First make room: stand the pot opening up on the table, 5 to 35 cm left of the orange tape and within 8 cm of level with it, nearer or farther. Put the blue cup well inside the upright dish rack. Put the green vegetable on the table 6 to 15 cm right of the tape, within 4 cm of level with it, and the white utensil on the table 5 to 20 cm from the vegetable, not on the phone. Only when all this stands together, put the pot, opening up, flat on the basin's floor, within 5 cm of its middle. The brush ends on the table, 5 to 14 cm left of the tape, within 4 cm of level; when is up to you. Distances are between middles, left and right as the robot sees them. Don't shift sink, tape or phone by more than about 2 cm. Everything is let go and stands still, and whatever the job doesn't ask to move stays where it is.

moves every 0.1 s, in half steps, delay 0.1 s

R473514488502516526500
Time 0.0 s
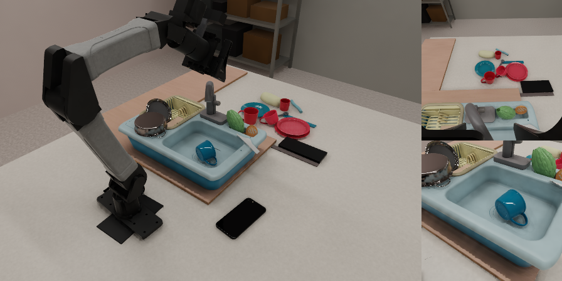C536 R504600464553556564576501435074

R444528479503532552500
R407540472503554584500
R381550470503568604500
R373566475498584619500
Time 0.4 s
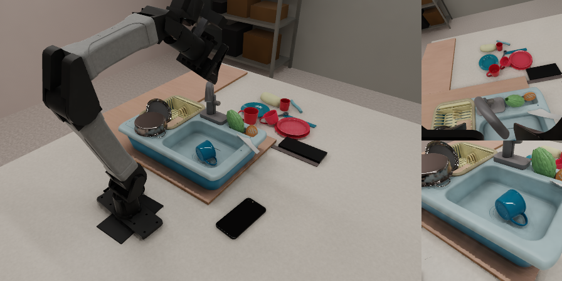C536 R496600463548563560565520427074

R372580479493594625500
R380586482484604620500
R384584484478612614500
R388578486471618601500
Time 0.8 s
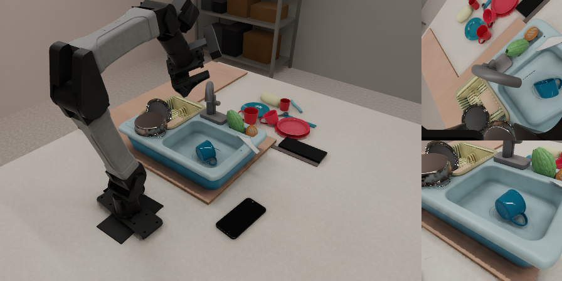C536 R478609463526587541504542409074

R392576487462622592500
R402574486457612578500
R414574483452602566500
R436560481458574548500
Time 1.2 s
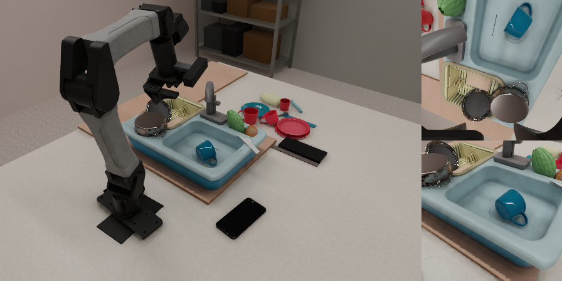C536 R464616464508597522452523415074

R450548482465550533500
R468534483476530520500
R481528484481518514500
R486524483485510511500
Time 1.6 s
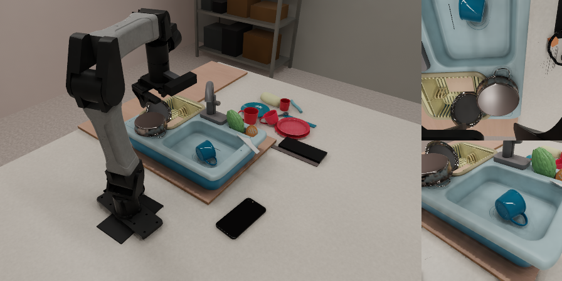C536 R458621464499599510432506427074

R489522485485506509500
R489522485487504509500
R491522485487504509500
R491518487489502507500
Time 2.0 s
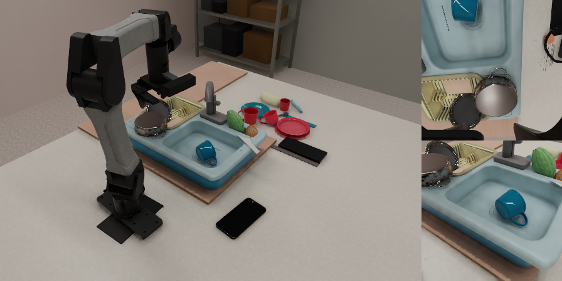C536 R458622463497600507429503429074

R493510491492500505500
R498504496
hold
hold
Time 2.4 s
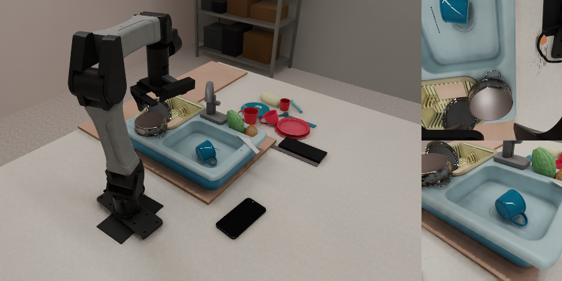C536 R457623462494600503429498430074

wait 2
R502504502533492515489
R504508504565484532489
R527520484584490539483
R544516480593496534490
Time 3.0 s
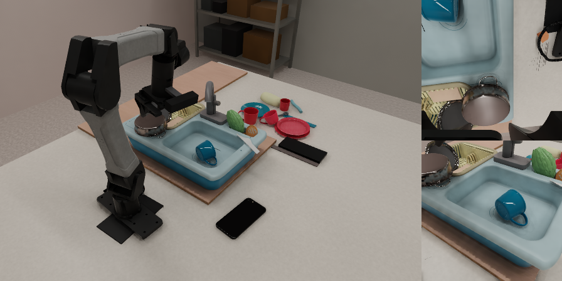C536 R457629458482597514428496431058

R541534490574498520489
R532554499551498506500
R513546509530492497500
R507538509516494497500
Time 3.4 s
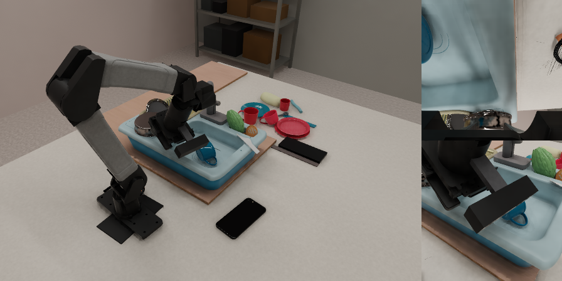C536 R462639452468586540422500437044

R513516511511498493500
R513506509509498491500
R513502507505500492500
R512504505503500492500
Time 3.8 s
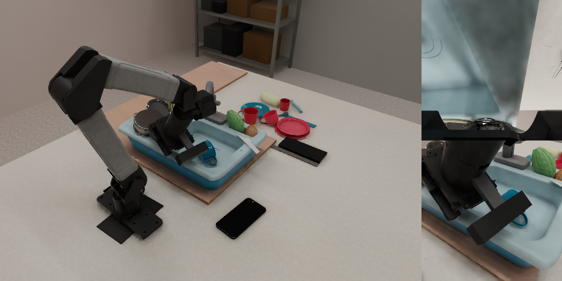C536 R461642452466583543423502436044

R512504503503500492500
R512504503503500492500
R512502501501500494500
R510502501499500494500
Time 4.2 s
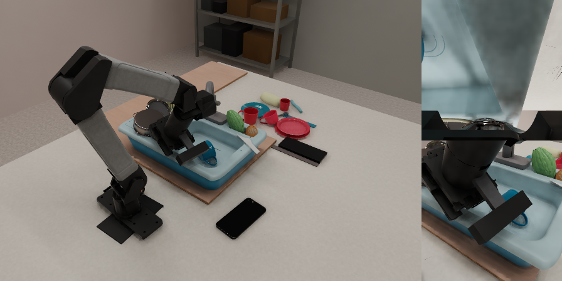C536 R462642453467583545424504435044

R508502499
R506502499
R504502498
R504502498
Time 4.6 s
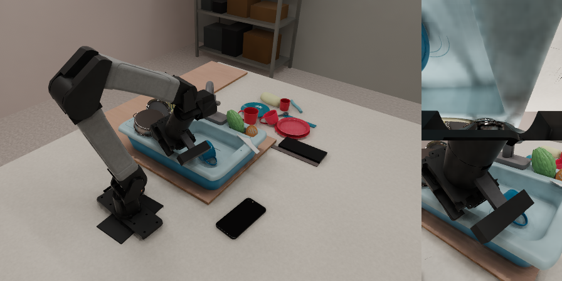C536 R462642453468583545424506435044

R504502498
hold
R502500500500502498495
R502500500500502498495
R502500500500502500490
R498500496498500502490
R496500496498500502490
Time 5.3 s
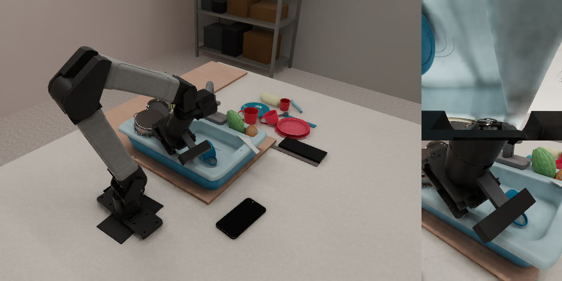C536 R463642453470584546424508436031

R494500497498500504490
R494496501500500504490
R494496503502500504490
R496494502502500504495
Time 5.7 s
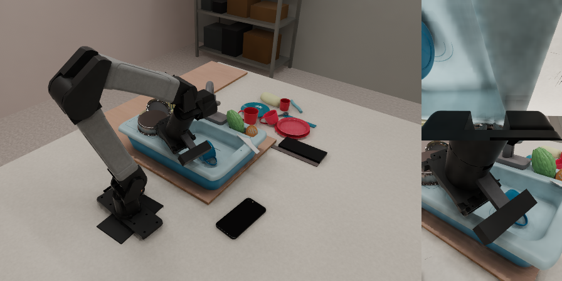C536 R463643452470585544424506436012

R496494504502500502493
R496496504504500502496
R496496504
R498496504
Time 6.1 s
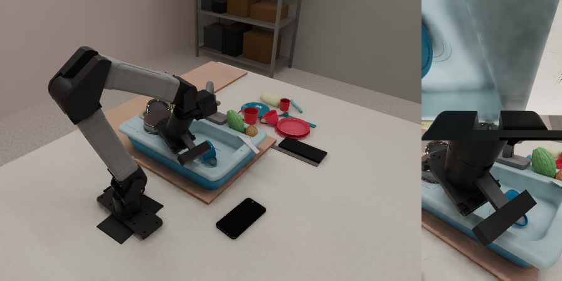C536 R463643452470585543424506436003

R492474499500500504505
R486452495499500508500
R492434501500500504500
R503424508506500497500
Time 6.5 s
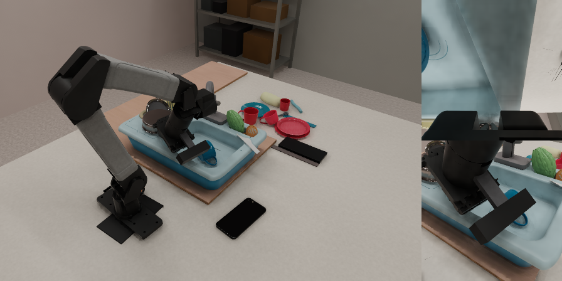C536 R462640452468585542423503436003

R503446508506500497500
R498468502
R494486499
R496488500
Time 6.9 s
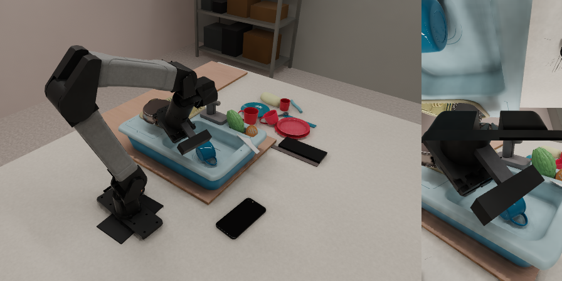C536 R463634453470585544423506436003

R496488502
R498488504
R500488504
R501488506
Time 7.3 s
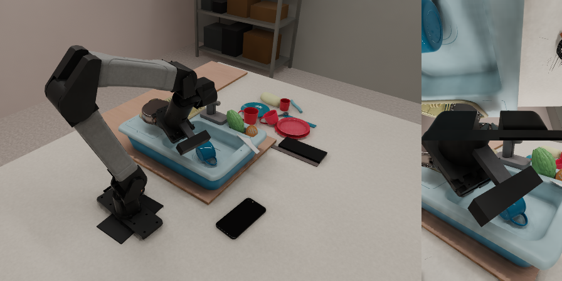C536 R463633452469585543423504436003

R500492504
R500496502
hold
hold
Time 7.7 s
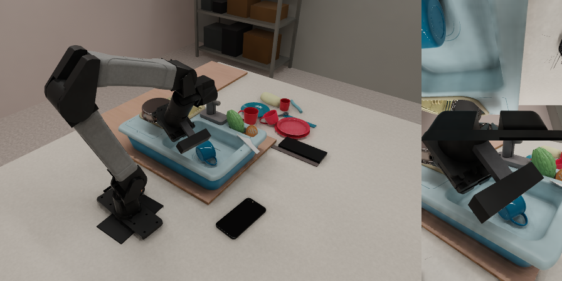C536 R463632453469584544423506436003

hold
R491516491495476494500
R484534481489452489500
R487550485487452491500
R491564487487462491500
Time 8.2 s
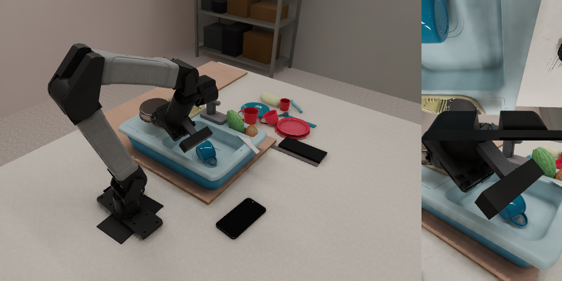C536 R462633453466585541430506428003

R495558486490480495500
R497552486492490497500
R497544486490494499500
R497536486490496499500
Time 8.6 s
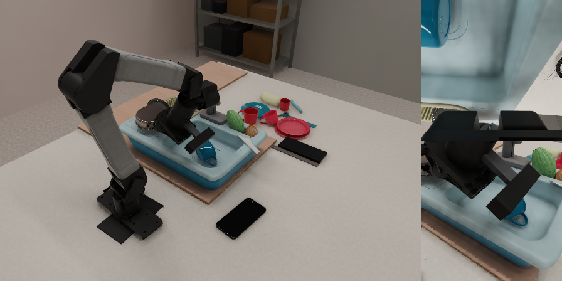C536 R461638452463586535438505422003

R499528488492496499514
R499528488492496499507
R497526488492496499500
R499526488492498499494
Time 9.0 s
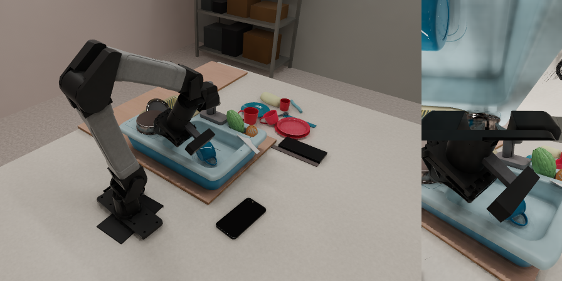C536 R461639452463586535439505421010

R499524488492498499506
R499518490494498499500
R502510496
R502506498
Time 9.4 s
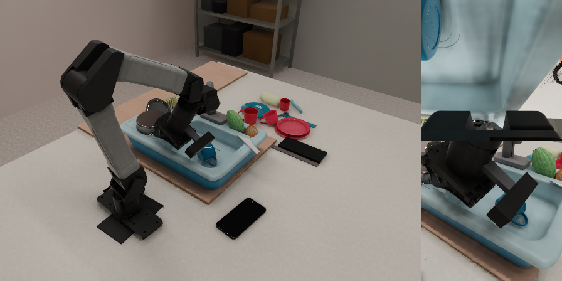C536 R460641451462587532439503421010

R500494496496500500500
R499482494494502503500
R504472500496510502508
R510462505500518502508
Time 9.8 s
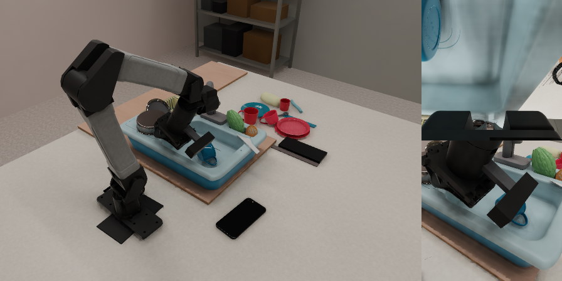C536 R460641450462587531440503420012

R517460515504526500519
R520456520508532497513
R522454520510532495521
R522454520512530495512
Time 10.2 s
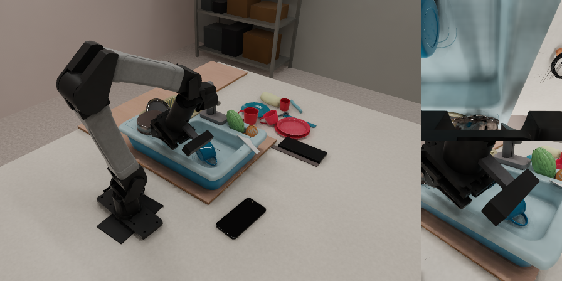C536 R461639451465588533433502425036

R518462517510524497508
R513470515508516499500
R511476511506512499500
R509478511506508499500
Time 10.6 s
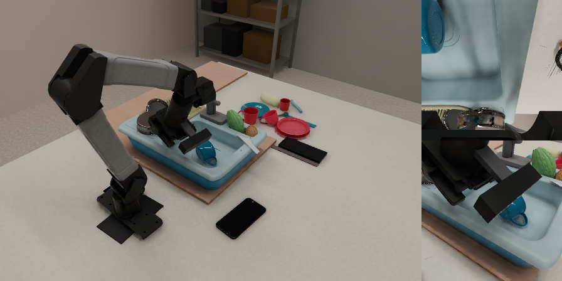C536 R462636452470588537428504431046

R509478511508508499500
R509478509508506499500
R507478509508504499500
R505482508506504499500
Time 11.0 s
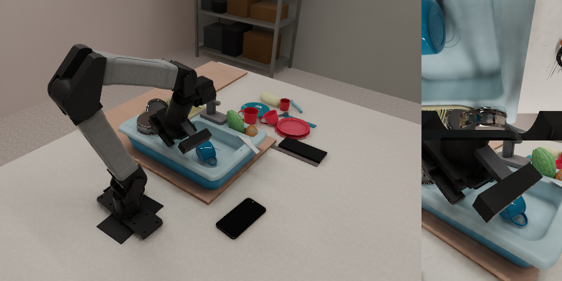C536 R463636453471588538426505433046

R499488506
R496494502
hold
hold
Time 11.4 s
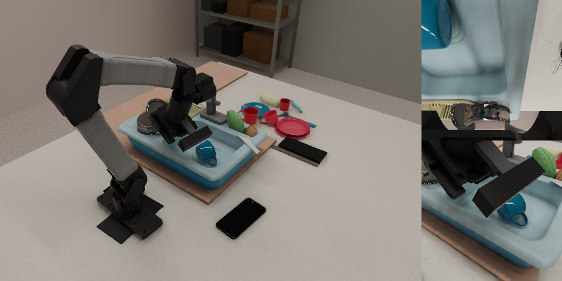C536 R464634454472587541425507434046

hold
hold
R507512509508502501500
R516520519514506503500
R515536515512506503500
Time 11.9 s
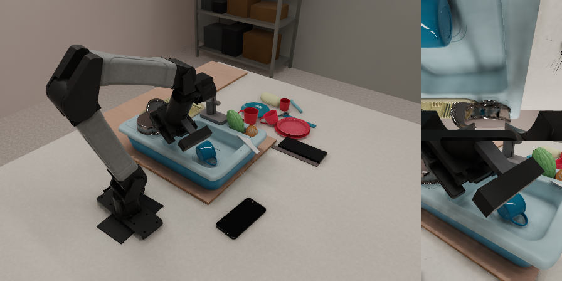C536 R464633454472586543425508435046

R508552505504506504500
R500552498499502506500
R498548496497502506500
R498534496
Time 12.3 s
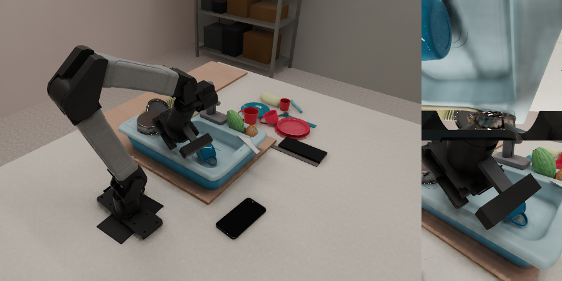C536 R465638455472584546423509437046

R498526496
R500520496
R498518496
R497520494
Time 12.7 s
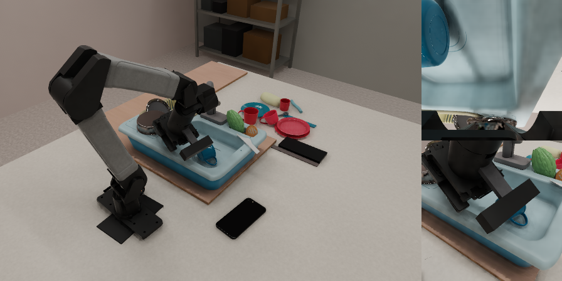C536 R465640456472584547423510437046

R495520494496502504500
R497516494
R500510496
R502504500
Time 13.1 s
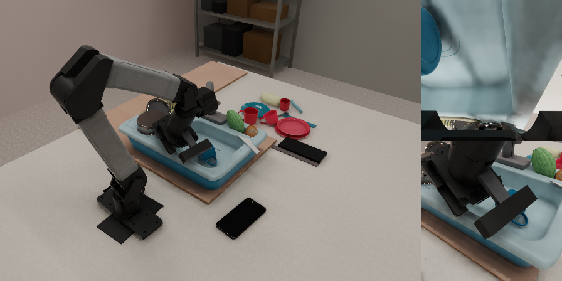C536 R464642455471584546422507437046

hold
hold
hold
hold
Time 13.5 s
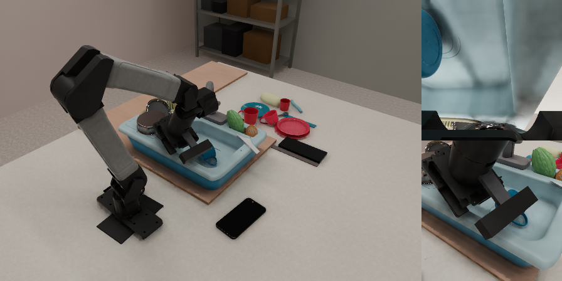C536 R465642455471584546422507438046

R498500498500500500495
R498500498500500500495
R498500498500498500490
R500498500500498500490
R500498500500498500495
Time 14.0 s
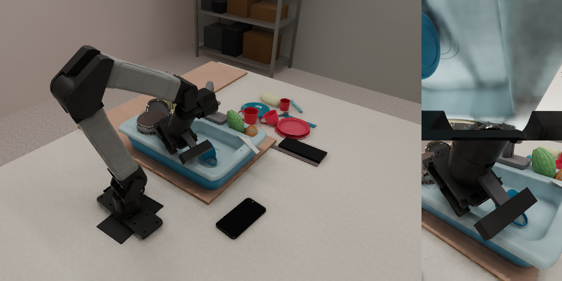C536 R465642455471584546422507438036

R500498500500500500490
R500498500500500500495
R500498500500500500495
R495476494496500502495
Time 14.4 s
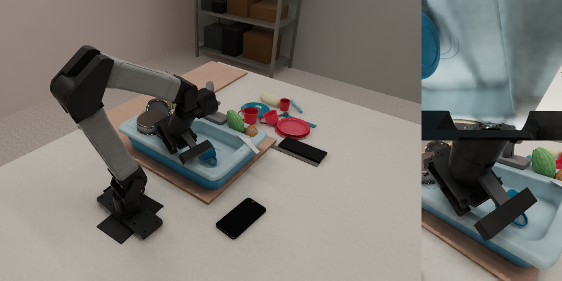C536 R465642455471584546422507438033

R489454491495500506505
R496438496498500502500
R504430504504500496500
R504450504503500494500
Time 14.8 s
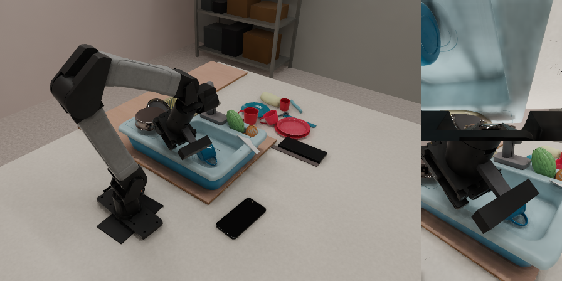C536 R464637455469584544422504437033

R500468500
R498484498
R498488498
R500488500
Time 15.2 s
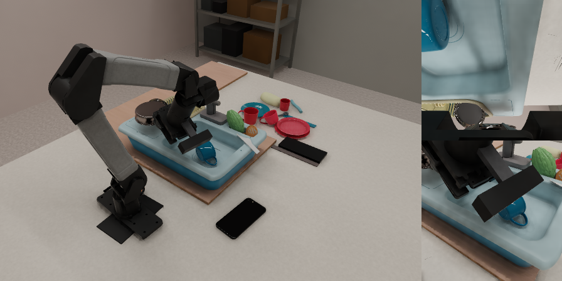C536 R464634455469584545422504437033

R502488502
R502488502
R504490502
R502494502
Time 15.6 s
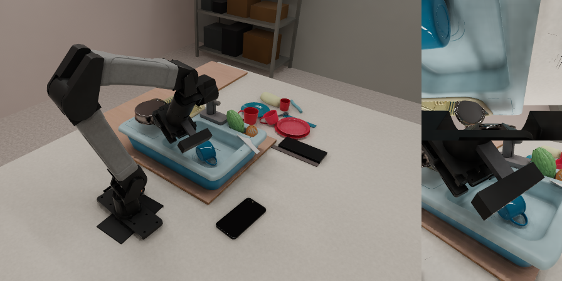C536 R465632455470584545422506438033

hold
hold
hold
R488500497508480481500
R471498494515458463500
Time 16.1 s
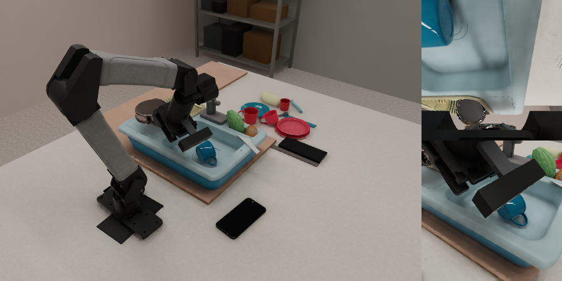C536 R465632455471584545422507437033

R445494493524428436500
R427494490529408417500
R419502493530400405500
R421510497529400401500
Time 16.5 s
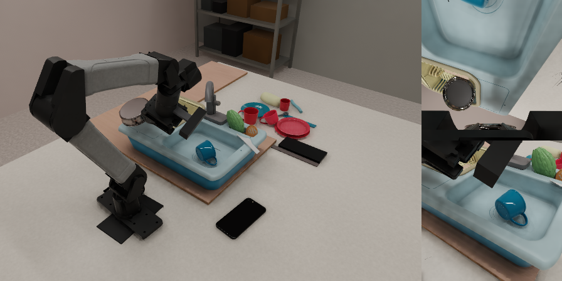C536 R454628454481585549456537418033

R432514508531410401500
R444516521534418403500
R453510534544432406500
R456502546550440409500
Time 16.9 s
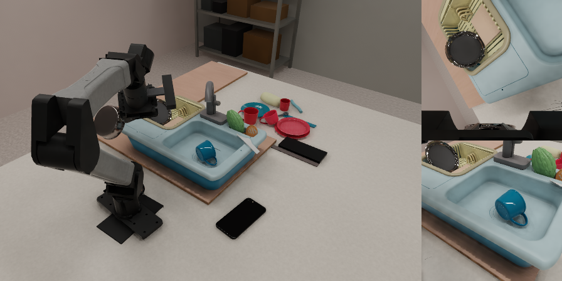C536 R437627453492581558526558423033

R449490557565446414500
R439476566575450419500
R422470567586452424500
R409464566592454430500
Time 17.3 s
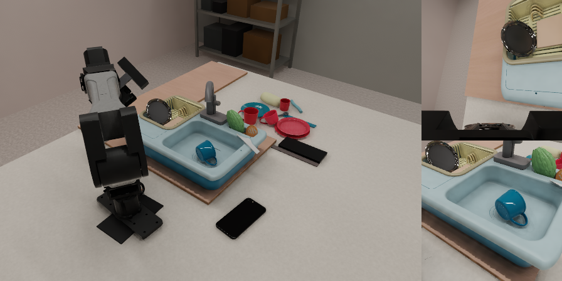C536 R423627456493563578574555462033

R405464563587460442500
R407464558582466451500
R413466556575472459500
R414468548571474466500
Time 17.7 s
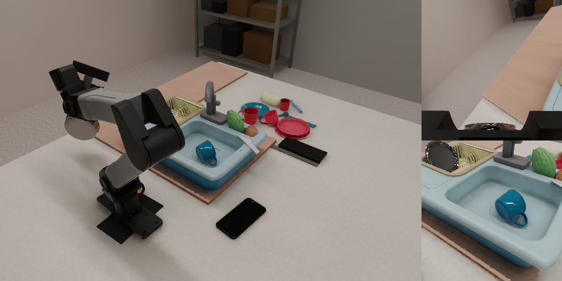C536 R404627462479532593594532510033

R417470539566476470500
R421470535562478475500
R434490528553482481500
R448510523545486486500
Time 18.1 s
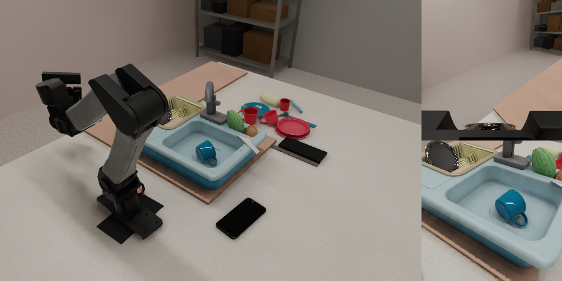C536 R391629466469516594595512529033

R478538506527494492500
R499556492514500495500
R520554472502504496500
R533556459495510494500
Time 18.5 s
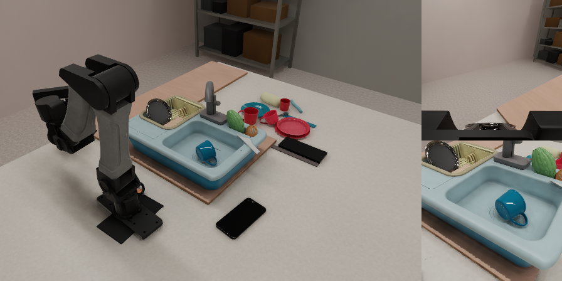C536 R387639467466510593594501534033

R536564449487512489500
R541578444476512482500
R539584446472510480500
R541588446468508479500
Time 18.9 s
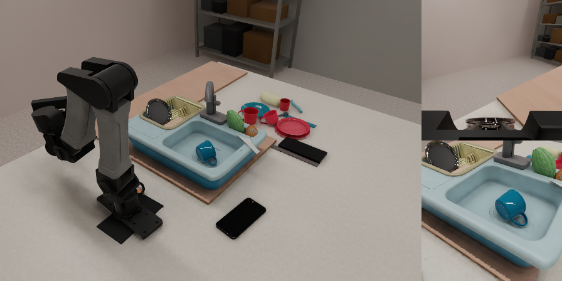C536 R388643460468514594595502532033

R536586453472504478500
R533580459474502480500
R532568471480502482500
R530558477484500483500
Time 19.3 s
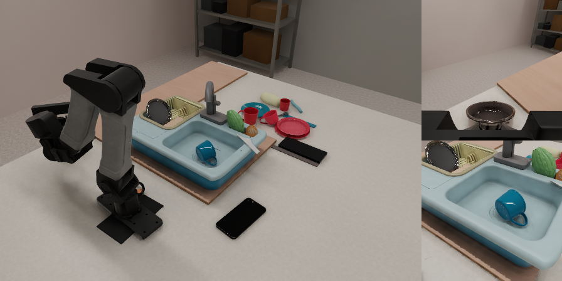C536 R389649455470523592595503531033

R529546483491500485514
R527540486493500485513
R523534488493500487509
R519528490495500488500
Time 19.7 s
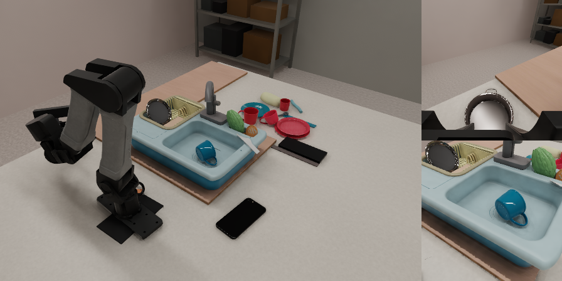C536 R391652454471528592595501530047

R515522493495500492500
R510514495
R502506498
hold
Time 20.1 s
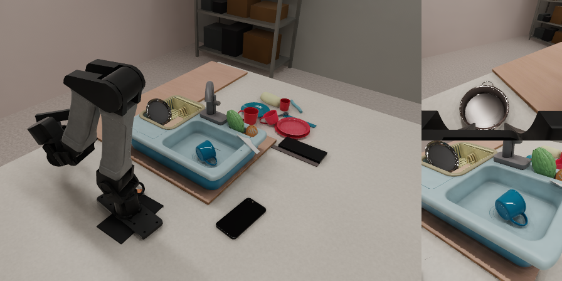C536 R393655452472531591595497530045

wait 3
R510490495495500492500
R523480488490500483500
R539456485482510496500
R545438486477518512500
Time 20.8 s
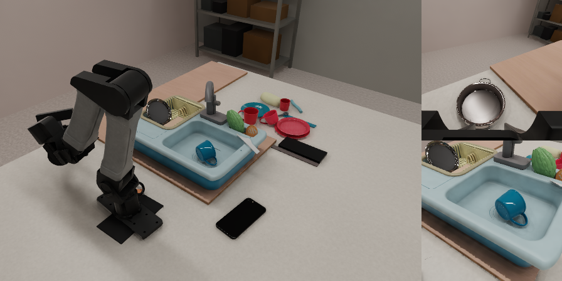C536 R395654451474534590595495530045

R577456481464534529500
R608488474451546538500
R636508468444560543505
R641512460440566549505
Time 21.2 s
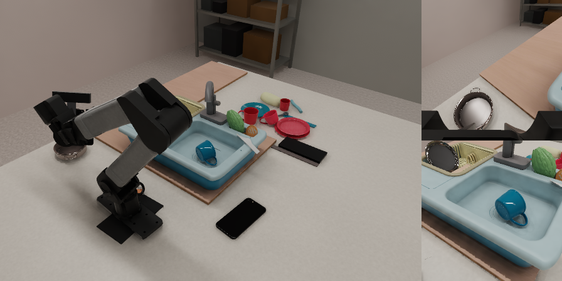C536 R406643451482540590598518512045

R633498458445572555506
R621486459449574561500
R603484463457572560500
R587480466465572561500
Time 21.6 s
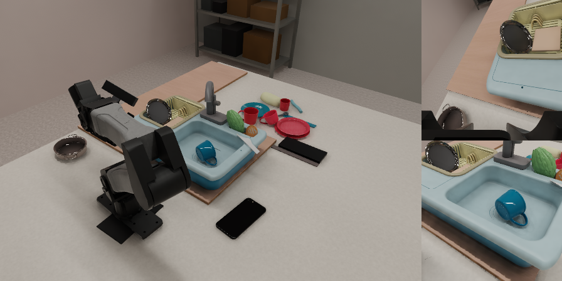C536 R429640449505557582583544465051

R573486467469570561500
R566482470473570561500
R562480475479574562505
R558480479481578564505
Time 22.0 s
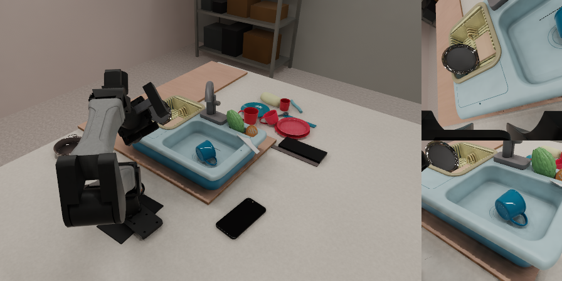C536 R446638446521571567542555428052

R564482478482586566505
R571482480484594570500
R584478479484604572500
R594476478486612571500
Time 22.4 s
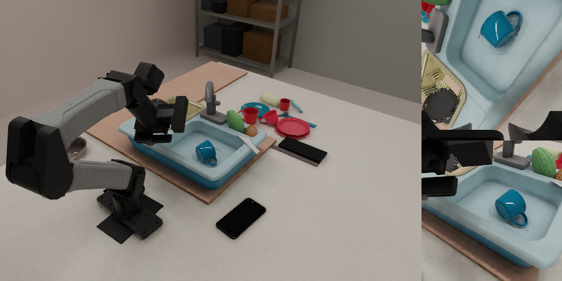C536 R461637442527586544481549415057

R604476477481604564500
R611478478477596556500
R609482488470570545500
R606482499467550533500
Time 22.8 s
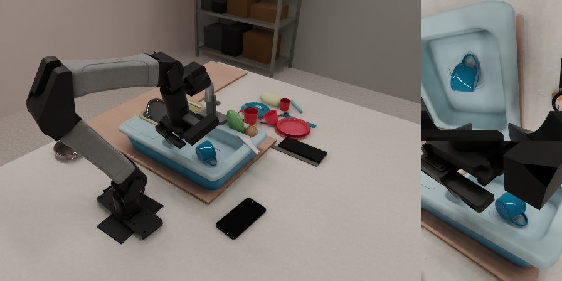C536 R481636438512598517425520437057

R593484512472528521500
R580488515477516510500
R547490504486508503500
R522490496492504501500
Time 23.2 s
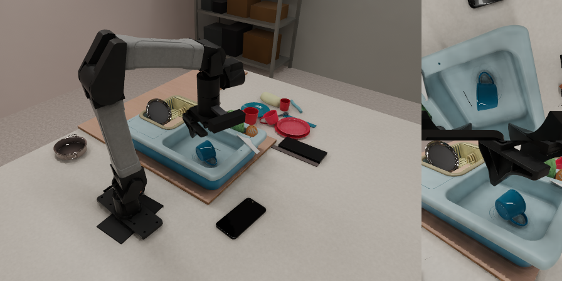C536 R495635442501600503415502448057

R505490490494504501500
R505490492
R512490495
R512492497
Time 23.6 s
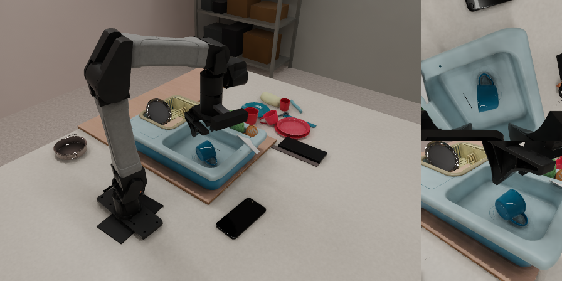C536 R496634442499600500414499449057

R512494499
R508498499
R506500499
hold
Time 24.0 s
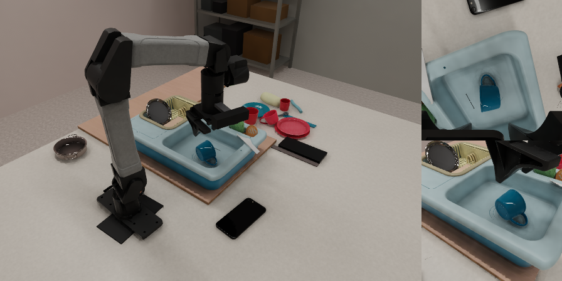C536 R497633442500600500414500449057

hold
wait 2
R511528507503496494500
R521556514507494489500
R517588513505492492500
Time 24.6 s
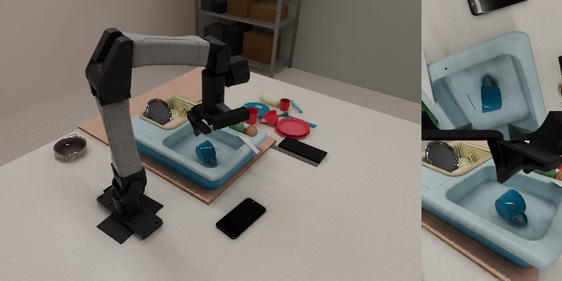C536 R498635442501600500414501450057

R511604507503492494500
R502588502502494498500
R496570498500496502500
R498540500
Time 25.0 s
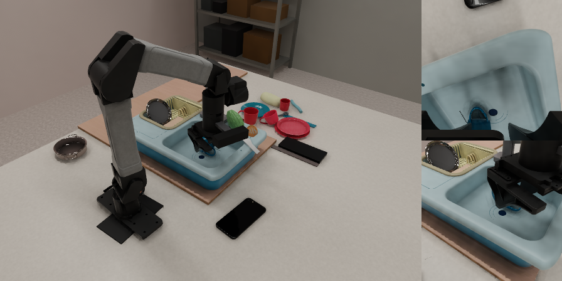C536 R497649441500600500414500449057

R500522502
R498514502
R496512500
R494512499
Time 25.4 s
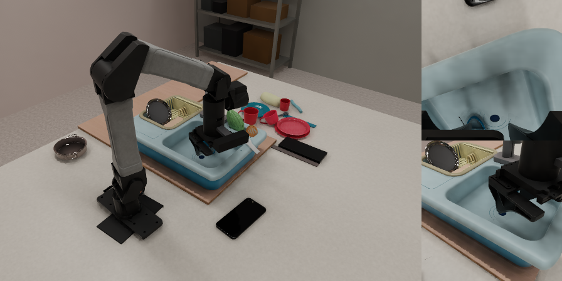C536 R498651442501600500414501449057

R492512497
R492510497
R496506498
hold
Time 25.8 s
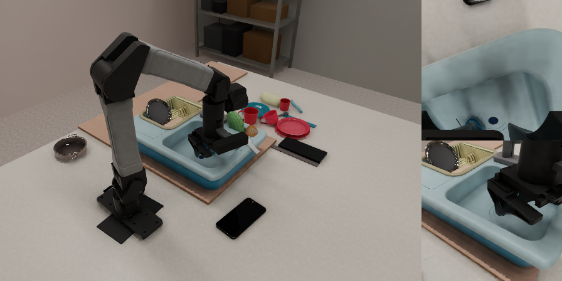C536 R497652441501600500415500448057

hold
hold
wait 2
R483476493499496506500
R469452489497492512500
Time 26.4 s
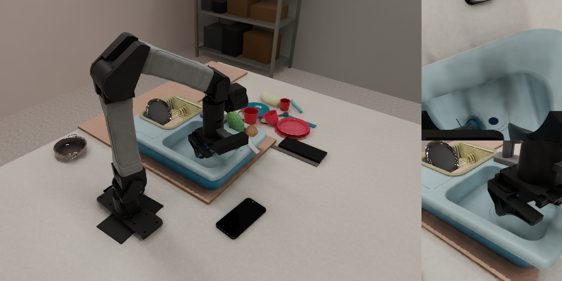C536 R497652441501600500415501447057

R467420495506480526500
R475392508521470536500
R499396536540466541500
R509418555550466546500
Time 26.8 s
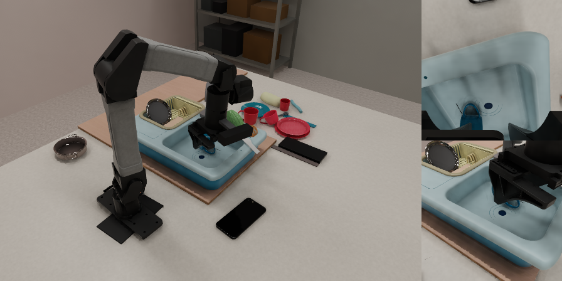C536 R498640442489599506421495439057

R505450556545480530500
R502464550537498511500
R493468533524504500500
R494472521516504499500
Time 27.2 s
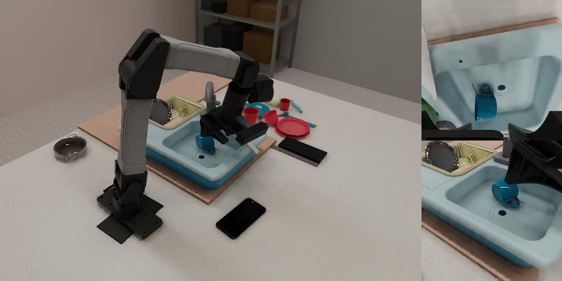C536 R500637448477595520426496433057

R495476514512504497500
R497478510508504497500
R497478508508504495500
R497478508506504495500
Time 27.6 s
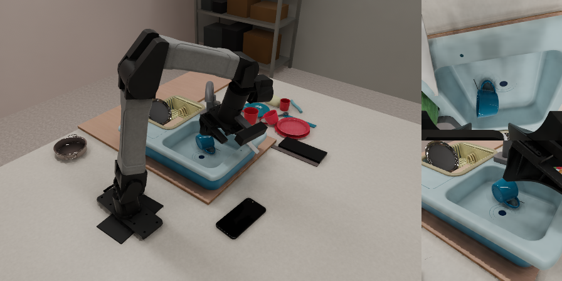C536 R500636449476594523425498433057

R497480506506502495500
R496490504
R498498502
hold
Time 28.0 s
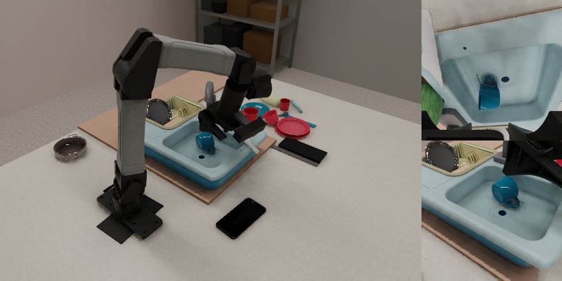C536 R500634450479594526424501434057

hold
R510530519502518498500
R519556538505536494500
R508580541505538494500
R502586544505532494500
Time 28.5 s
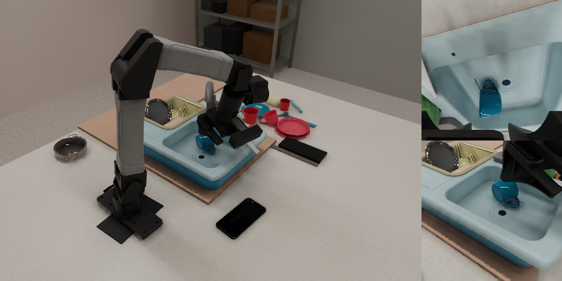C536 R499640452480594527419500442057

R499568532505518494500
R500550520504508496500
R507524513503504494500
R511510511
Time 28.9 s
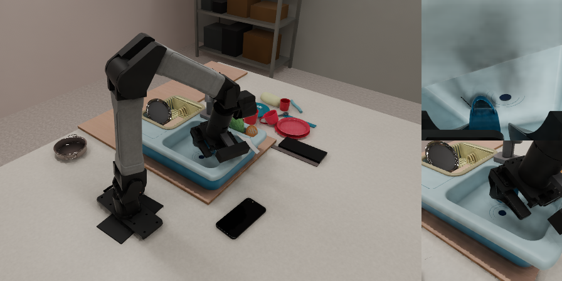C536 R495651455482594529414499449057

R509504509
R506502505
R502502504
hold
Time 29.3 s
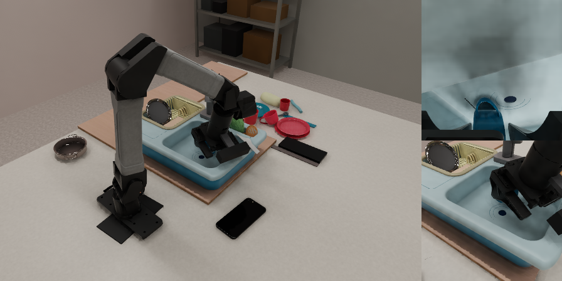C536 R496652455484594530413501450057

hold
hold
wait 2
R500502498498500502495
R500502498498500502495
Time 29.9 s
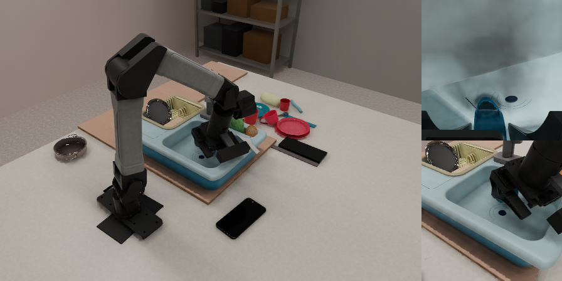C536 R496652456484594530414501450057

R500502498498500502490
R500502498498500502490
R500502498498500502490
R500502498498500502490
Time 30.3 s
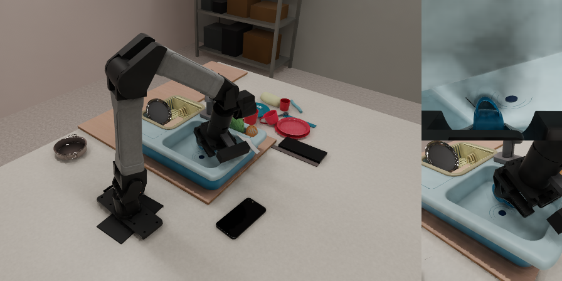C536 R496652456484594530414501450041

R500502498498500502495
R500502498498500500490
R500502498500500500495
R500502498500500500495
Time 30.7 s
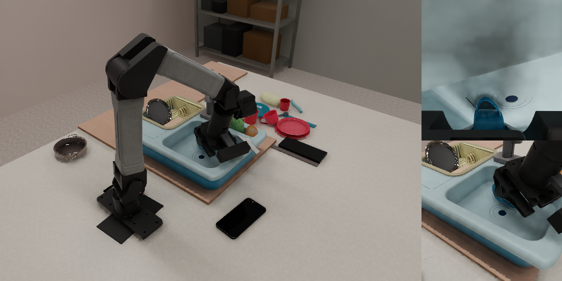C536 R496652456484594530414501450039

R493478487496498504495
R484454477495496508505
R494422472495496508500
R511402469
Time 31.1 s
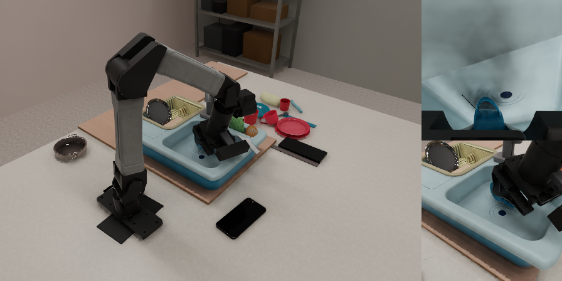C536 R495649455480594528414497449039

R528404473503500494500
R532420479505500490500
R515450485503498494500
R503468492501496494500
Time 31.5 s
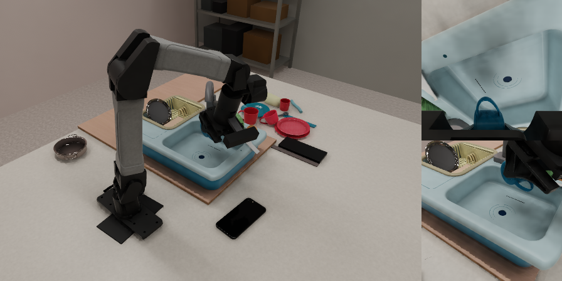C536 R501636452482594529413498450039

R497482494
R500488496
R502488498501498494500
R504488498503498494500
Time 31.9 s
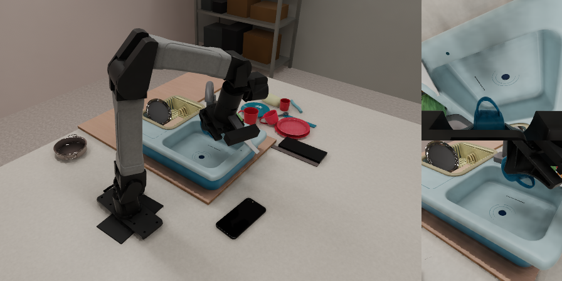C536 R500635452481594528414497450039

R506488499503498494500
R506488499503500494500
R506490499501500494500
R504492500
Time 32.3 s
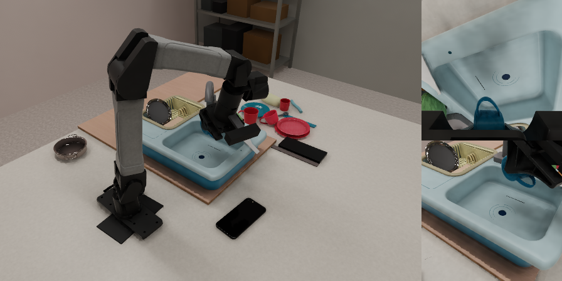C536 R500634451481594529414499449039

R502496500
hold
hold
hold
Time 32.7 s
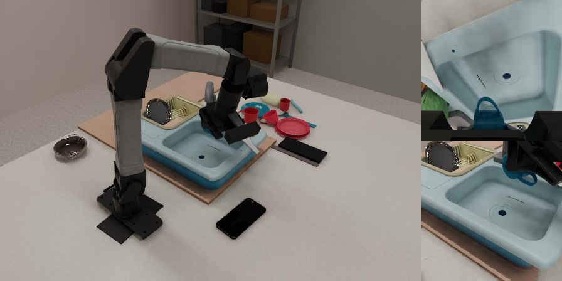C536 R501633451483594529414500449039

hold
R488498473499480484500
R477496444495458468500
R447484422490424451500
R420480417481398441500
R407476452475376442500
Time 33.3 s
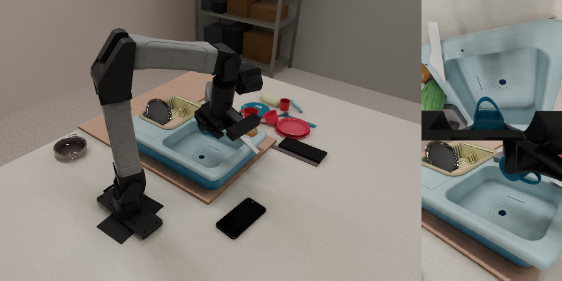C536 R497630444496596526428515432039

R400478485467364449500
R410486526458358455500
R428488546454360458500
R452498570450358460500
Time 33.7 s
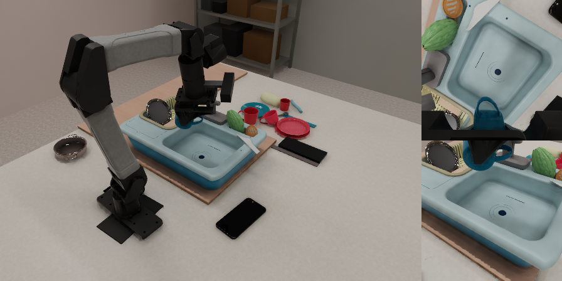C536 R481624445511598518495518402039

R467516585445358465500
R482538590444354477500
R488546587447350489500
R491542583458346502500
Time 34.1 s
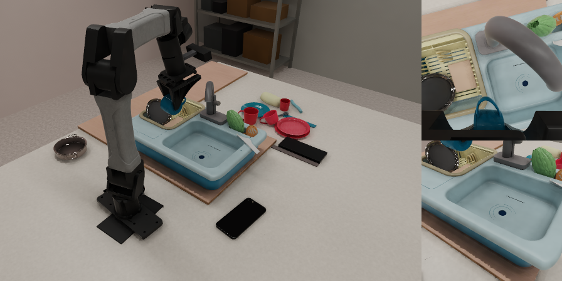C536 R473624463518598509568494426039

R493538583467344513500
R491550579478358520500
R487568577484372523500
R484592548486416519500
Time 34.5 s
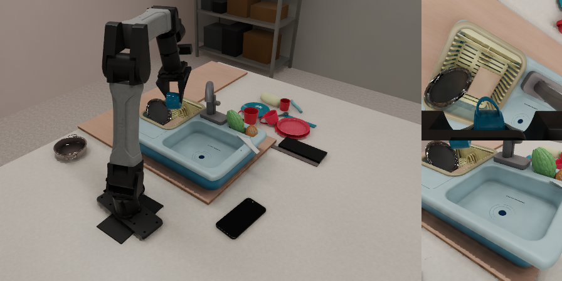C536 R473629478511599506599490489039

R485606531491454513500
R487594511491480509500
R488580497489490507500
R488554499493494507500
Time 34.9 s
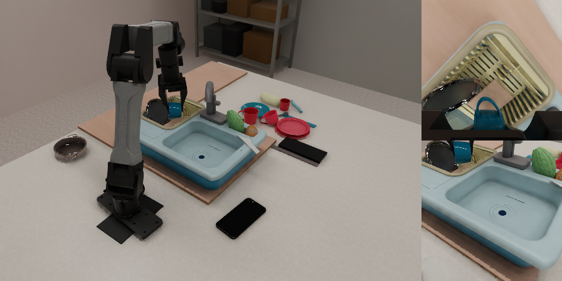C536 R472641481504600503599495514039

R488540501495494506500
R488532499493496507500
R488530497493496507500
R488528495493498507515
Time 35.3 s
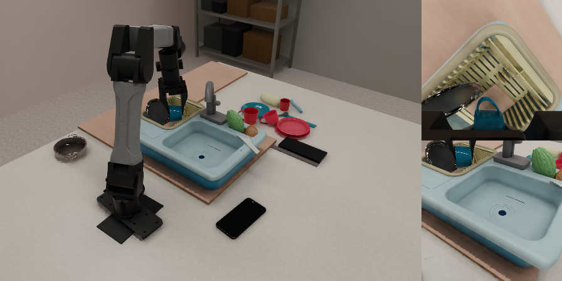C536 R473643482504600504599495516039

R486530495493498507515
R488528495492498505511
R490522495492498503500
R494510499
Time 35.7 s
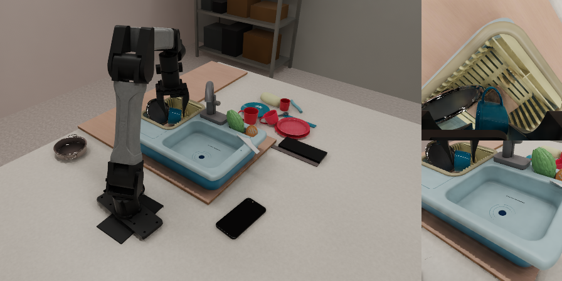C536 R472646481502600502599498516054

hold
hold
hold
hold
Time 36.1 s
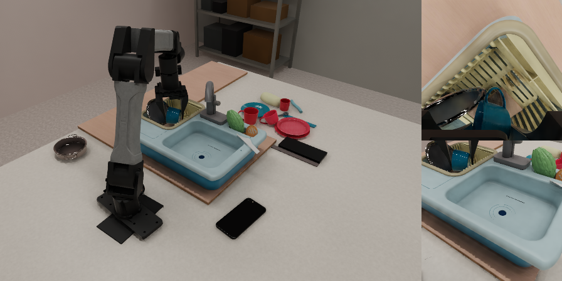C536 R471647481502600500599498517054

hold
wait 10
R499470492
R496442480498502500500
R496398480506510499500
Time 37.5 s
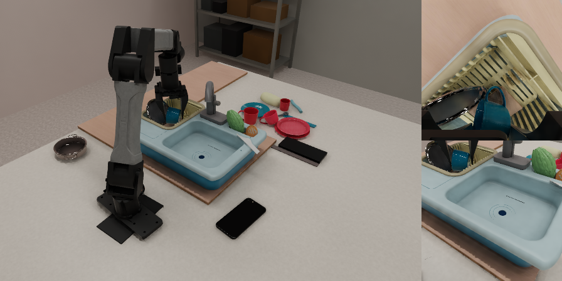C536 R471646480502600499599499517054

R496364480514520499500
R506368449524558498500
R515384414526592500500
R533418371522622504495
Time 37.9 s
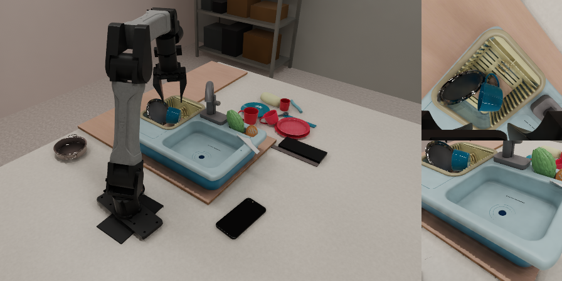C536 R471628479504600509600496504054

R544448356517636507495
R552474357515642507500
R559484368514642505500
R576496387516646505496
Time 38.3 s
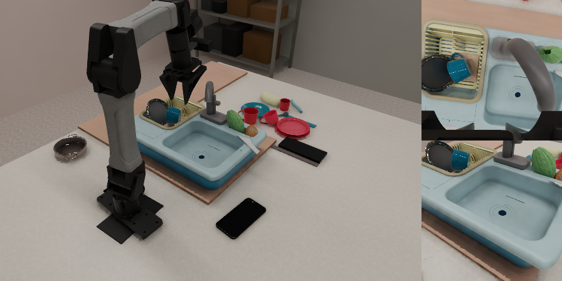C536 R481617454512598515575501434049

R592504402518648502500
R610522428519650506494
R624536451521648508500
R636548476521644510500
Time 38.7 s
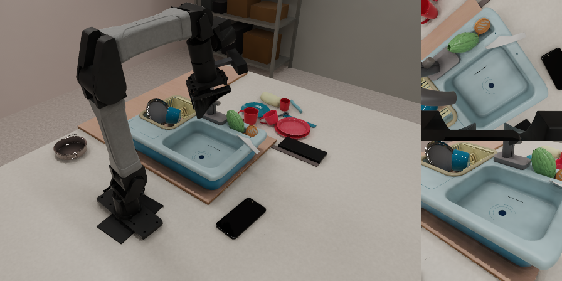C536 R495617439519598511517508402042

R644562491523638516500
R649566503524632518500
R655558509525626514500
R654552513525612506500
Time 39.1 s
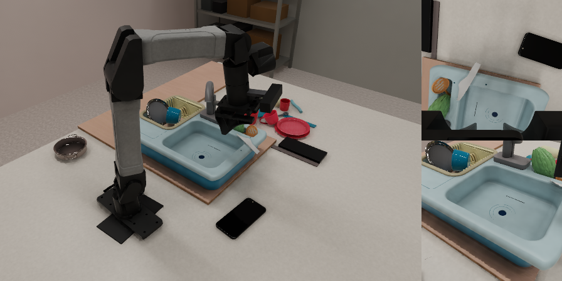C536 R516627434514599504448511415041

R648556511524600504500
R599570509516564501500
R559582507510532499500
R516570505506512499500
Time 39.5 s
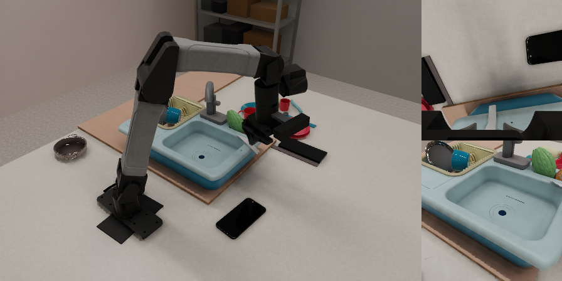C536 R535637434513599505417514446041

R496562500503506506500
R498542502502504504500
R502526504
R502520504
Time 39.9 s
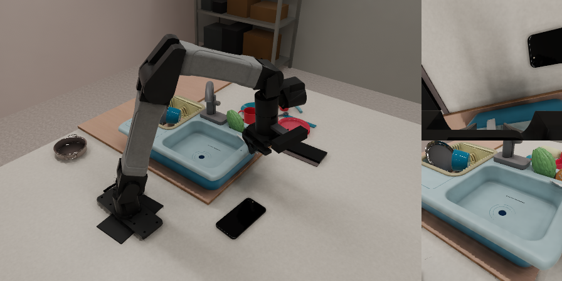C536 R535644434512599505416513448041

R500520502
R498520502
R496520500
R496516500
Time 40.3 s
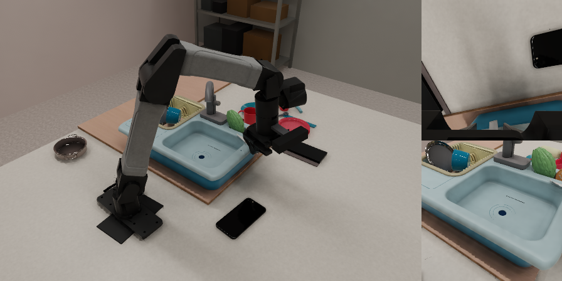C536 R536644435513599505416514448041

R498512500
R502506500
hold
hold
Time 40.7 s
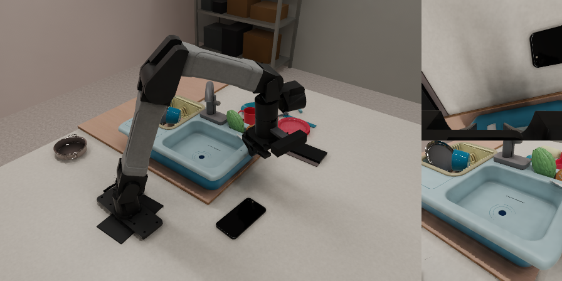C536 R535646435512599506415513449041

hold
hold
R500500498500500500495
R500500498500500500495
R500500498500500500495
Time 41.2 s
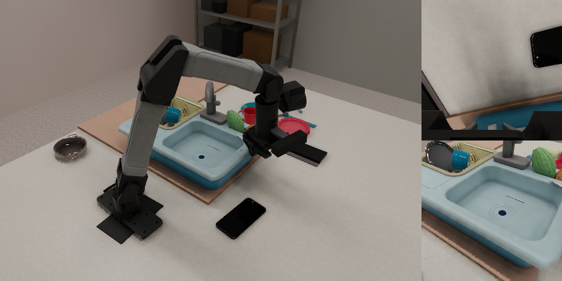C536 R535646435512599506415513449036

R498500500500500500495
R498500500500500500495
R498500500500500500495
R500498500500500500495
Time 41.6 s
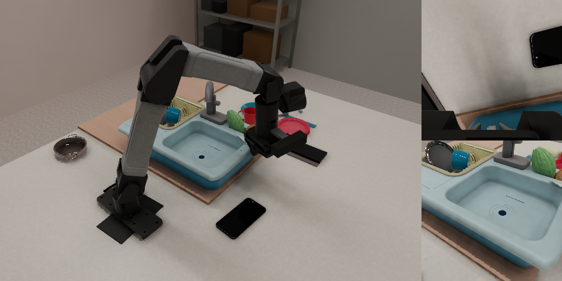C536 R535646435512599506415513449028

R500498500500500500495
R500498500500500500495
R500498500500500500495
R500498500500500500495
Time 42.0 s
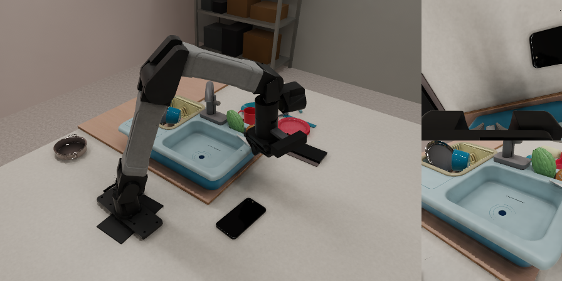C536 R535646435511599506415513449016

R500498500500500500495
R500498500500500500495
R500498500500500500495
R500498500500500500495
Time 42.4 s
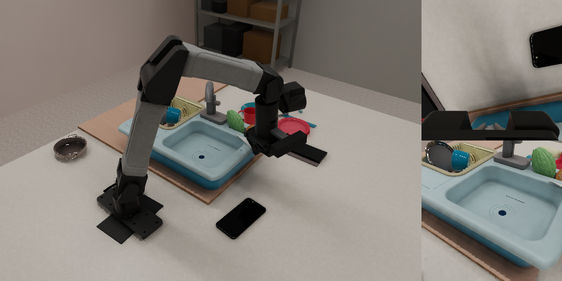C536 R535646435511599506415513449013

R500498500500500500495
R492474497498500504507
R482448496497500508500
R492430499498500502500
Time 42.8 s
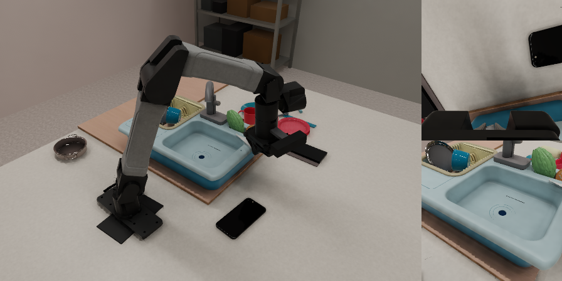C536 R535645435510599506415512449012

R506426501502500496500
R502452500
R496472498
R492486497
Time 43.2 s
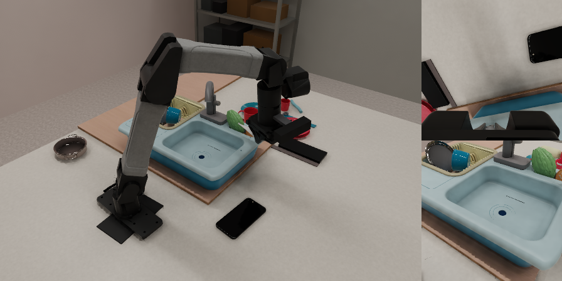C536 R536636435512599506415513449013

R494490499
R498488500
R502488500
R502488500
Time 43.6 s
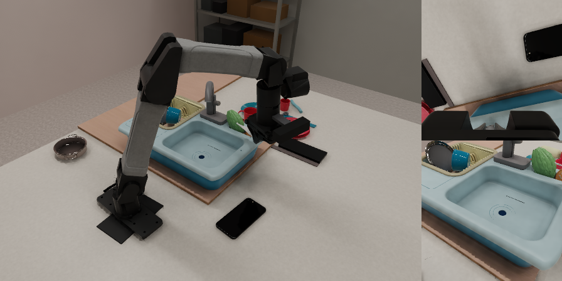C536 R535636435510599506415512449013

R504492500
R502494500
R500494500
R500494502
R500494502
R500494502
R500496502
R500496502
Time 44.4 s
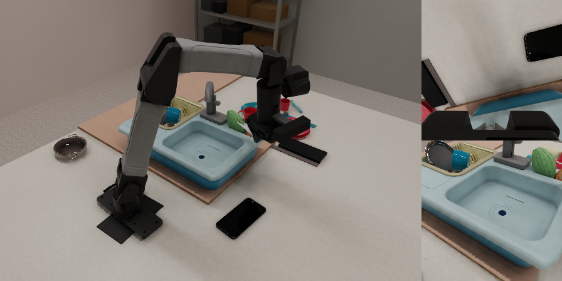C536 R535635435511599506415512450013

hold
hold
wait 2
R489506471496488498500
R479510442492478497500
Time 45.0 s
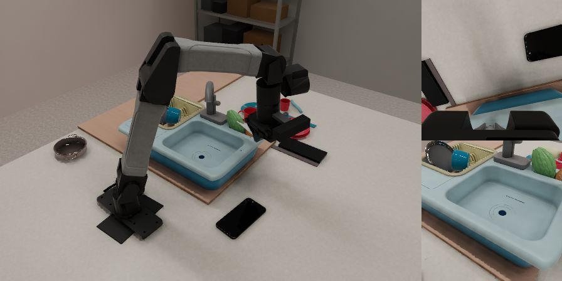C536 R535635434512599506415513449013

R451516396490470499500
R430524360488466505500
R416530345493470511500
R412532345499474514500
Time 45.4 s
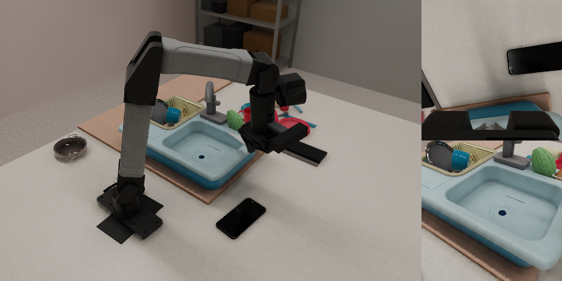C536 R528635419512599504420512441013

R413538351503486516500
R413544355505498516500
R417558355497514508500
R423570352486528503500
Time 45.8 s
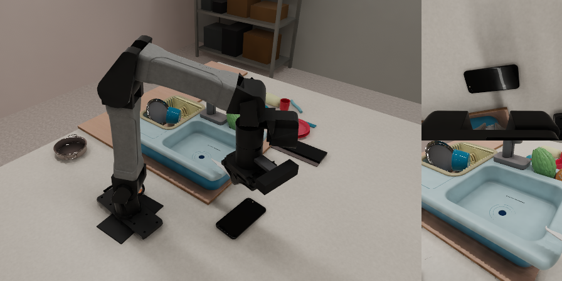C536 R515639393505600505418508444013

R430584360471534494500
R438592361459538490500
R458604405465524491500
R479610442477512494500
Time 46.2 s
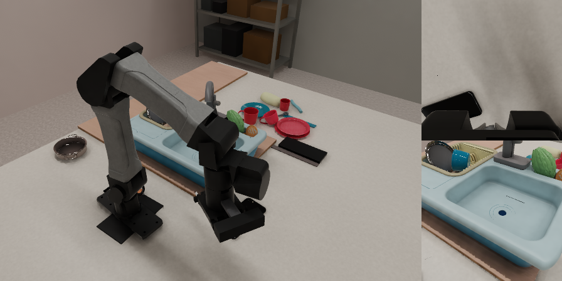C536 R502651373506600495407504463013

R492596475490502501500
R489578493499498506500
R492552499501498506500
R490534499501498506500
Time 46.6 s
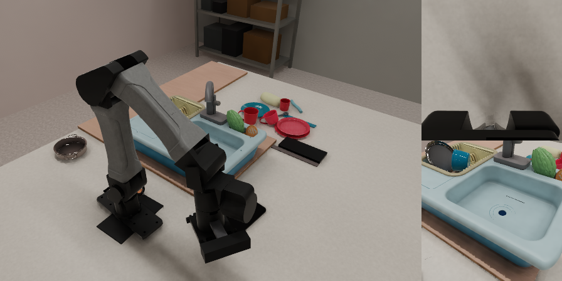C536 R499663369507599490406503466013

R490526499501498506500
R488524501501498508500
R484524503501498510522
R482524504503500510522
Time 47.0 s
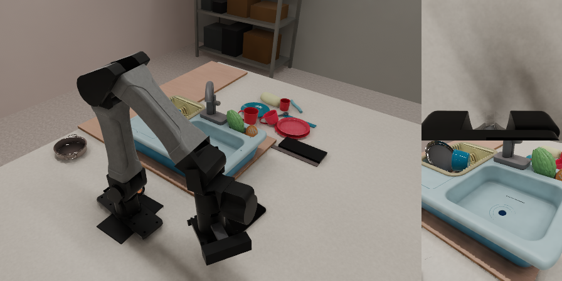C536 R500664369508599489406504465017

R482520504503500510514
R486512503501500506500
R494504499
hold
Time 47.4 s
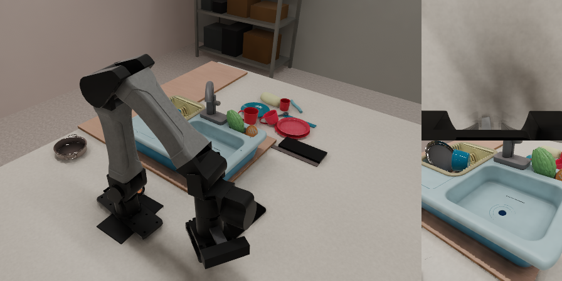C536 R498667369504599490406501465035

hold
hold
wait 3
R489468511505500506500
R476436520509502511500
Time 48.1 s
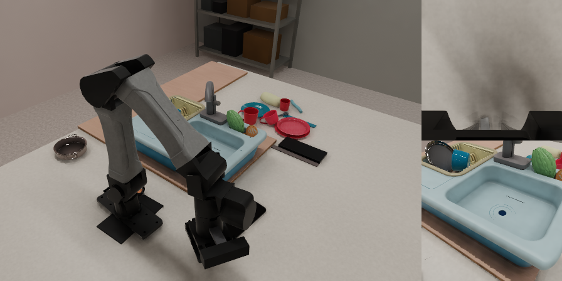C536 R498667369504599490406500465035

R489402555515496511500
R511378583519490506500
R531388624523482506507
R535406651529478510507
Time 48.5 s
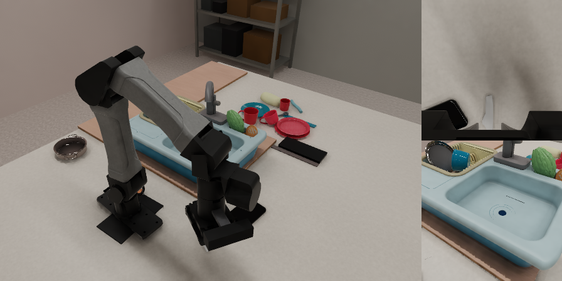C536 R499654375501600493408498460036

R529422666531478513510
R527430666531480515500
R529438666529484515508
R531442666527484516505
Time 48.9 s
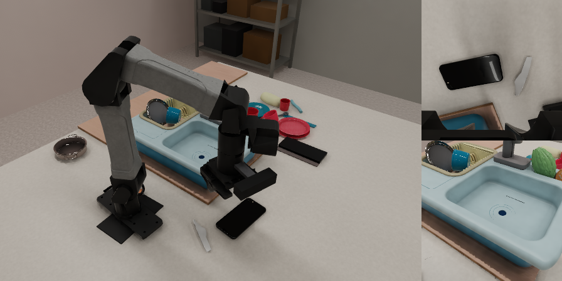C536 R507642399499600504418502443047

R531446668527486514508
R531448668525488514505
R529452666525492514507
R529452666523492514500
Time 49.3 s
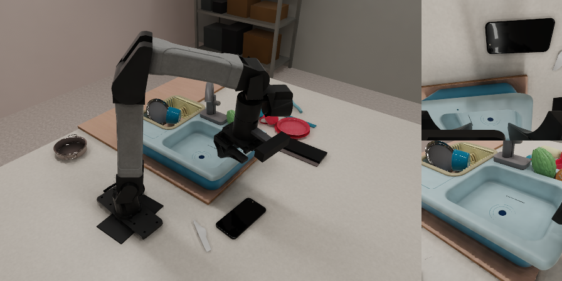C536 R514635425495599514427506432056

R529454666523494512500
R528456664523496510500
R523480649517494513500
R516502633511494515500
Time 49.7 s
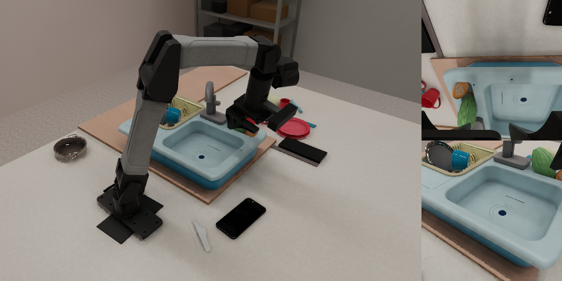C536 R521628454492597525434514426059

R504546588498492522500
R490576549488492527500
R481574518488496527500
R482556506492500521500
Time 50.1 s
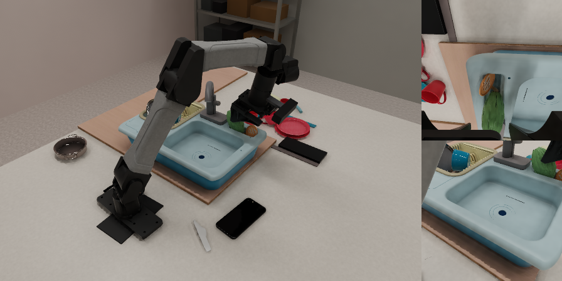C536 R522636465483596522438507422059

R488526503497502510500
R490510505499502506500
R495506506
R495504508
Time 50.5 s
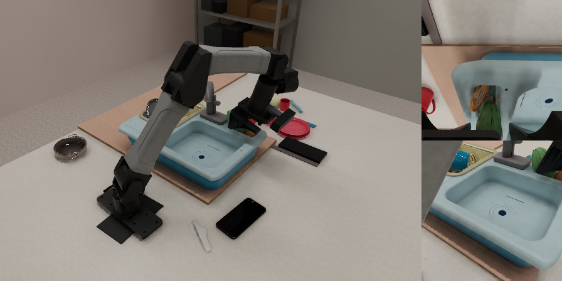C536 R521641465478596519438502422059

R495504508
R495504508
R497504506
R498504504
R498504504
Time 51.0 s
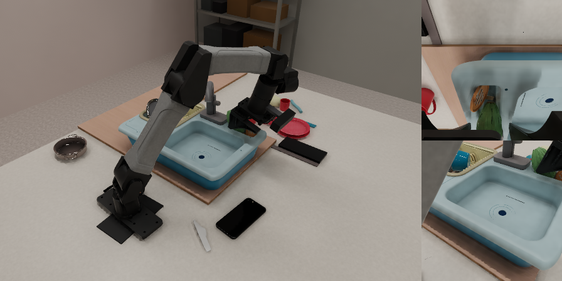C536 R521641465478596520437501423059

R496504502
R498502502
hold
hold
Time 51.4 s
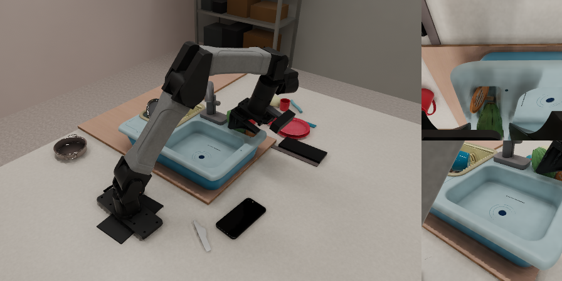C536 R521641465477595520436501423059

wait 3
R498498500500498500495
R500498500500500500495
R500498500500500500490
R500498500500500500490
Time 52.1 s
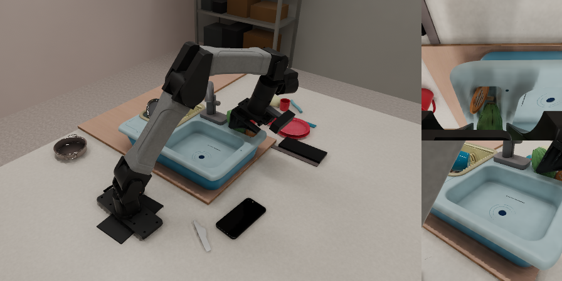C536 R521641466477595520436501423051

R500498500500500500490
R500498500500500500490
R500498500500500500490
R500500500500500500490
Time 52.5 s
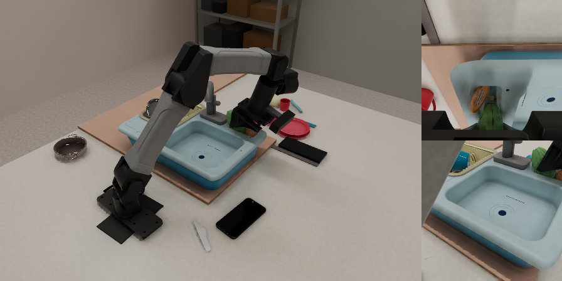C536 R521641466477595520436501423036

R502500500500498500490
R502500500500498500495
R502500500500500498490
R500500498500500498495
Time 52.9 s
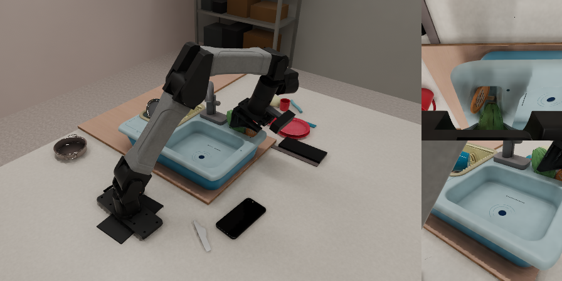C536 R521641466477595520436500423034

R500500498500500500495
R502482496500500500495
R502464496500500500505
R510436495507504491500
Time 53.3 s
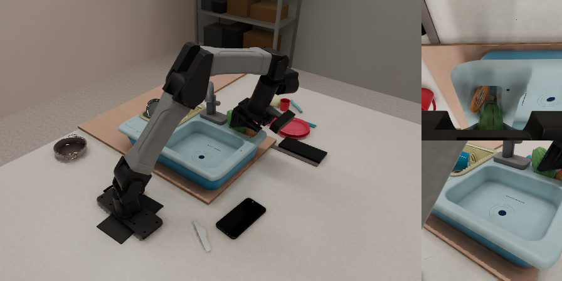C536 R521641466477595520436500423035

R514422495513506485500
R507426491515508483500
R507418487516510479500
R505428490514508481500
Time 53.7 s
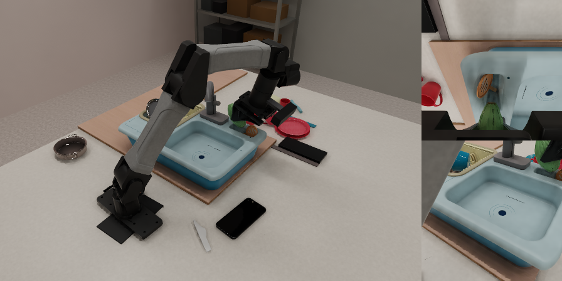C536 R522634466480595523436505424035

R503452494511508487500
R504476498507506493500
R504490498506506497500
R504488498506504495500
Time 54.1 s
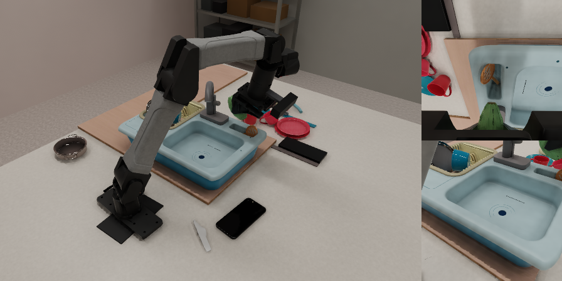C536 R522628465486595527435512425035

R504486498506504495500
R504482498504504496500
R504480498504504496500
R502486500
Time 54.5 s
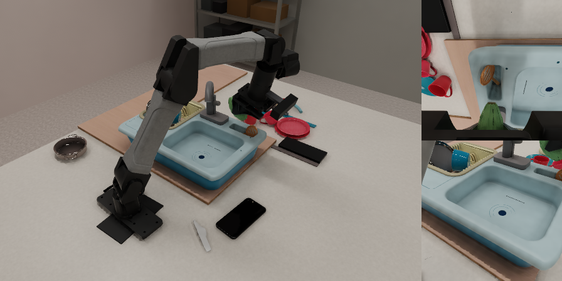C536 R522628465487595528434513426035

R500492500
hold
hold
hold
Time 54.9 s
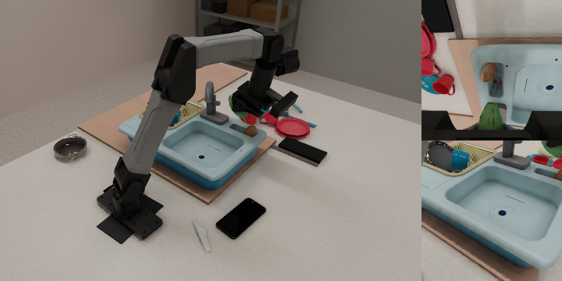C536 R522626465488595529433514427035

hold
R500510474498484482500
R501518446497470466500
R479522401494458452500
R469518374491450441500
R446516362493448438500
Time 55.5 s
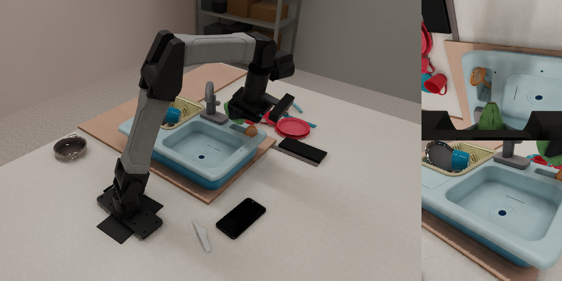C536 R518629456496596528444521420035

R434512363494446436500
R420516370495448440500
R415518375495448444500
R411526379491452447500
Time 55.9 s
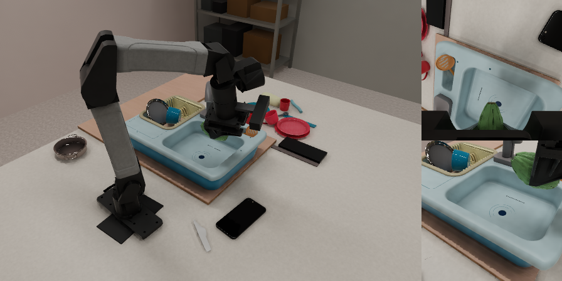C536 R502630433517594530469534411035

R409534379488456449500
R411554383480462452500
R416570385472468454500
R436596405469478463500
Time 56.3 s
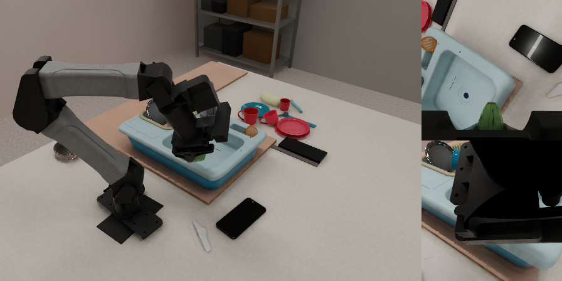C536 R487634413540587529490535407035

R453612424469486471500
R474618458481488486500
R494612480490492495500
R502586496496492500500
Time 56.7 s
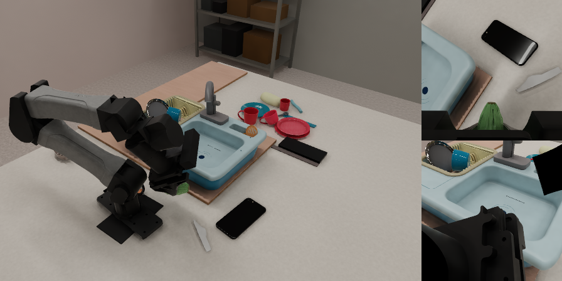C536 R478652401553583518493525404035

R500562500498492502500
R504532500498494500500
R506514499498494498500
R504508500498494498500
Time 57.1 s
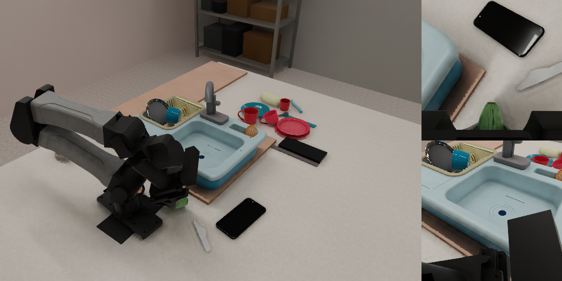C536 R478661401552584518494525403035

R500506500
R498508500500494502514
R496510502500494504513
R494510503500496504510
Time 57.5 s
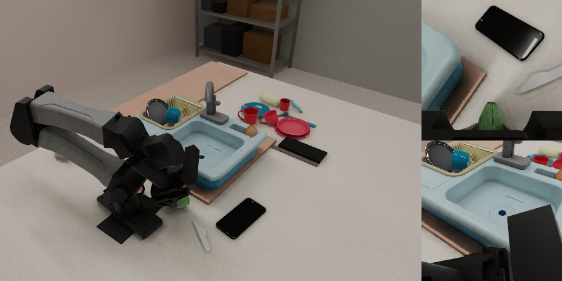C536 R479661401553583519496525403051

R494508501
R498504500
R498500500
hold
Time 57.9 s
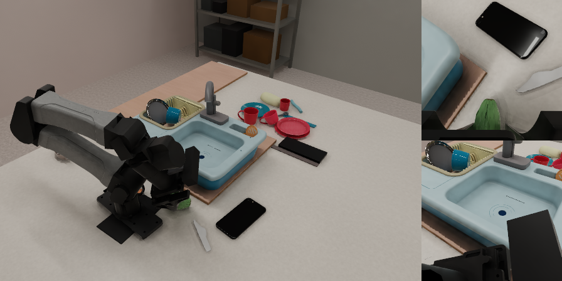C536 R478662401552583519497525403047

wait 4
R490474501501502508500
R480446504503504512500
R497398508505508512500
R517362513505514510500
R546382540510514519500
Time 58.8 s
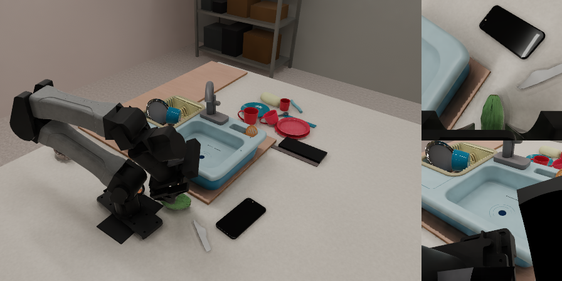C536 R478653402549585521496526404047

R566416563515518531500
R571456582512522545495
R582468583504530546495
R596462586493538537495
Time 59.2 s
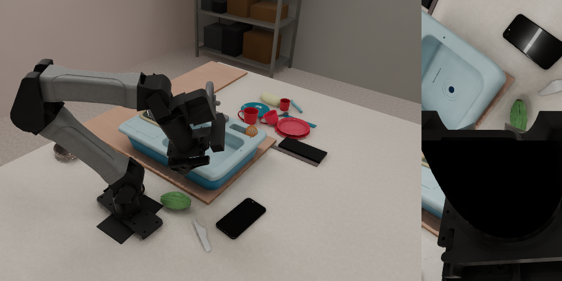C536 R486640413529592526492530405042

R602460589489542531500
R605460593486548529500
R599466596485552533500
R595472596485554529500
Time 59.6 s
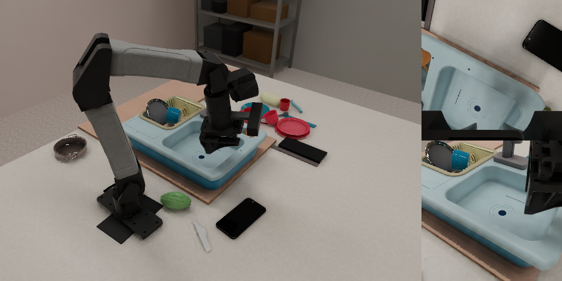C536 R503636430514597518474521406041

R595472596484552525500
R590474588485550517500
R588474583487548511500
R576484570490540505500
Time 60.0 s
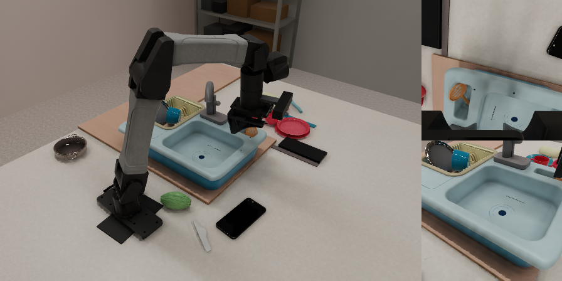C536 R522633448506599511454513412041

R568492560492534501500
R545530538490522505500
R530564523489512507500
R506574503487508511500
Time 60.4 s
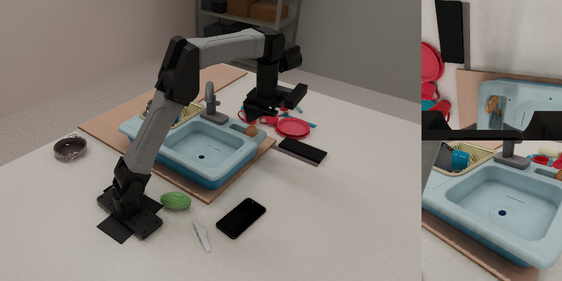C536 R533633459508599509443511419041

R500564496491504509500
R500538496494504505500
R504516500
R510506503
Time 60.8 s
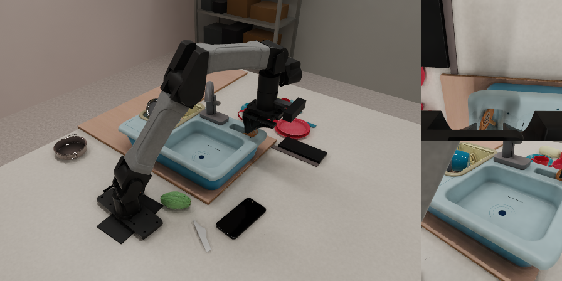C536 R532642458501600504441504419041

R508506503
R506506501
R506506501
R504506502
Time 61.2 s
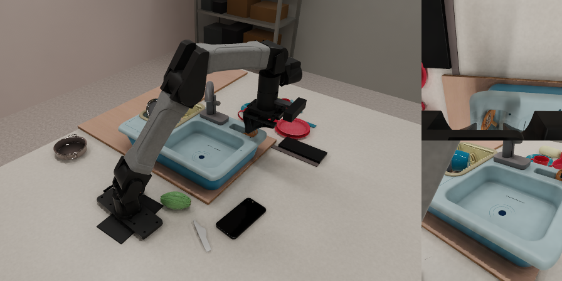C536 R533642459502600504441505419041

R504506500
R502504500
hold
hold
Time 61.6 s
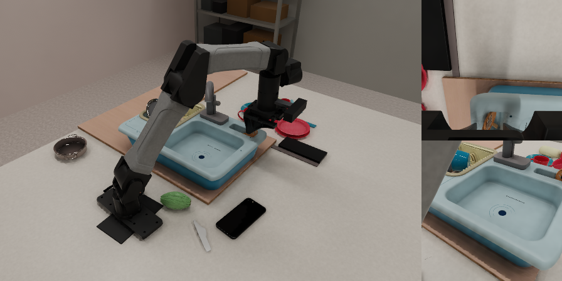C536 R533643459503600503440504420041

hold
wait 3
R500498502500500498495
R500498502500500498495
R500498500500500498493
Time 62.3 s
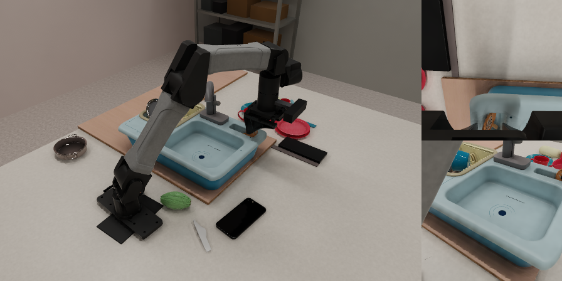C536 R533643459503600503440504420035

R500496500500500500493
R502496500500500500493
R500498498500500500493
R500498498500500500493
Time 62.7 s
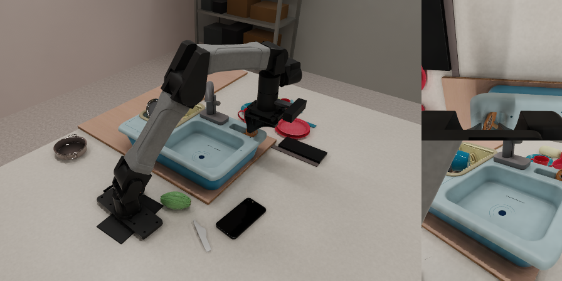C536 R533643459503600503440504420024

R500500498500500500493
R498500496500500500495
R498500496500500500493
R498500496500500500495
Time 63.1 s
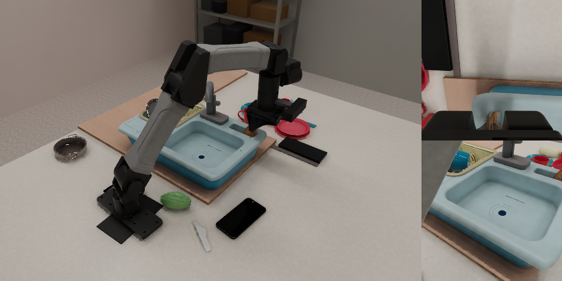C536 R534643459503600503440505420008

R498500498500500500495
R498500498500500500495
R498500498500500500495
R498500498500500500495
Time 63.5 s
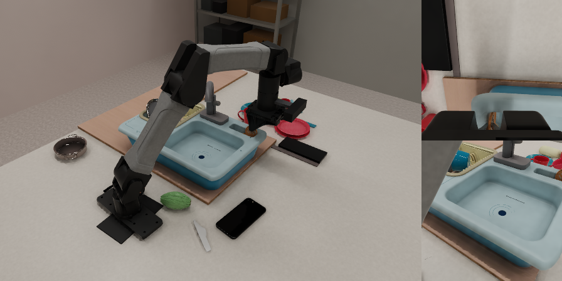C536 R534643459503600503440505420006

R492478497498500502507
R485456493499500506500
R487424491504500498500
R496402496511500489496
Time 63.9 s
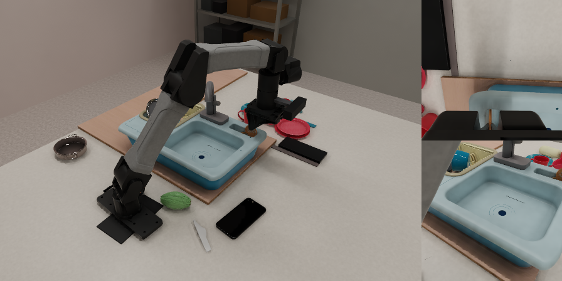C536 R533639458504600502440504420003

R492408497513500485500
R492408495515502483500
R494426497513502485507
R496450496509500491500
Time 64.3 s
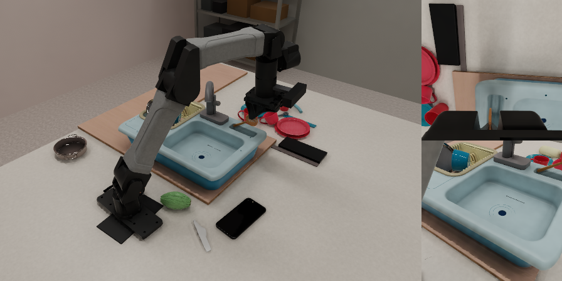C536 R532630458510599506441510420003

R498476498
R498490500
R498490500
R498490500
R500490498
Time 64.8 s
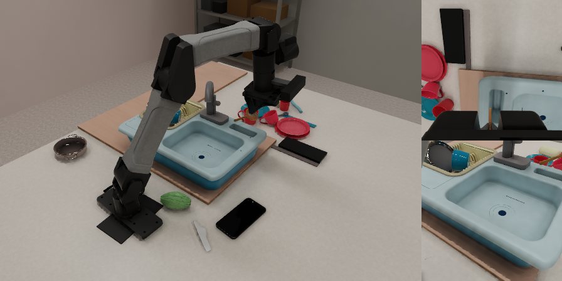C536 R532626458512599508441514420003

R500490498
R500490500
R500492502
R500492504
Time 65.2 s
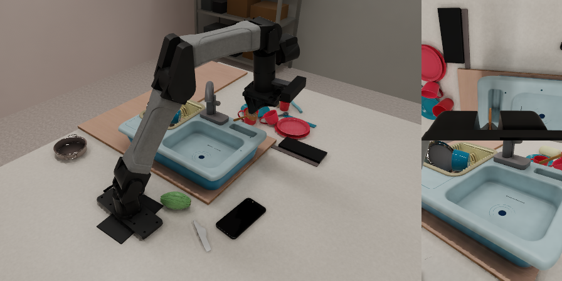C536 R532626457511599508440514421003

R500496502
R500496502
hold
hold
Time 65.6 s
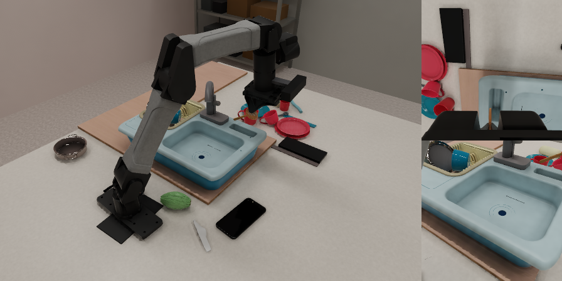C536 R532626457512599509441514421003

R482494474483480491500
R463490445469460485500
R422482412450434478500
R391476397436414476500
R369478405432400476500
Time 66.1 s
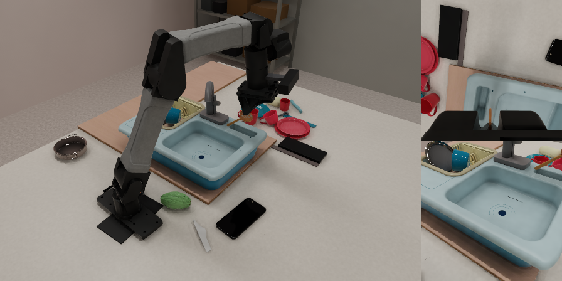C536 R524623450516599499458506409003

R366484415432392478500
R364504434432388482500
R365516446432386484500
R364532464438384485500
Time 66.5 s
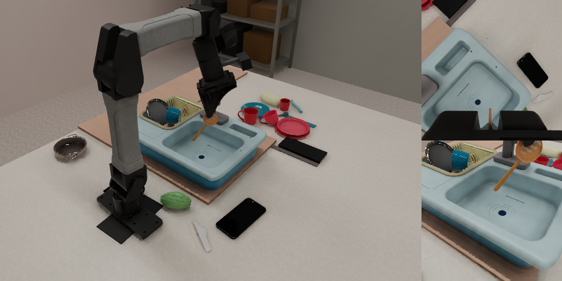C536 R494620439534593484522475406003

R363542474443384487500
R370550479449388488500
R374556485453394490500
R383562490455398488500
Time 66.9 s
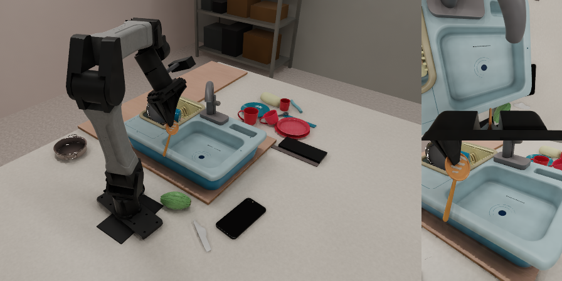C536 R471626437546588488568456442003

R383568496457398488500
R382574502458392484500
R376582511456388480500
R383582514462390475500
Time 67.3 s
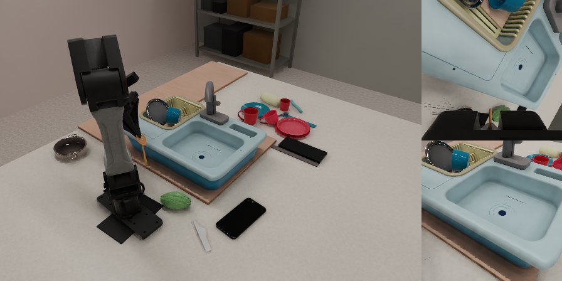C536 R449635436554584500584446503003

R391578516466396475500
R411570514476414478500
R427564514484430481500
R447578515491448487500
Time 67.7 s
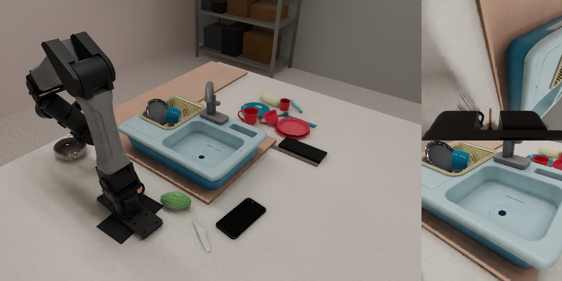C536 R430646436558580517561444556003

R459592514495460488500
R485584507495476488500
R504568502497488486500
R510540501499494490500
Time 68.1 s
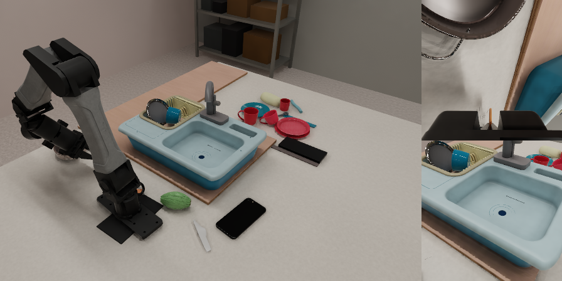C536 R423657437557578524546445569003

R510524501501496492500
R510516503501496494500
R512514501501498492500
R514512501501498492524
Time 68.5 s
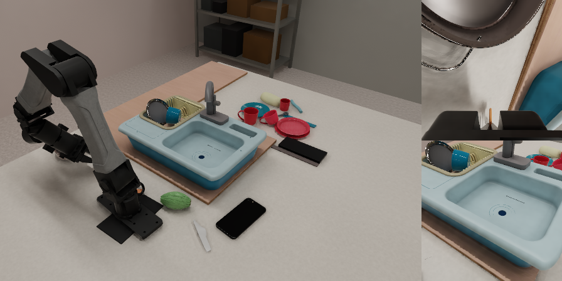C536 R423659437557578524546445570003

R514512499501498490524
R512510499499498492515
R508508499
R502502502
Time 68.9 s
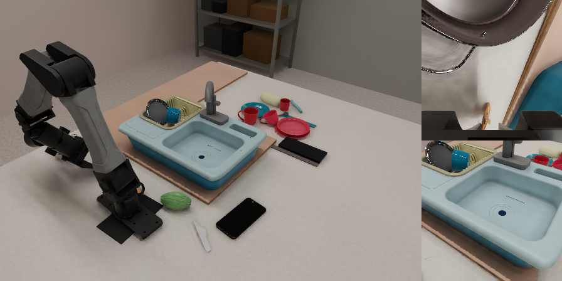C536 R424661437560576525543443570027

hold
hold
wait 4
R487478487498502498500
R476456476496504496500
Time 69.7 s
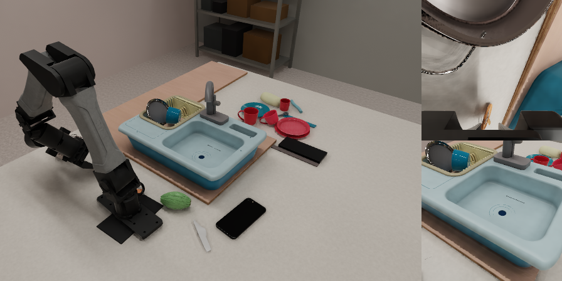C536 R425661437560576525542443570026

R438444497500514518504
R408444522504526542500
R389458562510542567510
R383468589511552581507
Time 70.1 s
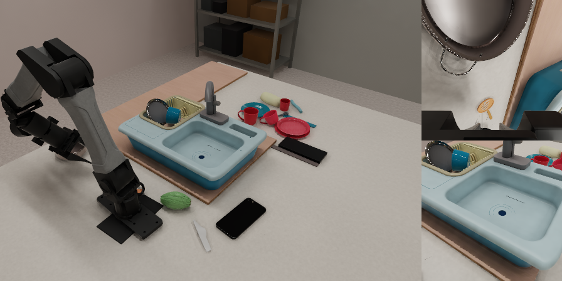C536 R413654440552582525551447567031

R386470602510556587511
R379468607508554592506
R382468601503548584507
R388470594501542578500
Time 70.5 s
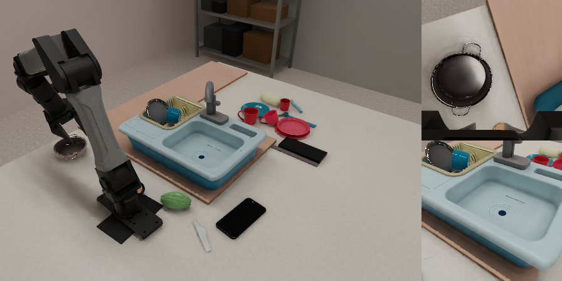C536 R398648457521595522585471544044

R414480572497532558500
R440486553498524542500
R462490525496514524500
R475494510495508516500
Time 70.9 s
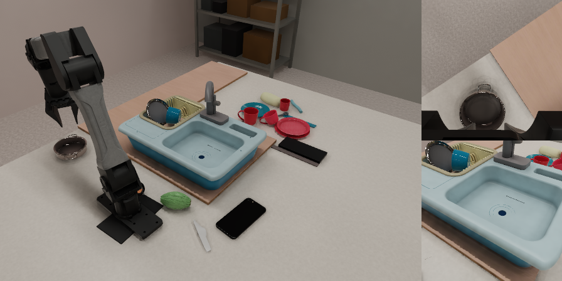C536 R388645470499597523596494529045

R482496502497504510500
R486496501497504508500
R488496503497504506500
R490496503499504506500
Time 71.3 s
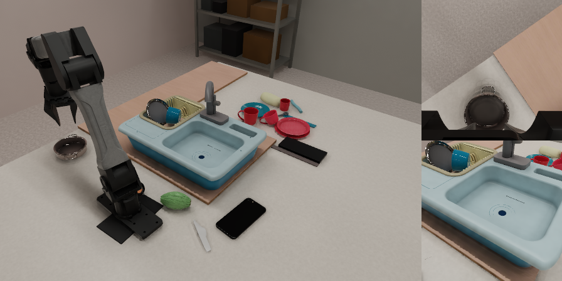C536 R386644471496598522596497528045

R492496503498504504500
hold
hold
hold
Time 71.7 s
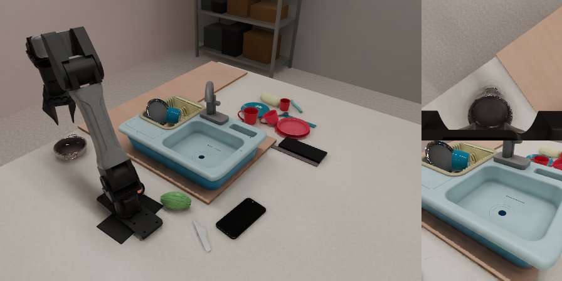C536 R384644471494597522596500527045

R504502498
R504502498
R504502498
R504502498
R502502498
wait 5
R493518517502500502500
R487536533504500504500
R484560550505502506500
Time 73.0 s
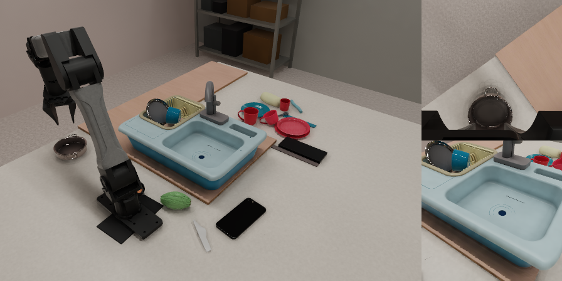C536 R385645471495598521597500526045

R481574560506504505500
R484576550506502505500
R487574533506500503500
R493558515504498502500
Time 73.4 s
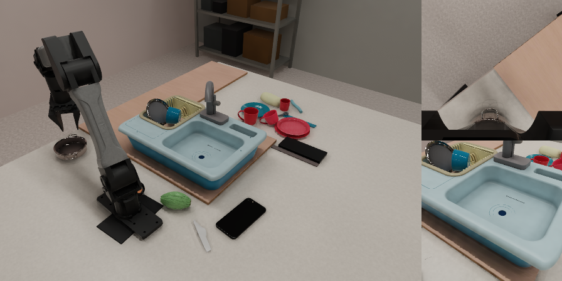C536 R383656478495598521597500523045

R500546502500496500500
R500528502
R500516502
R498510504
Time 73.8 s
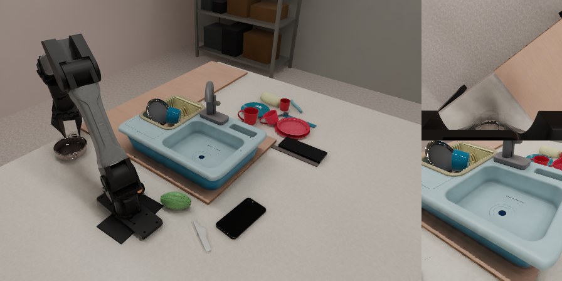C536 R383662478496598520597500523045

R500510502
R500510500
R502510500
R502508500
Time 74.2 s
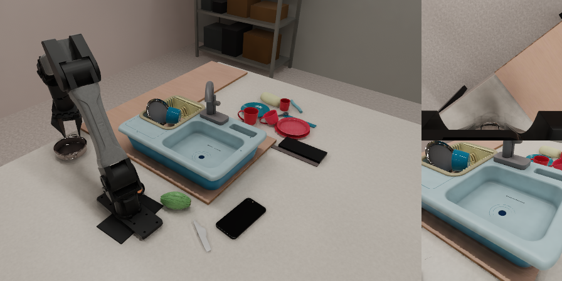C536 R383663479495598521597500524045

R500504500
hold
hold
hold
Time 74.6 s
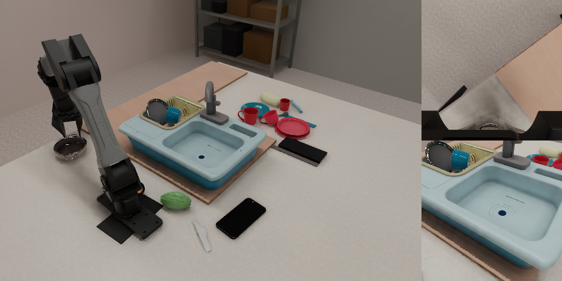C536 R383663479495598521597500524045

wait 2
R502502498500502500495
R502502498500502500495
R500500498500502500490
R500498500500502500490
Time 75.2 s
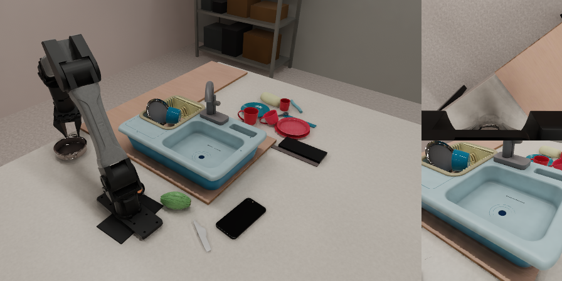C536 R383664478495598521597500525037

R498496502502502502490
R498496502502500500490
R498496502502500500495
R498496502502500500495
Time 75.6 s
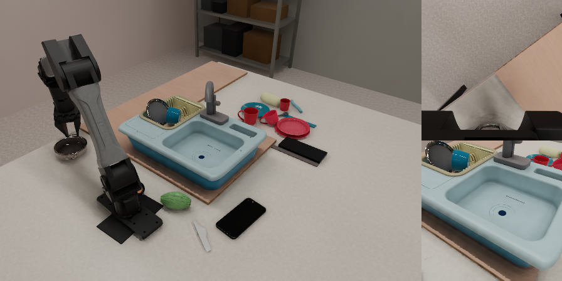C536 R383664478495598521597500525029

R505470494498500498495
R511442485494500497505
R505420492498500498500
R495404506504500504500
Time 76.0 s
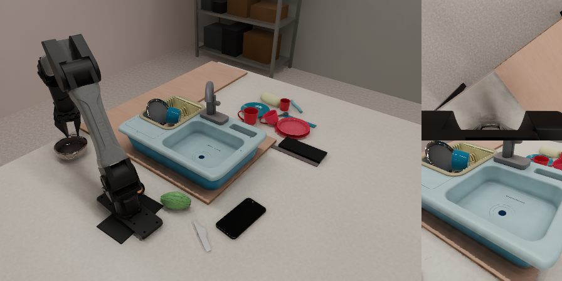C536 R384662477496598519597499525028

R495422508506500505500
R498442502504500504500
R503458494
R504464496
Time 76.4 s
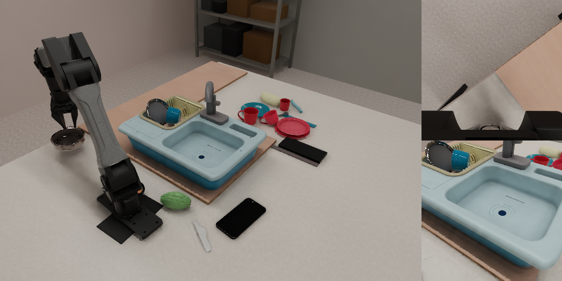C536 R383656479495598520597500525028

R500464500
R498464502506500503500
R498466502506500503500
R498472502504500504500
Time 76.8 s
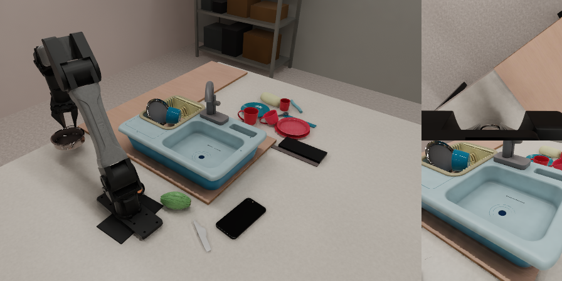C536 R383654478496598519597499525028

R498484502
hold
R502506498
R502508498
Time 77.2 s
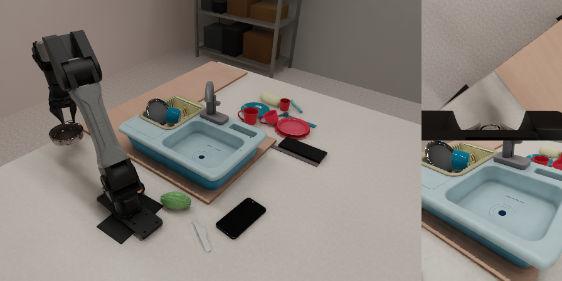C536 R383650479494597522597501525028

R502508498
R502508498
R502508498
R502508498
R502508498
R502506498
R502506498
R525502488498520502500
R548496476498538504500
R592480456497560506500
R616456450501574510500
R628442445505580512500
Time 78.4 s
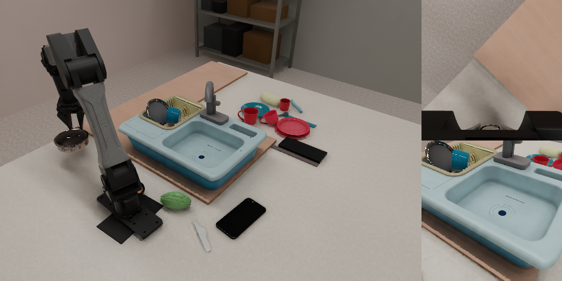C536 R393652472499599516600500506028

R629444439505582512500
R629454433503580512500
R632464426499580512500
R634468428499580516500
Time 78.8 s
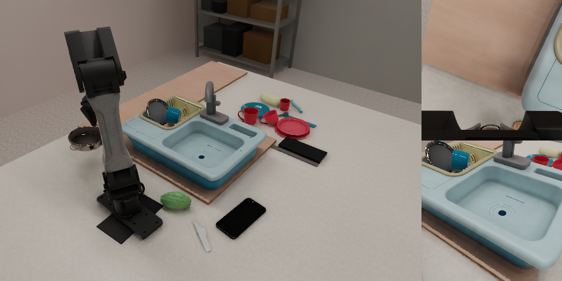C536 R417644462501598519593506464028

R634468430502582520500
R631470434504582522500
R627472439506582524500
R624478445506584522500
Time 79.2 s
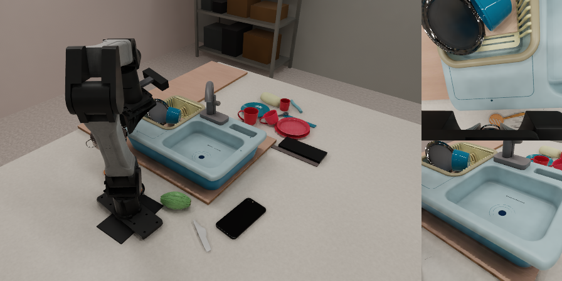C536 R442638451503598522564514425028

R620482449508584521500
R624484449503586516500
R632486448501590512500
R640488450490592505500
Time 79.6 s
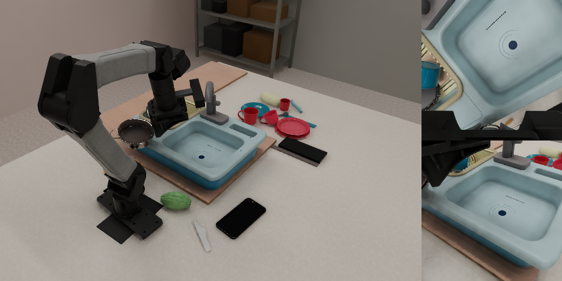C536 R469635441509597521507521402028

R651484455484596499500
R666488475475590490500
R677496484467588485500
R653532501470566483500
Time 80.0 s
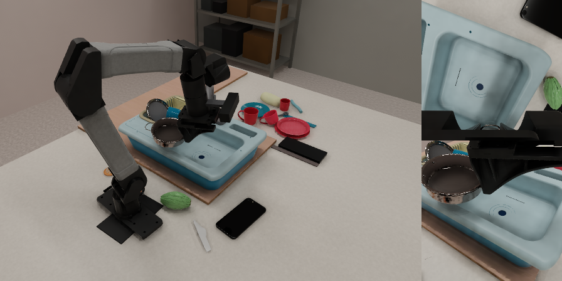C536 R490634436515599506465511407028

R625562509477550484500
R571586506487528489500
R541594506495514492500
R514580499498506496500
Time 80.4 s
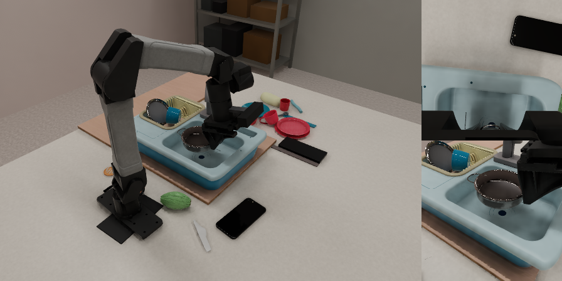C536 R505644437518598491445502417028

R504562496496502500500
R512532501
R516518505
R514510505
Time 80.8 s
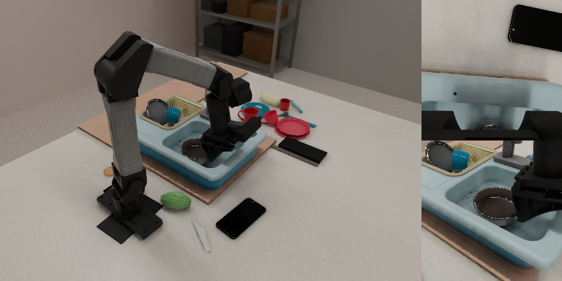C536 R504652436517598489444500417028

R512510503
R508510501500502500516
R508510499498502500516
R506508499498502500512
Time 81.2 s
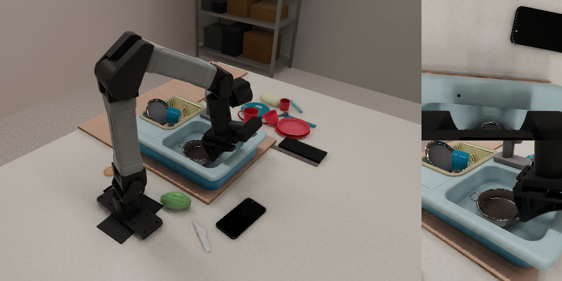C536 R505653436518598489444501417040

R504504500
hold
hold
hold
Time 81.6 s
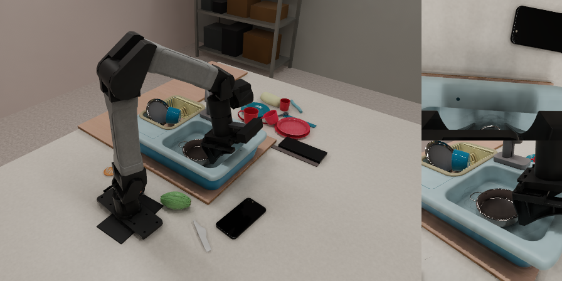C536 R506654436518598488443500418045

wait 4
R489470493498498504500
R479438484495498510500
R484402479495496508500
R490376477497494506500
R496382454498492504518
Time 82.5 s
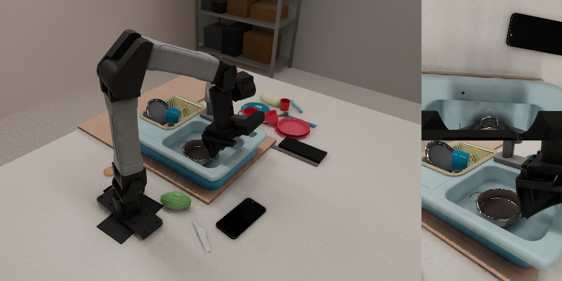C536 R507645435516598487443498418045

R496394432500492502518
R497418424500496502520
R498432434502498500509
R493454464502494500507
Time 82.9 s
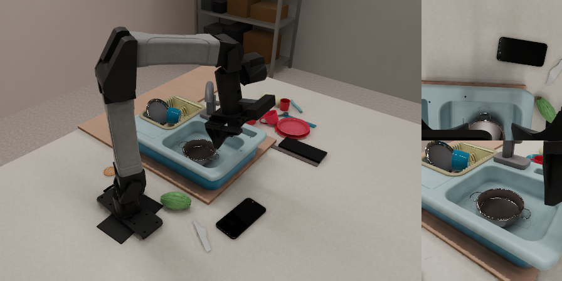C536 R511631426517598487441500420071

R487470485504492500500
R482480500504490502500
R484482503504492500500
R486482503504492500500
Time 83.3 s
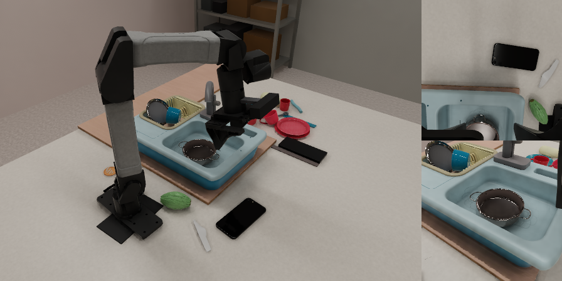C536 R511628423517598486441499419074

R488482503504494498500
R490482503504494498500
R494486505
R498494502
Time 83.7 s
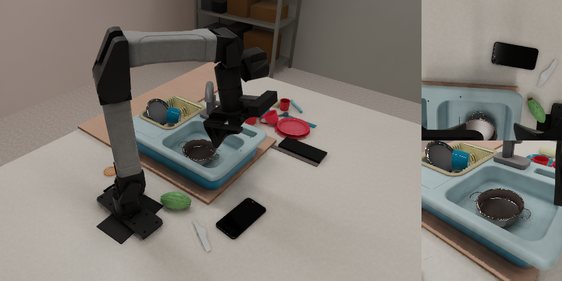C536 R510627423518598488443500418074

hold
hold
hold
hold
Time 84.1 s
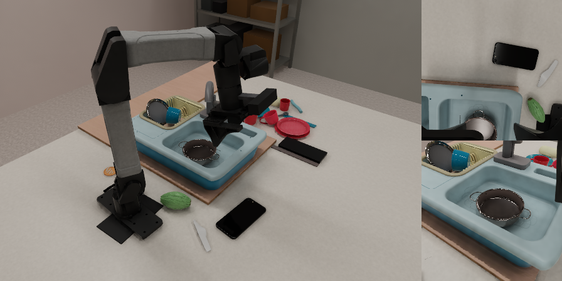C536 R510626423519598488443501418074

hold
hold
hold
hold
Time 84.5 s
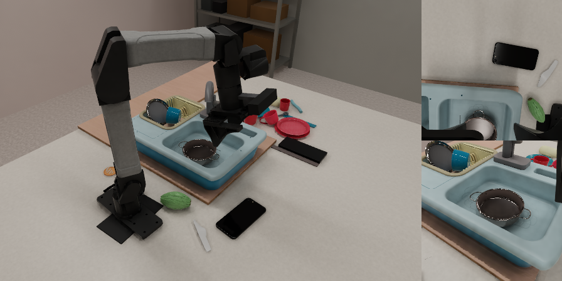C536 R510626423519598488443501418074

hold
hold
hold
hold
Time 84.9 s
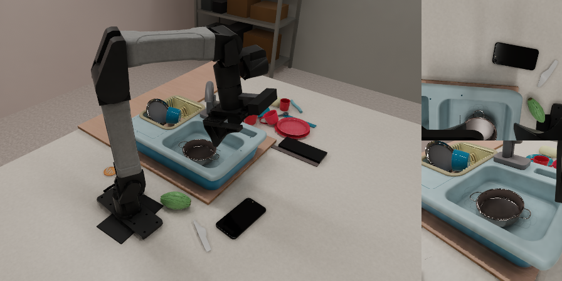C536 R510626423519598488443501418074

hold
hold
hold
hold
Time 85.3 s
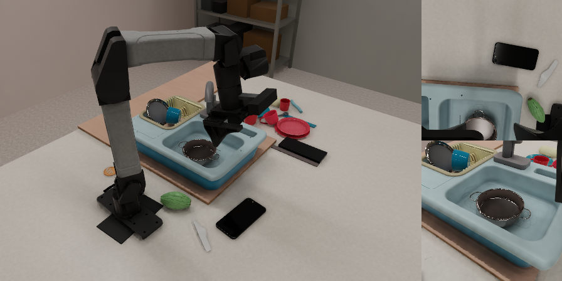C536 R510626423519598488443501418074

done
